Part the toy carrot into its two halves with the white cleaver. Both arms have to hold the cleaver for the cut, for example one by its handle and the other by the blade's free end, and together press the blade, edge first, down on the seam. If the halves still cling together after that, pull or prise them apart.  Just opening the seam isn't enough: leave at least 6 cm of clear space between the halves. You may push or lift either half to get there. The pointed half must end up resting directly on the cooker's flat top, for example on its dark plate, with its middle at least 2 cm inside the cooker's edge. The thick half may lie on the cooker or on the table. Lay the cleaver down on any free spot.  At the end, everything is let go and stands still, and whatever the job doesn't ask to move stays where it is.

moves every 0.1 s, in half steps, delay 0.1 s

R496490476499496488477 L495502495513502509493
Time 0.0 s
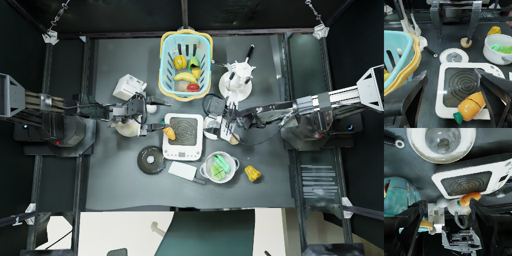C579 R511706296434575511476493403067 L481701298596528504505498400067

R491482453500490475477 L492504492525506519493
R483468428497488470487 L490500486531510526500
R477460413494488466500 L492494483531512526500
R483468438495492479500 L499488488520508514500
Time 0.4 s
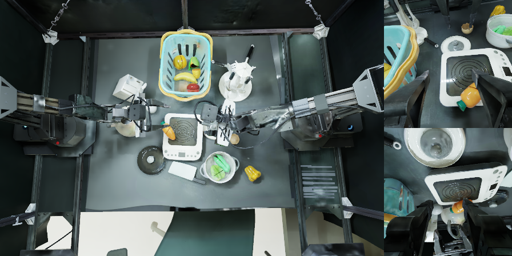C579 R511705291445583509480498402044 L478704298592538506502511401061

R481468439497492478500 L502486489520510514500
R478464433498488474500 L501488487523512519500
R483468445498490482500 L503486489518508514500
R483470438497490480500 L503486487514510515500
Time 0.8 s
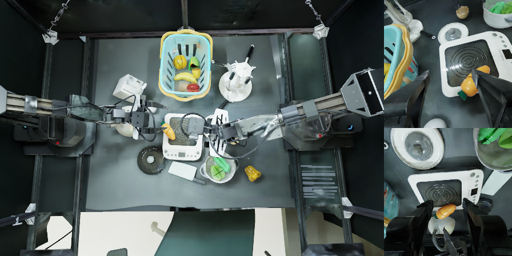C579 R508701280462593505486500401044 L476705296586551507492526404061

R479468429498488474500 L501488485517514521500
R478472417498484467500 L499490486521520526500
R479474412498482466500 L498492484517520529500
R479480414500484465500 L499496486516520531500
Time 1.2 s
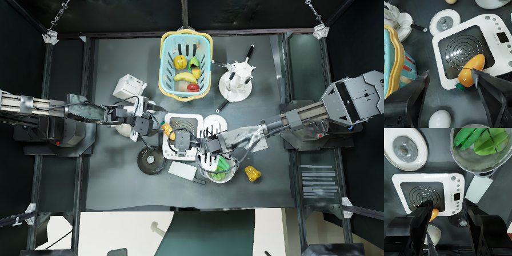C579 R506699268481598503494501400044 L474706294576564505477534409061

R479482414498484466500 L502494489516522531500
R481488414498484466500 L502498491514524532500
R481490414498484466500 L504502491510524533500
R485496421498484466500 L505504495504524534500
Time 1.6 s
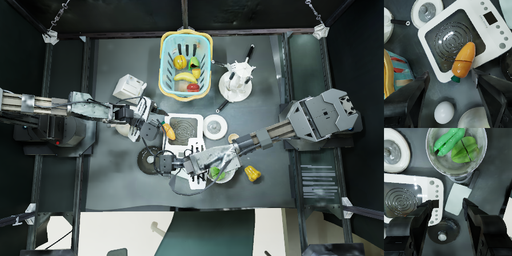C579 R503700255506600502504502400044 L472708293561579501456535417061

R489500427498482467500 L507504496502524533500
R493518438498486476500 L507504502497522532500
R497536445496490484500 L507504502497522530500
R498524459496494493500 L507498504496514519500
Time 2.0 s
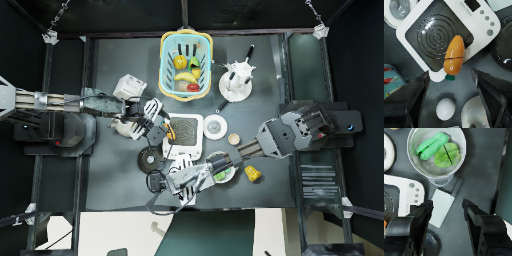C579 R501706244526596504512501401044 L472711291542591494436524427061

R502526473 L509496502495512515500
R505530485497498505500 L511494502495512514500
R505534488497498505500 L511496503495512514500
R504526491497498505500 L511492503496510509500
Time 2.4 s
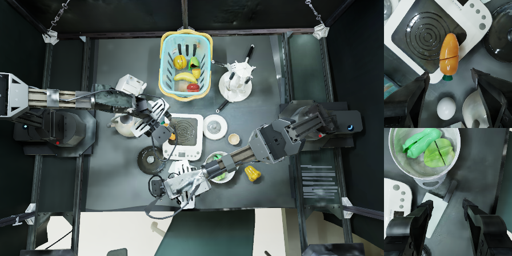C579 R502715241530595504513500401044 L471712291529595488427513433061

R504510491497498505500 L509490504497506505500
R502506491497498505500 L509490504495506505500
R504502491 L509492504495508505500
R502500491497498505500 L511492503495508505500
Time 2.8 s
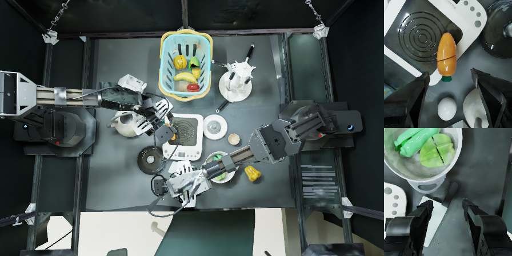C579 R502721241530595504513500401044 L471713291522596484423507437061

R502500491497496505500 L511490503495508505500
R502498489497496505500 L509490504495506505500
R502496489 L509492504495506505500
R502496489 L509490504495506503500
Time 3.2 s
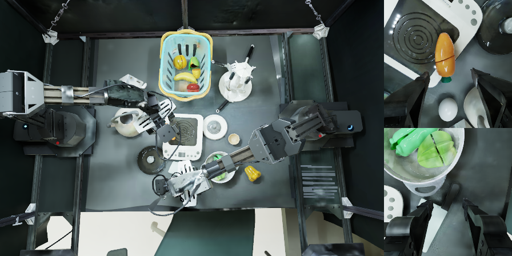C579 R503724241529596503513499401044 L471714291515597480419501441061

R500492492 L511488503
R500486492 L512488505
R500484492 L511486503
R500484490 L510486506
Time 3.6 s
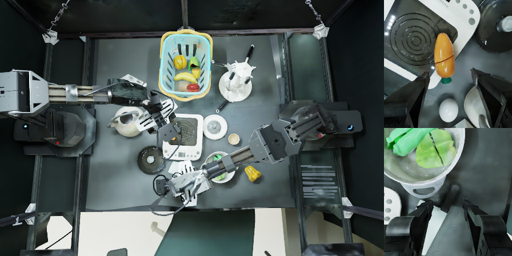C579 R503726241529596503514499401044 L471715291512597478418497443061

R500484490 L510486506
R498482490 L509486504
R498482490 L511486503
R498482490 L509486504
R498482490 L509488504
R498482490 L509488502
R498484492 L507488504
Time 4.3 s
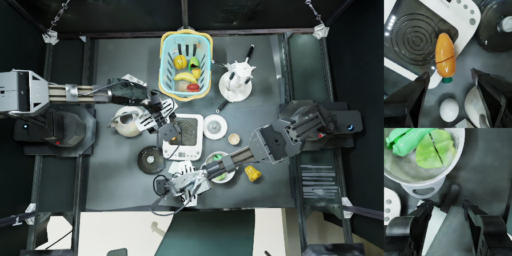C579 R503726241529596504514499401044 L472714291513597478418498443061

R498484492 L507490502
R495484497 L507490502
R496484499 L507490502
R496484499 L507490502
R496484499 L507490502
R496482499 L507490502
R496484499 L507490502
R496484499 L507490502
R496484499 L505490503
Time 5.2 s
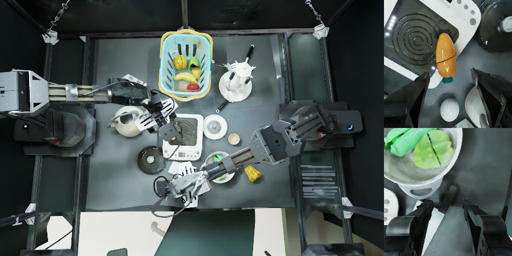C579 R504726240529596504515499401044 L472714291513597478418498443061

R496484499 L504492501
R496484499 L502494500
R498488499 L502496500
R498494500 L502494500
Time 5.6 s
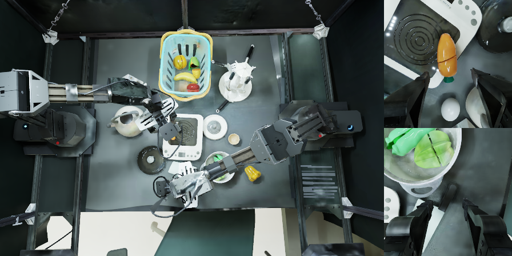C579 R503724240528596503515499401044 L472714291513597478418498442061

L502494500
L502496500
L502496500
L502496500
L502496500
L502496500
hold
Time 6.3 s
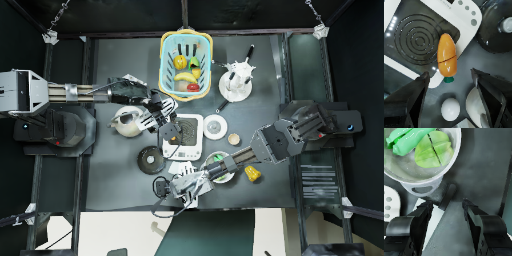C579 R503723240528596503515499401044 L472713291514597478418498442061

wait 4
R502506501 L499506502510500506500
R502510501 L499512502517500512500
R503510503 L500514498515500511500
R502512501 L497522495515502513500
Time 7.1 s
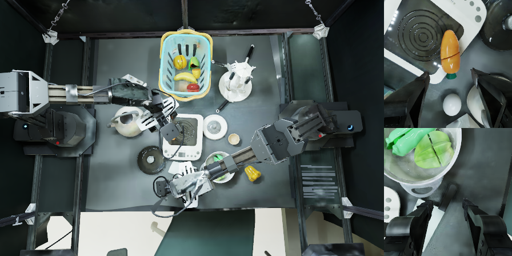C579 R504724240528596503515499401044 L473713292512598484419500442061

R503512503 L497524497516500515500
R503512503 L497522497513500513500
R503512503 L497522497508502508500
R504512501 L498524499
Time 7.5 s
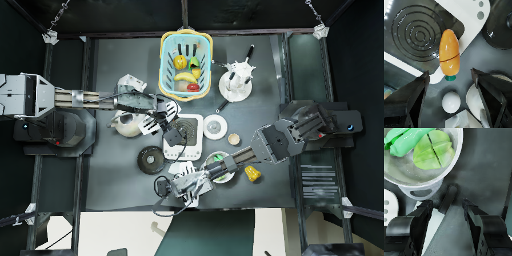C579 R504726240528596503515499401044 L472715292506599492419500442061

R504510501 L498522499
R502510501 L497524497
R502512501 L495526495
R502510501 L493526496
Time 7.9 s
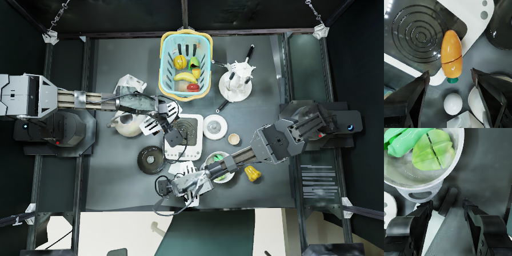C579 R505727240528596503515499401044 L473717293506600493419501442061

R504512501 L489528497
R504514501 L488532495
R504514501 L488530495
R502512501 L488530495
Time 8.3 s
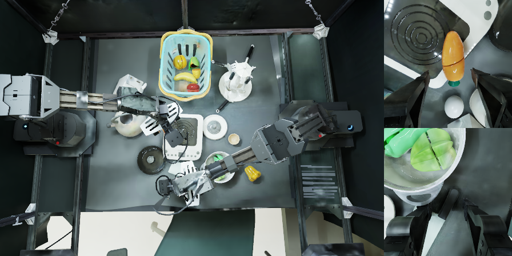C579 R505729241528596503514499401044 L474719293507600493419501442061

R502514501 L486530495
R504514501 L486528495
R504516501 L486524495
R506518501 L488518495
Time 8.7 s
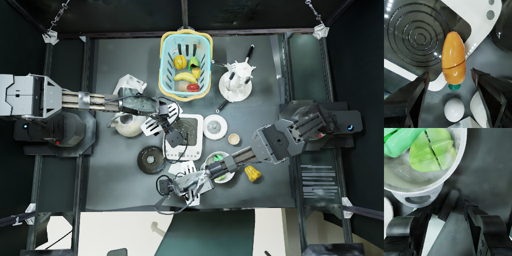C579 R505730241527596503514499401044 L474721293507600493419501442061

R507522502 L488518495499502506500
R505522503 L488516495
R500500500500500500500 L500500500500500500500
hold
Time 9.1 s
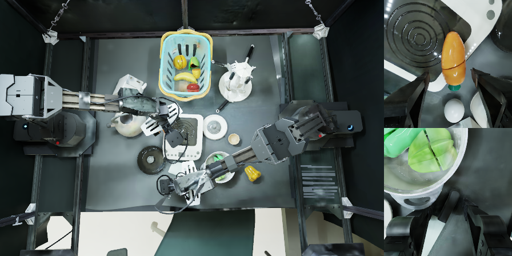C579 R505731241527596502514498401044 L473721293507600493419501442061

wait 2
R498502499500500500491 L498508499500500500492
R498502499500500500491 L498512499500500500492
R500502500500500500460 L498512499500500502470
R498504499500500500463 L493512498499500504473
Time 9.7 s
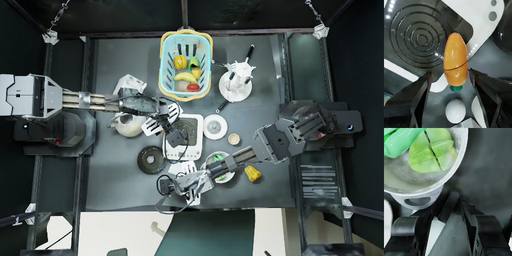C579 R505731241527596502514499401029 L474721293508599493419503441047

R498504499500500500478 L494510499499500504486
R500502500500500500486 L494510499499500504494
R498504499500500500486 L494510499500500502494
R500502500500500500486 L494512499500500502495
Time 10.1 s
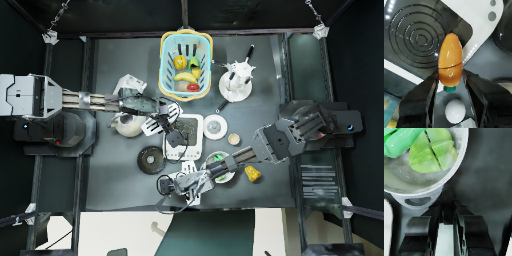C579 R505731241527596503514499401014 L474721293508599493419502441032

R500502500 L497490497501500504505
R500502500 L499466494
R500502500 L502466493500484502500
R500502500 L506478492500468500500
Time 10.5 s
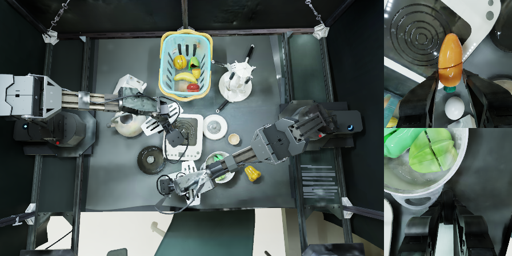C579 R505731241527596503514499401014 L474718293506600493420501440032

R500502498 L508490492500460500500
L510494491500460500500
L510496491500462500500
L512498491500462500500
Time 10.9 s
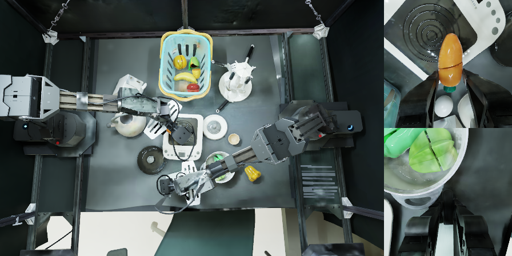C579 R505731241527596503514499401014 L475716292508600495438501422032

L512500491502460500500
L512504491502460501500
L512508489500460502500
L512508491500460502500
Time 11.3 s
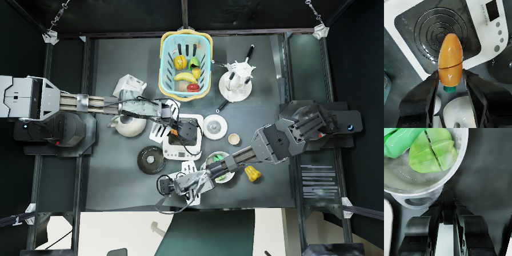C579 R505731241527596503514499401014 L477715290510599497460501408032

L512510491500462502500
R500504500 L512508491501462504500
R500504500 L512508491501460504500
R502504501 L510508491503460503500
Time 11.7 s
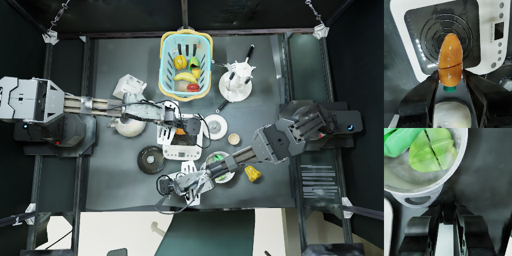C579 R505731241526596502514499401014 L479715289509600500486501401032

R500504500 L510508491502460501500
R502504501 L510508491502462501500
R500504500 L512508491500462502500
R502504501 L511510493500460502500
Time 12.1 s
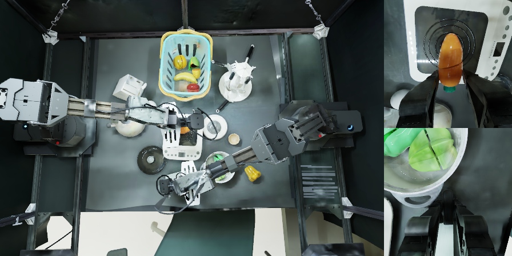C579 R505731241526596502514498401014 L481715287509600502513501401032

R502504501 L509512494503460503500
R502504501 L509512494503460503500
R502504501 L508518492502470501500
R502504501 L511528493502476501500
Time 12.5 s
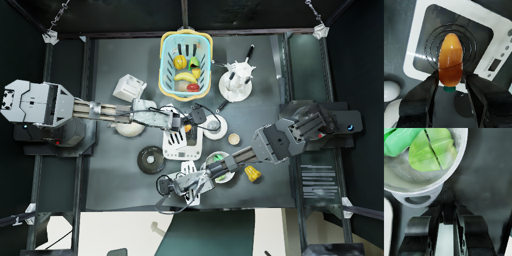C579 R505731241526596502514498401014 L483716286507600505538502408032

R502504501 L507534496502488501500
R502506501 L503536497
R502504501 L500534498
R502504501 L496534499
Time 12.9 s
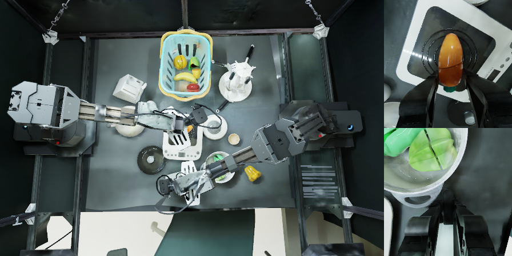C579 R505731241526596502514498401014 L485720285508600505545501411032

R502504501 L491526498
R502506501 L491520498
R502506501 L491520498501500504519
R502506501 L489520498501500506519
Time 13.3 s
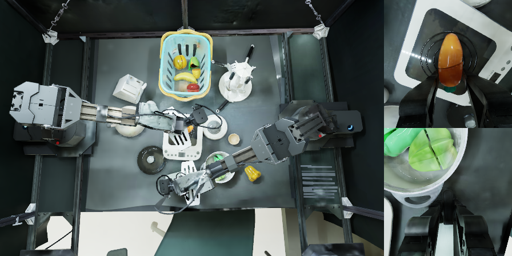C579 R505731241526596502514498401014 L485721285508600506545501411035

R502504501 L489518498501500506511
R502506501 L489516498
R502504501 L491514498
R502504501 L491514498
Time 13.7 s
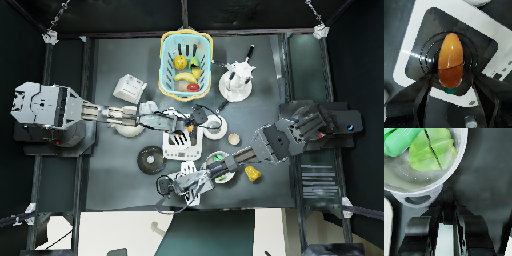C579 R505731241526596502514498401014 L485722285507600506545502411050

L493510498
R502504501 L494508499
L484480500
L475448500
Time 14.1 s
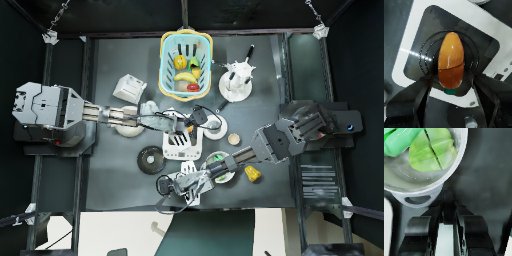C579 R505731241526596502514498401014 L484723285506600506545502411050

L483450498
L480440494
L473432490501504496500
L466422488503504495500
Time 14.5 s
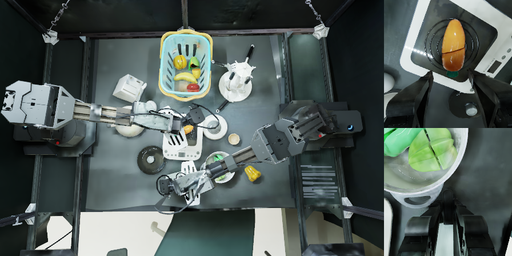C579 R505731241527596502514499401014 L480715285505600506545503411050

R494472499 L460430481511516493500
R487442499 L455442474519528491500
R488420495498502500490 L453452468522534491500
R490410492495506503490 L453460466522534491500
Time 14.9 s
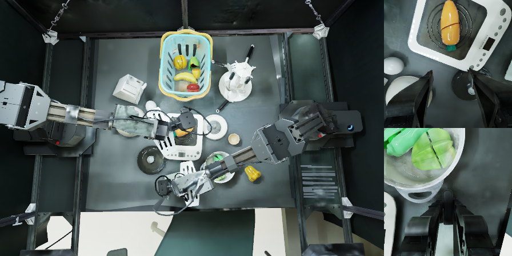C579 R504726240527596503515499401014 L473704281509599512536508407050

R492418492493506506490 L463470476517528494500
R493428489484516510490 L459470473519528493491
R498442490477528514490 L451468469523532492490
R502452493471534515490 L445462460525538492494
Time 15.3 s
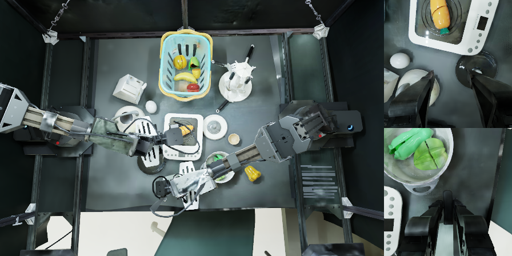C579 R504717238526597496510494401014 L466699276516596521519518403044

R506458492468536514490 L443462458527540492500
R510460489468536514490 L446462462526538490500
R512460489468534514490 L446462462526538490500
R513460487468534514490 L458466463526536490500
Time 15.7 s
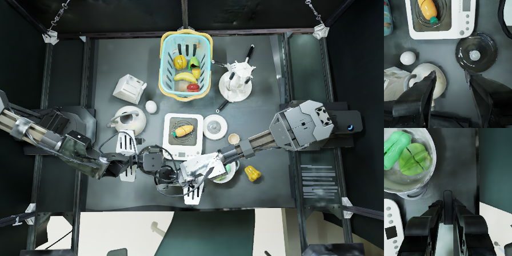C579 R505711237515596475490476403014 L456692268528591530496533406041

R514464488468536514490 L473470463527536492500
R512466491470536511490 L498476467527536492500
R508466492470536511490 L517480467527538492500
R504466493470536511490 L546484468527538492500
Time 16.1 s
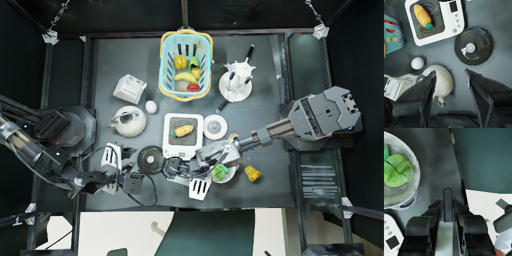C579 R507707235503591458476460411014 L452688262538585535480545413041

R502466493468536512490 L566488466526536490500
R501476498480524509490 L552492475517524492500
R494472501481520509490 L548492478515520492500
R490470502483518506490 L550492478515522494500
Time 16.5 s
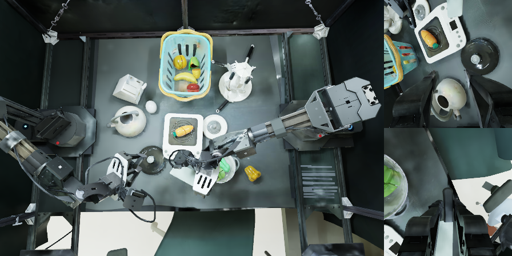C579 R508702233486582444462444426014 L460686257550578538464558427041

R487466505483520506490 L552492475515522494500
R489474507487516505490 L540494480511516495500
R489478507489514505490 L535494483509512494500
R491482504489512505490 L532492486509512494500
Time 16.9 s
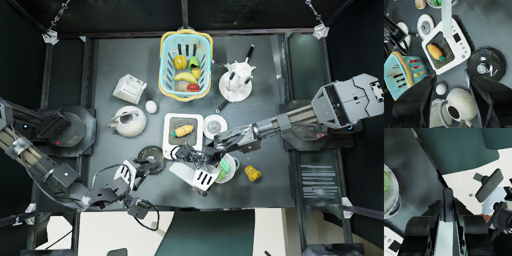C579 R505698233478576439457436436014 L467685254556574537458564436041

R489482507491510504490 L528492487507512494500
R490484509491510504490 L526494488505510497500
R492486508493508504490 L524494490505508497500
R491486506493508504490 L524494490505508497500
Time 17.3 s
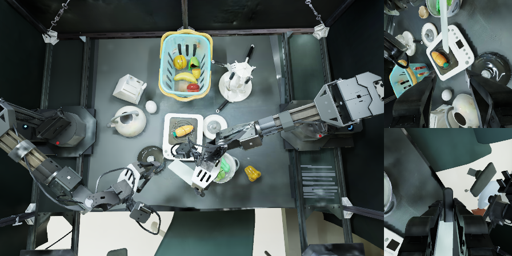C579 R503695234473572437455432442014 L470685252560572536455567442041

R491486506493508504490 L522494491505508497500
R493488506495508503490 L519494493505506497500
R497492505496504501490 L514494497
R501496504 L512496497
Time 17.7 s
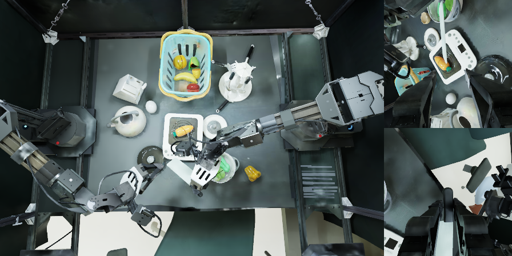C579 R502693234469570435454429446014 L473685251562570536453569446041

R501498506 L510496500
R501498504 L510494500
R503498503 L508494498
R501498504 L508496498
R503498503 L508496498
R501498504 L508496500
R501498504 L508496500
R501498504 L508496500
R501498504 L508496498
R501498504 L508496498
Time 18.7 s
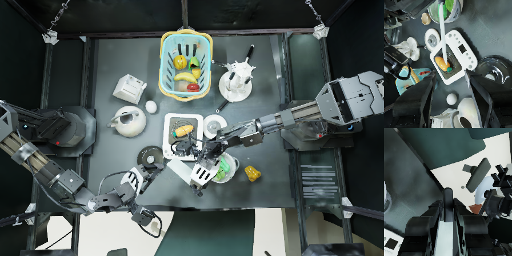C579 R502693234469569435454429446014 L473685251562570536453570446041

L506496501
L504498501
hold
hold
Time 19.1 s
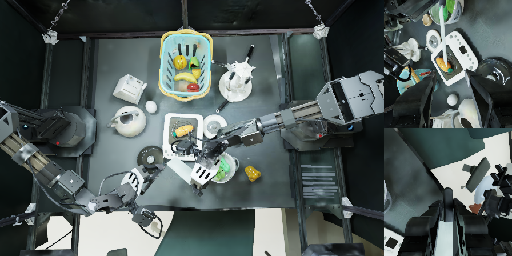C579 R502693235469569435454429447014 L474684250563569536453570446041

hold
L515510511
L528520522
L522518523498496500500
L520522524
L517526519
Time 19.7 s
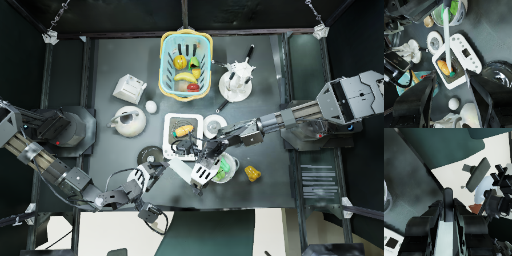C579 R502693235469569435454429447014 L477686252563569535454570446041

L517526519
L511520518
L506518515
L506518515
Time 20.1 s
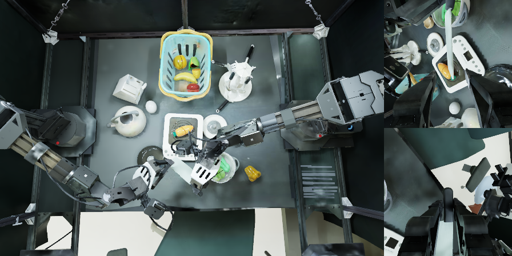C579 R502693235469569435454429447014 L481689254563569535454570445041

L508522515
L504518516
L503516514
L503518514
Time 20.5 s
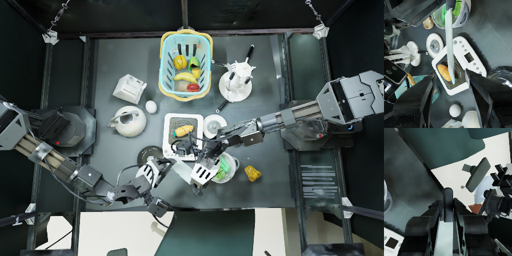C579 R502693235469569435454429447014 L482691255563569535454570445041

L503518514
L501514512
L497512511
L496508509500498502460
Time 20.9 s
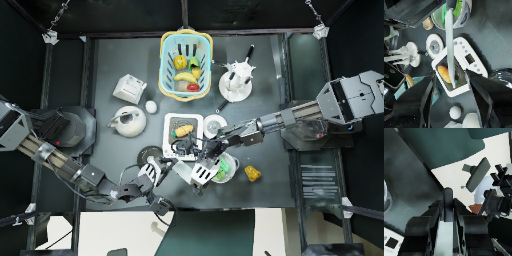C579 R502693235469569435454429447014 L484692256563569535454570445041

L496506509500498502460
L496506509500498502475
L496506507500498502495
L496506507
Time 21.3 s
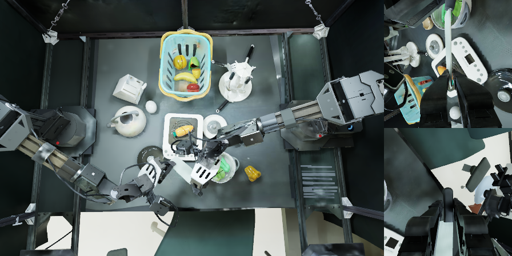C579 R502693235469569435454429447014 L484692256563569535454570445003

L494508510
L496506507
L496506509
L496506507
L496506507
L496506507
L496506507
L496506507
L496506507
L497504505
L497502505
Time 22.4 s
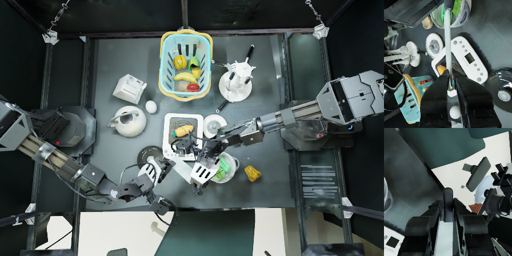C579 R502693235469569435454429447014 L483692256563569535453570446003

L497504505
L497502505
L497502505
L497504505
L497502505
L499502502
L497502505
L497502505
L497502505
L499502504
L499502504
L497502505
L499502502
L499502504
L499502502
L499502504
R502500500500500500532 L499502504
R502502500500500500532 L499502504
R500500498500500500525 L499500504
R499500502500502502506 L499496496
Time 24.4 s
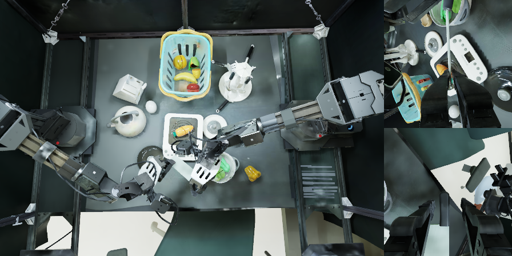C579 R502693234469569435454429447042 L483693257562570536454569445002

R498502507 L501496494
R498502507 L501496494
R499502506 L501496494
R498502519514508505500 L501496504496504501499
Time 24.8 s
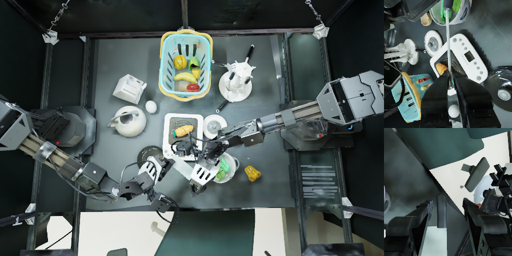C579 R502693234468569435454429447045 L483693258561570536454569444002

R499506529525518510500 L499496513493504506499
R498504533532522515500 L501492520490504509499
R498504535535524518500 L501488520487504507499
R497504538537524518500 L501488520487504507499
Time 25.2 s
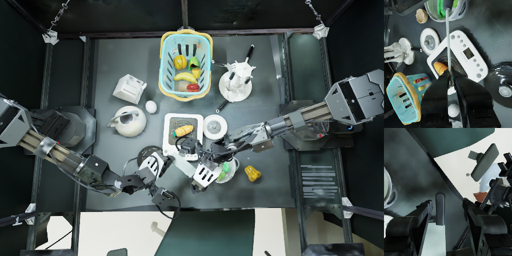C579 R502693238458575448451434443045 L483695261558575533450564442002

R495504540537524518500 L500488518487506507499
R495504540539524517500 L500488518487506507499
R493502541539524517500 L500488518487504507499
R493502541539524515500 L500490518485504508499
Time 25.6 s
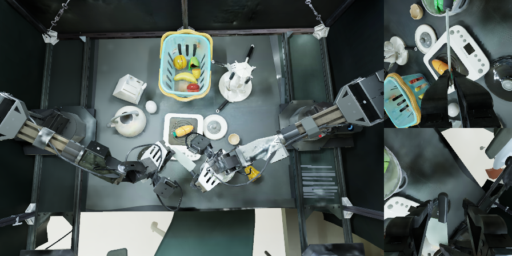C579 R502694242447579470446441440045 L483695265554580527446558439002

R494504543539524515500 L500490518485506508499
R494506543538526513500 L502488518487506505499
R496508542538526511500 L504488518487504505499
R494512543537528510500 L504488516487504505499
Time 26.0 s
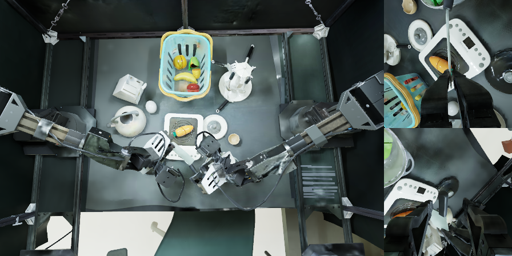C579 R502693249437578499439450439045 L482696271547586520441548435002

R489508542537530510500 L506486515485504506499
R487508542537532508500 L508484517485506506499
R489506542534532506500 L509484519485506506499
R488512554536524497500 L510490533480506511499
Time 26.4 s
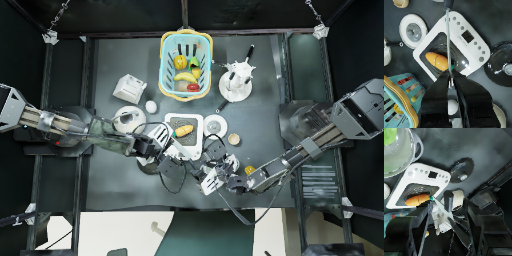C579 R502695255437573526429459442045 L481697276541590512436538433002

R487516567540518488500 L508496543475506516499
R486520571539516482500 L508506551472504519500
R486522571535516483500 L509508545473504517499
R488518562528514487500 L509506529479504513499
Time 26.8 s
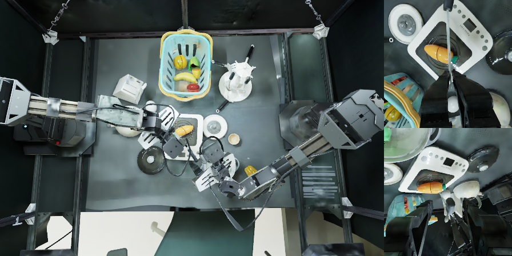C579 R502697261444570545422475442045 L481698284531595501432523431002

R488514552522512489500 L509504520482504511499
R488510544519510491500 L510502514485506508499
R489510542517508492500 L510500514489506505499
R490508535515506494500 L511498510490504502499
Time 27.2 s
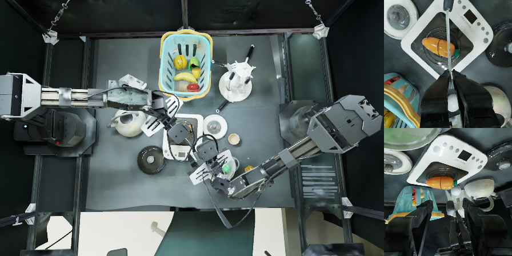C579 R501700268453568557418489445045 L481701290522597489430508429002

R491504531512506497500 L510496506492504502499
R491504531512506497500 L511494503494504501499
R491504531511506495500 L512494505494506501499
R490504533513506495500 L510496508492506502499
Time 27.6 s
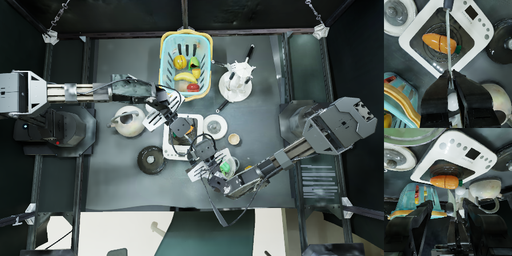C579 R501701272457566561416496446045 L481702293518597484430501429002

R491504529512506497500 L510496506494506501499
R492502525508506498500 L510492500
R492500518506504501500 L511490493
R492498516 L513490493499504496499
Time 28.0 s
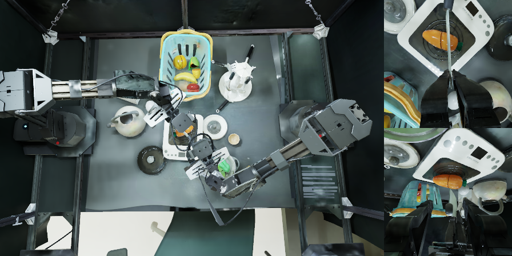C579 R501702274460565565415500447045 L480703295515597481429497429002

R494498516 L512490491499504496499
R492498516504504501460 L512490491499504494499
R492498516504502501460 L510490491499504496499
R494498516504502501468 L511490493501504496499
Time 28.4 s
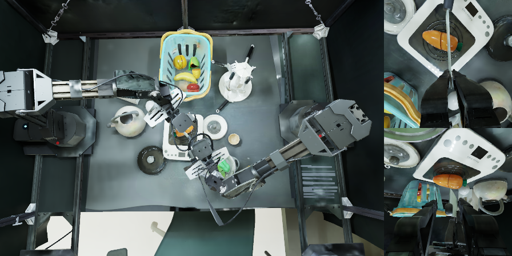C579 R501702274460565565415500447022 L481703295515597481429497429002

R494498518502504501488 L511490495501504496499
R495500515502502501491 L510490491501504496500
R494498516504502501491 L510490491501504496500
R495498515502504501491 L510490491499506496500
R496498517 L510490491499506496500
R494498516 L510490491501504496500
R494498516 L511490493501504496500
R494498516 L511490493501504496500
R494498516 L508490492501506496500
R494498516 L510490491499506496500
R495498515 L510490491499504494500
R495498514 L510490491501504496499
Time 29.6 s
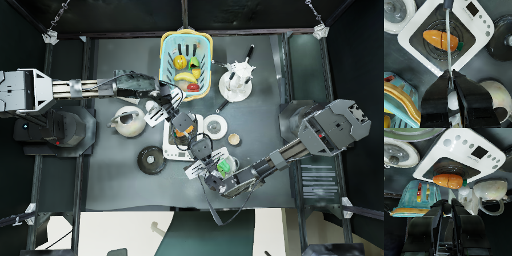C579 R500702274460565565415500447009 L481703295515597481429497429002

R497498511 L512490489501504494499
R497498511 L509490487499504496499
R496498509 L512490489499504494499
R496498509 L511490487499504494499
R496498509 L509490486499504496499
R496498509 L509490486499504496499
R496498509 L509490487499504496499
R496498509 L511490487499504494499
R498498509 L511490487499504494499
R498498507 L511490485499504494499
R497498505 L511490485499504494499
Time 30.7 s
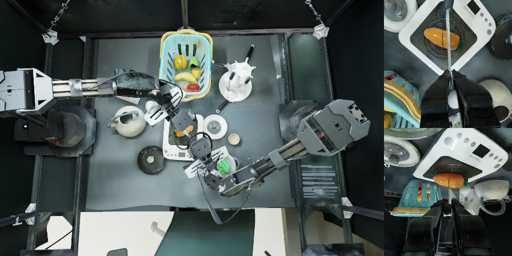C579 R500702275461564566414501448009 L480703296515597481429497429002

R497498505 L511490485499504494499
R497498505 L511490485499504496499
R497498505 L513488485499504494499
R497498505 L511490485499504496499
R499498502 L512490483499504494499
R500500502502504501491 L517492484499510494499
R504502499500510502491 L523494484499514494500
R503502497500512500491 L525496484499516494499
R505506495500510500491 L526498479497516495500
R505508495498510500491 L526502479497516497499
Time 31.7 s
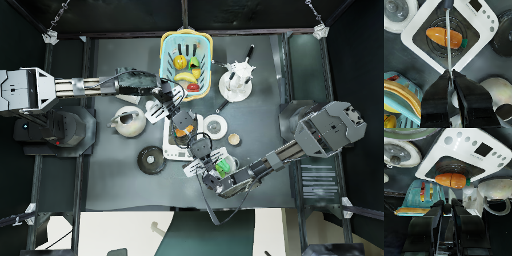C579 R500703276464563568412501452009 L482704298514597481426498433002

R504508493498508500491 L523500476497512497500
R504502493 L519496475497510495500
R502500493 L516492473497508495500
R503498495 L516490473497506495500
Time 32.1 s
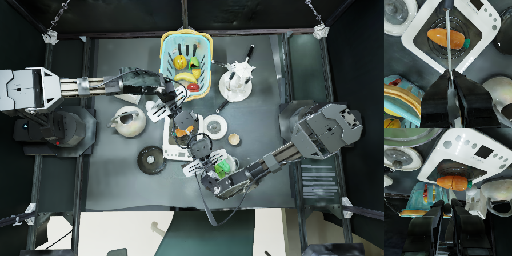C579 R501704275466563570410501456009 L483705298513597480424497435002

R503500495 L517490475499506494500
R503498495 L517490475499506494500
R503498495 L514490474497506495500
R503498495 L514490474497506495500
R503498495 L517490475499506494500
R503498495 L517490475499506494500
R503498495 L514490474497506495500
R503500495 L514490474497506495500
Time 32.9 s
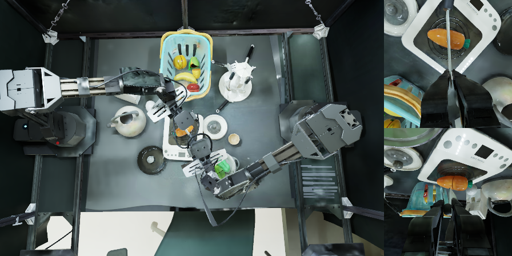C579 R501704275467563570410501456009 L483705298513597480424497435002

R503500495 L515490476499506494500
R501500496 L515490476499506494500
R501500496 L515490476499506494500
R501500496 L515490476499506494500
R501500496 L515490476499506494500
R501500496 L515490476499506494500
R501500496 L515490476499506494500
R501500496 L515490476499506494500
R501500496 L515490476499506494500
R501500496 L515490476499506494500
L515490476499506494500
L515490476499506494500
R501500496 L513490476497506497500
R501500496 L513490476497506497500
L513490476499506496500
L513492476499506494500
L513492476499506494500
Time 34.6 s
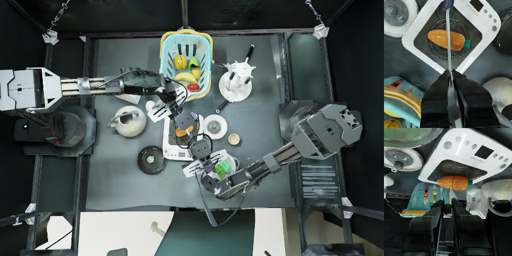C579 R501704275467564570410500457009 L483705298513597480424497436002

R500506500 L511496479499506496500
R500512500 L511502479499506496500
R500510500 L511502477499506496500
R500508500 L511500479499504496499
R500508502 L509498479497504497500
R499506502 L509498479497504497500
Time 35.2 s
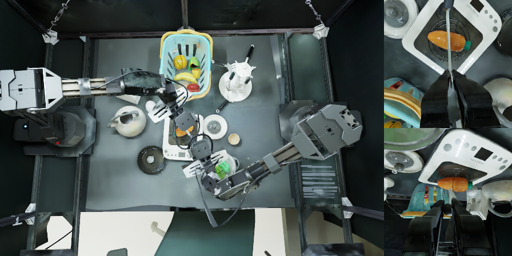C579 R501704275467564569410500457009 L484706297514597480423498436002

R499506502 L509498479497504497500
R499506502 L509498479499504496500
R499506502 L509496479499504496500
R499506502 L510496481499504496500
R499508502 L510498481499504496500
R499512502 L509504479499504496500
R499514504 L509506479499504496500
R499516504 L508508482499504496500
R499516504 L510508481497504497500
R499518504 L507508480497504497500
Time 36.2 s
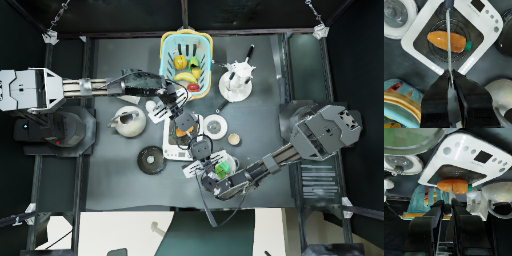C579 R501705274467564569410500457009 L484707297514597480423498436002

R499520504 L507510480
R499522504 L507514480
R499526504 L507516480
R499522506 L508512482
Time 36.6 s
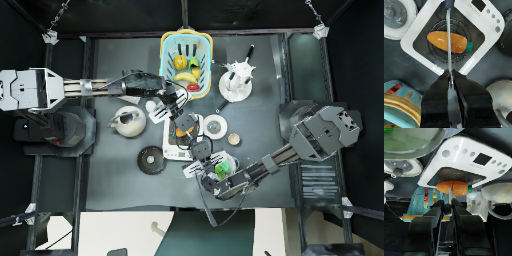C579 R501707274467564569409499458009 L484708297514597480423498437002

R499520506 L506512482
R499518506 L508510482
R500518508 L508510482
R502516508 L508508482
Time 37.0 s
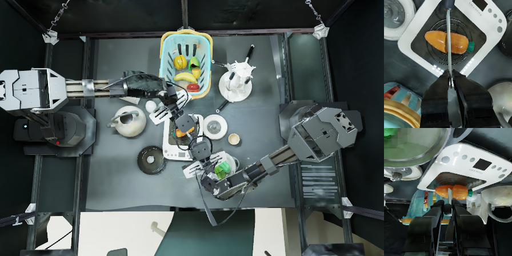C579 R501709274467564569409499458009 L484711297514597480423498437002

R500516508 L506508482
R500516508 L506508482
R500518508 L506508484
R500518508 L508506484
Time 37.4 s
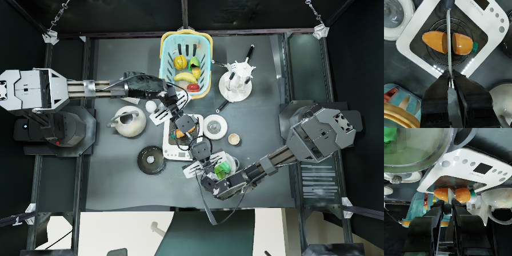C579 R501711274467565569410499457009 L484713297514597480423498436002

R500518508 L508508484
R500516508 L506508484
R502518508 L508506484
R502516508 L508506484
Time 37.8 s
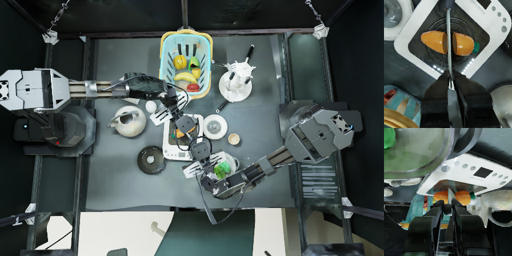C579 R501713274467564569410499457009 L484714297514597480423498436002

R502518508 L508508484
R500516508 L506508484
R502516508 L506506484
R500514508 L506506484
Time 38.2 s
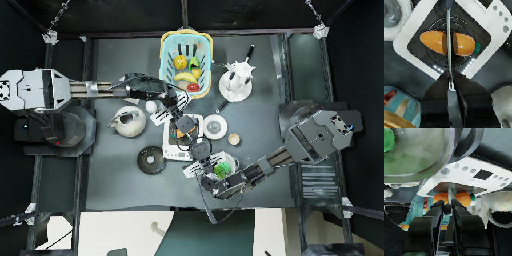C579 R501714274467564569410499457009 L484715297514597480423498437002

R500514508 L506504484
R502514510 L506504484
R502514510 L506506484
R502514508 L506504484
R502514508 L506504484
R502514508 L506504484
R502512508 L506504484500502498525
R502510508 L506504484500502498525
R504512507 L504476483499492496540
R508512500503498495491 L501448487499480494531
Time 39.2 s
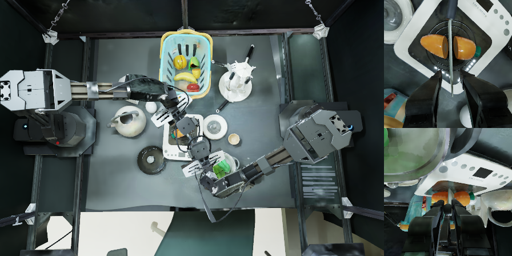C579 R500714275466564569410498457009 L485716296515597480423499436024

R510512498503498495491 L500450492499486494518
R509510496503498495491 L498462490501480494500
R509512496503498495491 L499474486500470492500
R509512496503498495491 L499476486502464489500
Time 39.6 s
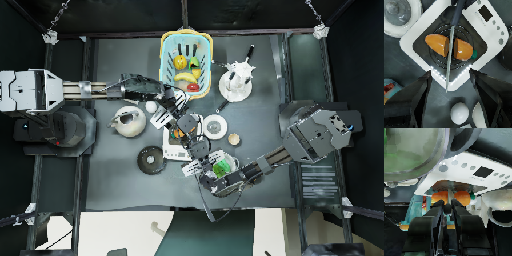C579 R500714275466563569410498457009 L484711295518596481432498427054

R509510496 L499482486502462489500
R511512495 L499484486502462489500
R511512495 L497488486502462489500
R511512495 L499488486502462489500
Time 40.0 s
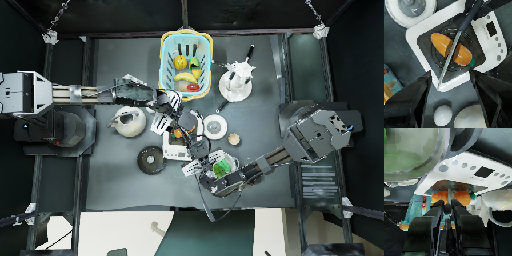C579 R500714276466563570410498457009 L484709293527595487454500411054

R509512496 L499488486502464489500
R509512496 L497490486502464489500
R509512496 L497490486502464489500
R511510495 L497490486503464489500
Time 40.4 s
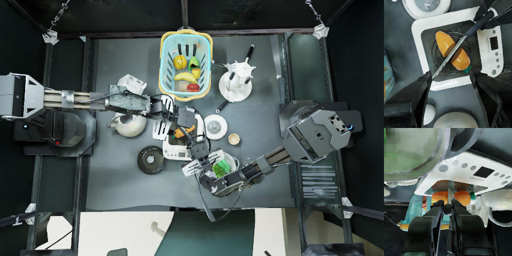C579 R500714276466563570410498457009 L483709291533594495481501402054

R511510495 L499490486504464491500
R509510496 L499492488504464491500
R509510496 L500492490504464491500
R509510496 L500492492503464489500
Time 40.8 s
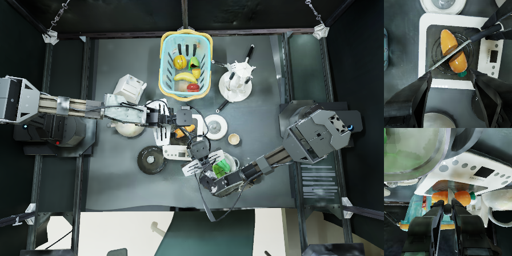C579 R500714276466563570410498457009 L482709289537593506512502401054

R509512496 L500492490503464489500
R509512496 L503498487504466491500
R510510498 L502502483504472493500
R509510496 L503504487505480495500
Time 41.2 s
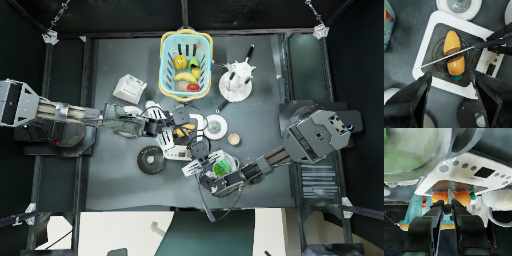C579 R500714276466563570410499457009 L483709287539591516538500408054

R509510496 L506510490503486497500
R509510496 L508512492504486499500
R509510496 L510512491503484497500
R509510496 L514508488503486497500
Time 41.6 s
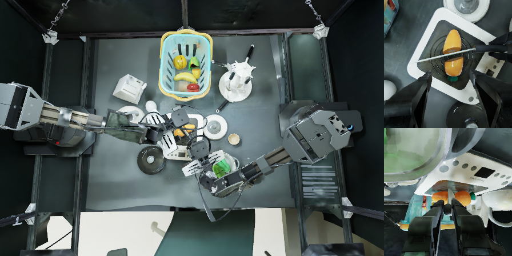C579 R500714276466563570410499457009 L483711286537590522551500414054

R509508496 L512502491503492497500
R507508496 L509496494
R505506497 L508494498
R505506497 L508494498
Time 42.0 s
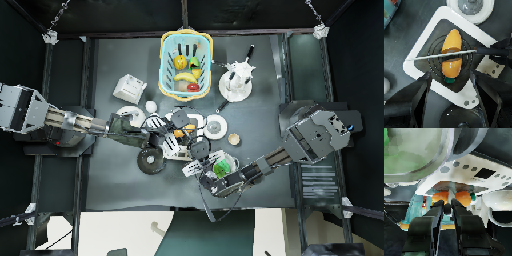C579 R500714276466563570410499457009 L483713285536590525557500418054

R503506497 L508494498
R506506499 L508494498
R503504497 L508494498
R503506497 L506494499
R503506497 L506494499
R504504499 L505496497
R504504499 L505496497
R503504497 L505496497
R503504497 L503496497
R503504497 L503496497
R502504500 L503496497
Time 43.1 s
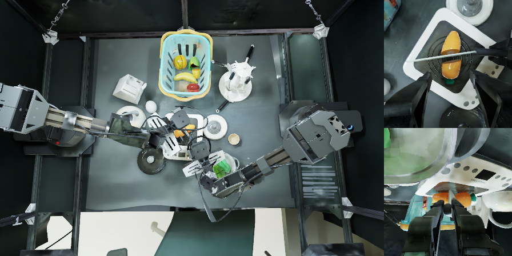C579 R500714275466563570410500457009 L484712285537589525556500417054

R502504500 L503496497
L503498497
L503498497
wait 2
L502496500
hold
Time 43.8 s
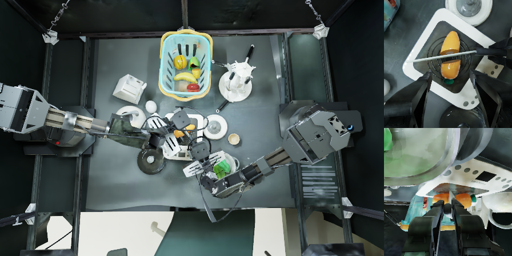C579 R501715275467563570410500457009 L484712285537589525556500417054

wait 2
L499516496
L498530492
L491544490
L488534495
L490530500
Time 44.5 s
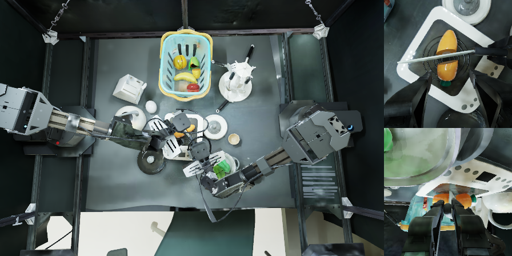C579 R501715275467563570410500457009 L485715283539589525555499417054

L493530504
L493530504
L493528504
L493522506
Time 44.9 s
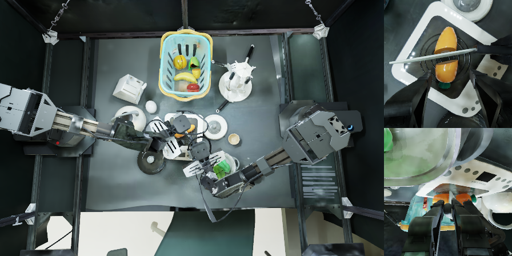C579 R501715275467563570410500457009 L485719283539589525555500416054

L491522506
L491524506
L491526506
L491520506
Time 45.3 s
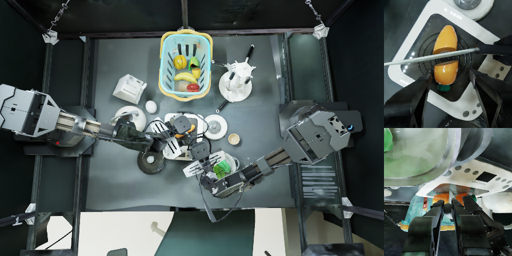C579 R501715275467563570410500457009 L485721283539589525555500416054

L489514507
L491510506
L489510507
L489510507
L489510507
L489510507
L489510507
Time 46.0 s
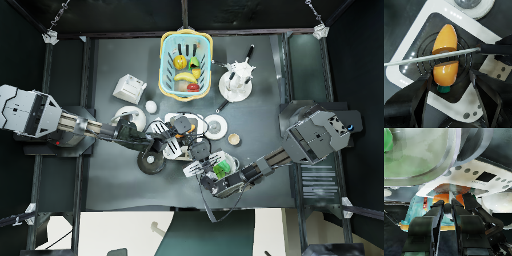C579 R501715275467563570410500457009 L485722283539589525555500416054

L493508506
L495506503
L497504505
L497504505
L497504503500500500471
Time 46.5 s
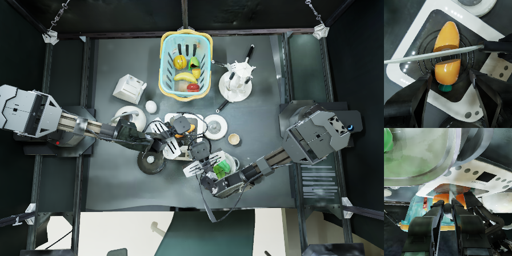C579 R501715275467563570410500457009 L485723283538589525555500416054

L497504503500500502471
L498504507500498502483
L495504505500498502493
L497502505500498502494
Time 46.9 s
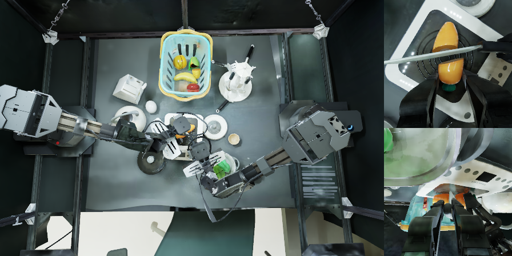C579 R501715275467563570410500457009 L485723283539589525554499416032

L495504505500498502494
L495498505500498502504
L496492507
L489488498
L484484492
R505494505 L479482482
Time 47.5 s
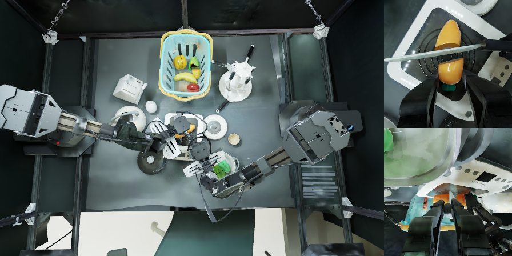C579 R501715275467563570410500457009 L484723283538589525555500417031

R513490509 L479480474
R518488516 L480484470
R521490518 L480488470
R519490518 L481490472
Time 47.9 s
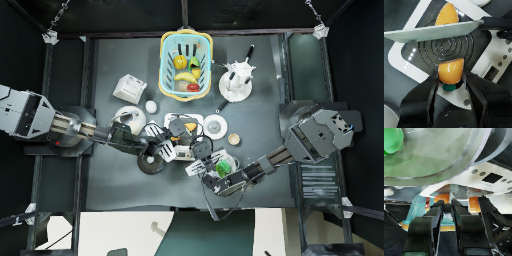C579 R503715276467563570410502456009 L480721280537589526556501417031

R517488519 L483490473
R512488514 L489490478
R504488509 L489492482
R499488504 L490492486
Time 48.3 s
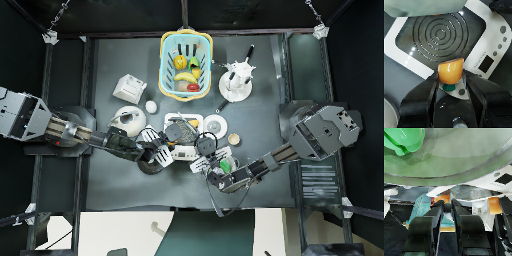C579 R507715279467563570410503456009 L477721276537589525556501417031

R497488503 L490492484
R497488503 L492492485
R496488501 L493496489
R496490499 L496502491
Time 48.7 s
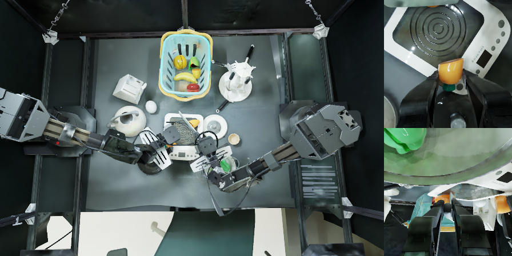C579 R507715279467563570410502457009 L476722274537589526556501417031

R496494501 L498500492
R498494500 L499498494
R498496500 L499498494
L499498496
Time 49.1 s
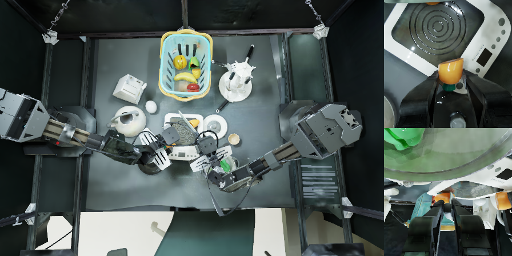C579 R507714279467563570410501457009 L476722274537589526556500417031

L499498496
L499498496
L499498496
L499498496
L499498496
L499498496
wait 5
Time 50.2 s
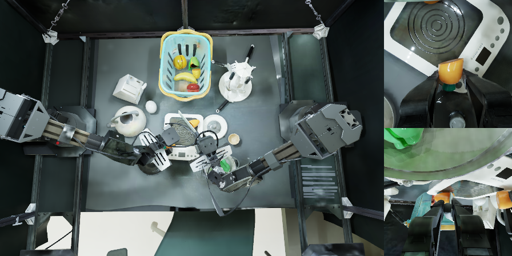C579 R506714279467563570410501457009 L475722274537589525556500417031

hold
R490478492 L500496500500500500518
R480454484 L500496500500500500518
R481430474 L502498500500500500511
R491420469
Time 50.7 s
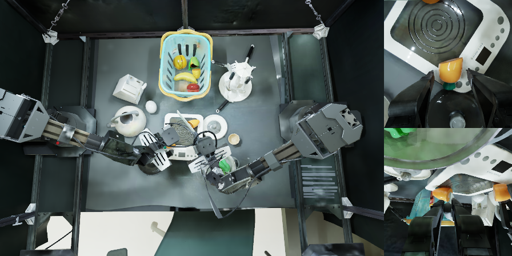C579 R505709279467563571410501457009 L475722274537589526556501417047

R497424470
R500444451504486493491 L502476500
R501462436509472487491 L502454500
R502480421513466485491 L493430496
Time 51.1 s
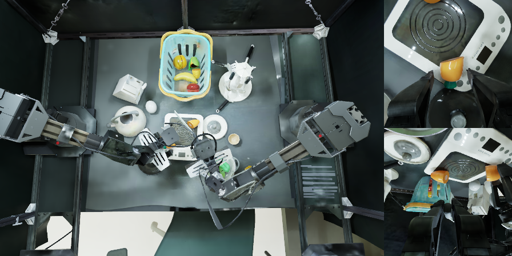C579 R504698274467562571411505454009 L475720274536589526556501417048

R500488416513468487491 L482420494
R499494428512476489491 L482430494
R501504426513474487491 L475434492
R500506422515472484491 L465434490
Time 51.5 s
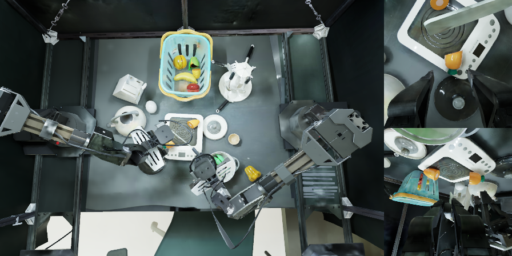C579 R505695262460560569421516440009 L471709273537589526556501417048

R500506430511476487491 L469442491
R502506423511474487491 L471456492
R503504417515472484491 L474462496
R501504428512476489491 L480472494
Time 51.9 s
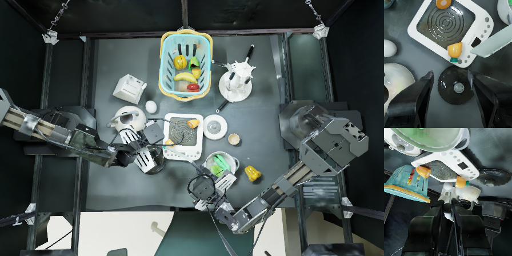C579 R505695251455559567433527431009 L465699272537589526556500417048

R505508425514474488491 L489486497
R502512421515468484491 L498496499
R503532419517468484491
R504550421515468484491
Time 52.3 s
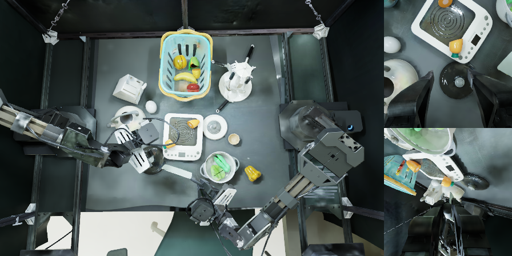C579 R505697240450558564448539424009 L463696272537589526556500417048

R503540444510478489491
R500552465505484495491
R497564480505486495491
R499574488505488495491
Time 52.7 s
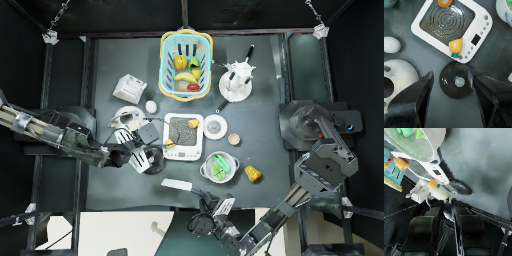C579 R505704232446557561460546421009 L463696272537589525555500417048

R502558491505490495491
R504550493503494497491
R505546495
R505546495
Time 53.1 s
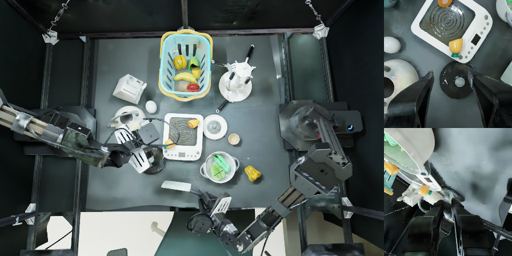C579 R504712232444557560463548420009 L463697272537589525555501417048

R505536495
R505532495
R505530495
R505530495
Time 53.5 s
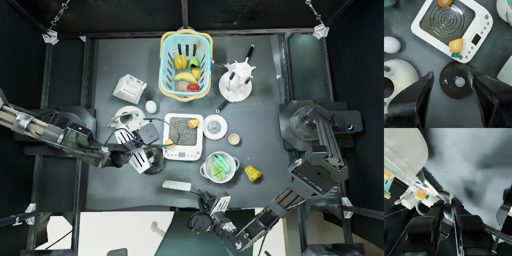C579 R504717232444557560464548420009 L463697272537589526555501417048

R505524495
R505524495
R505526495
R505526495
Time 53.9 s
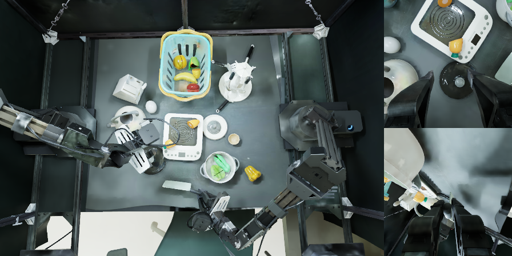C579 R504719232444557560464548420009 L463697272537589526555501417048

R505520495
R505516495
R505512495
R505512497
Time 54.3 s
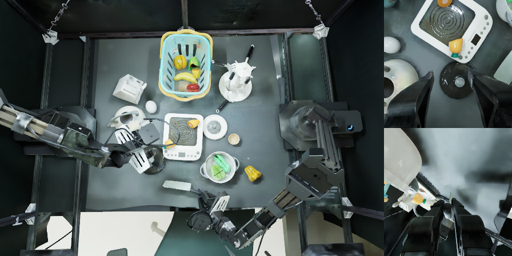C579 R504721232444557560464548420009 L463697272537589526555501417048

R505510497
R505510495
R505510495
R505510495
R505510495
R505510495
R505510495
R505508495
R505506495
R501502498
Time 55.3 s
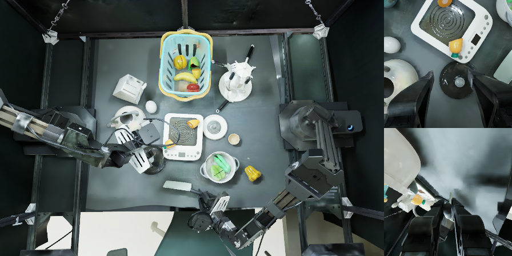C579 R505722231444557560464549420009 L463697272537589526555501417048

hold
hold
hold
R500500500500500500531
R500500502500500500531
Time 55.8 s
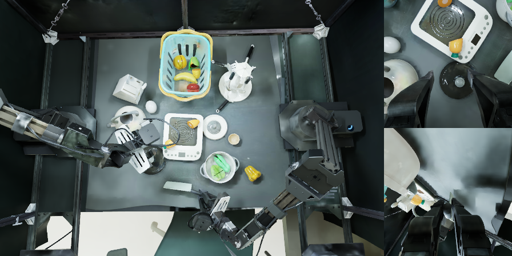C579 R505722231444557560465549420009 L463697272537589526555501417048

R500500502500500500523
R500500500500500500506
hold
hold
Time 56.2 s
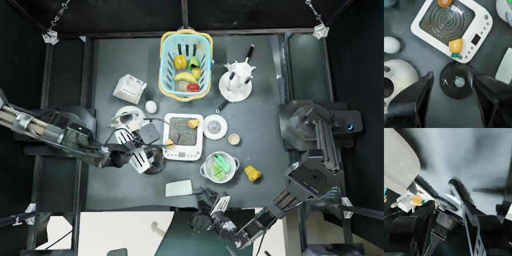C579 R505722231444557560465549420039 L463697272537589526555501417048

hold
R515480484
R529460468
R539422466
R539384472
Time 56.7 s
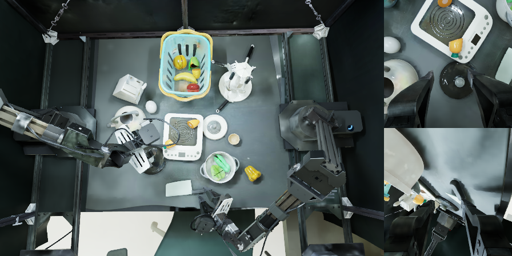C579 R508720229445556561465551421039 L463697272537589526555501417048

R524380490495500503500
R515392503494502501500
R505432503494502501500
R500460500494502501500
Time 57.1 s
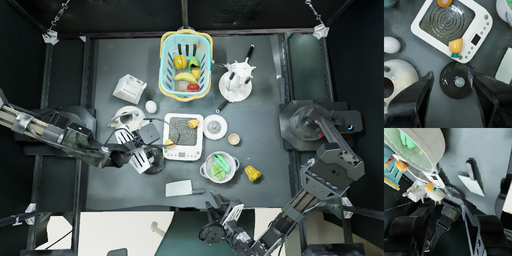C579 R513705228444556561466551421039 L463697272537589526555501417048

R499476496
R497478497
R497480495
R497478495495500503500
R497478497
R497478495495500503500
R497480495
R497480495
R495480497
R497480495
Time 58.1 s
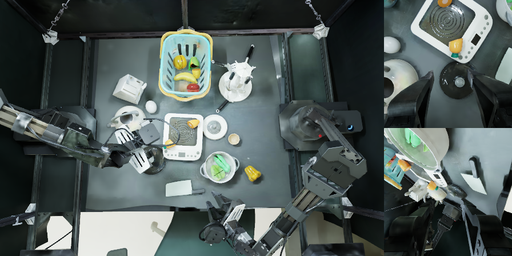C579 R513703228445557561465551421039 L463697272537589526555501417048

R497482497
R497484497
R497486497
R495486497
R497486497
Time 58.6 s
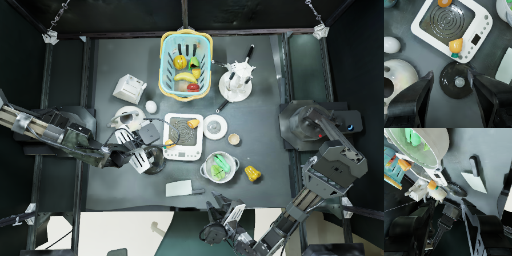C579 R513702228445557561465550421039 L463697272537589526555501417048

R498490499
R498490499
R498490499
R498490499
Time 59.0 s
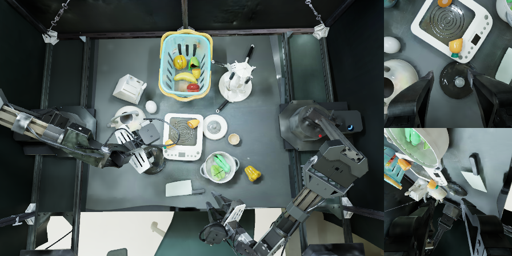C579 R513702228444557560465550421039 L463697272537589526555501417048

R498494499
R498494499
R500496498
R500496498
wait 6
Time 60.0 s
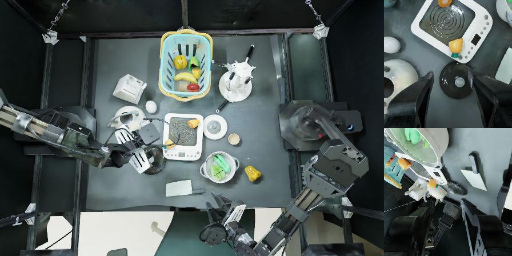C579 R513701228444557560465549420039 L463697272537589526555501417048

hold
hold
hold
hold
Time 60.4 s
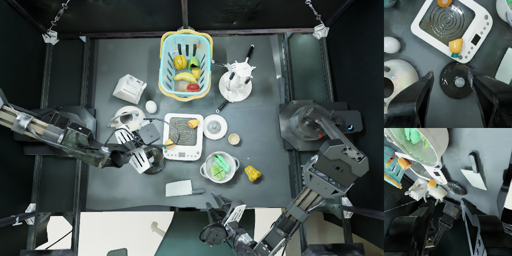C579 R513701228444557560465549420039 L463697272537589526555501417048

hold
hold
hold
hold
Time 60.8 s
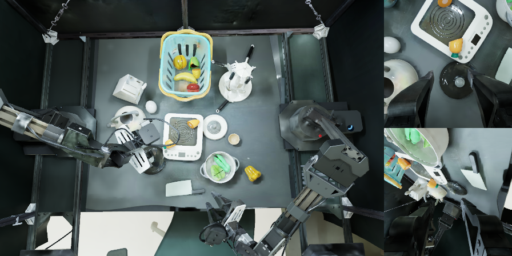C579 R513701228444557560465549420039 L463697272537589526555501417048

done
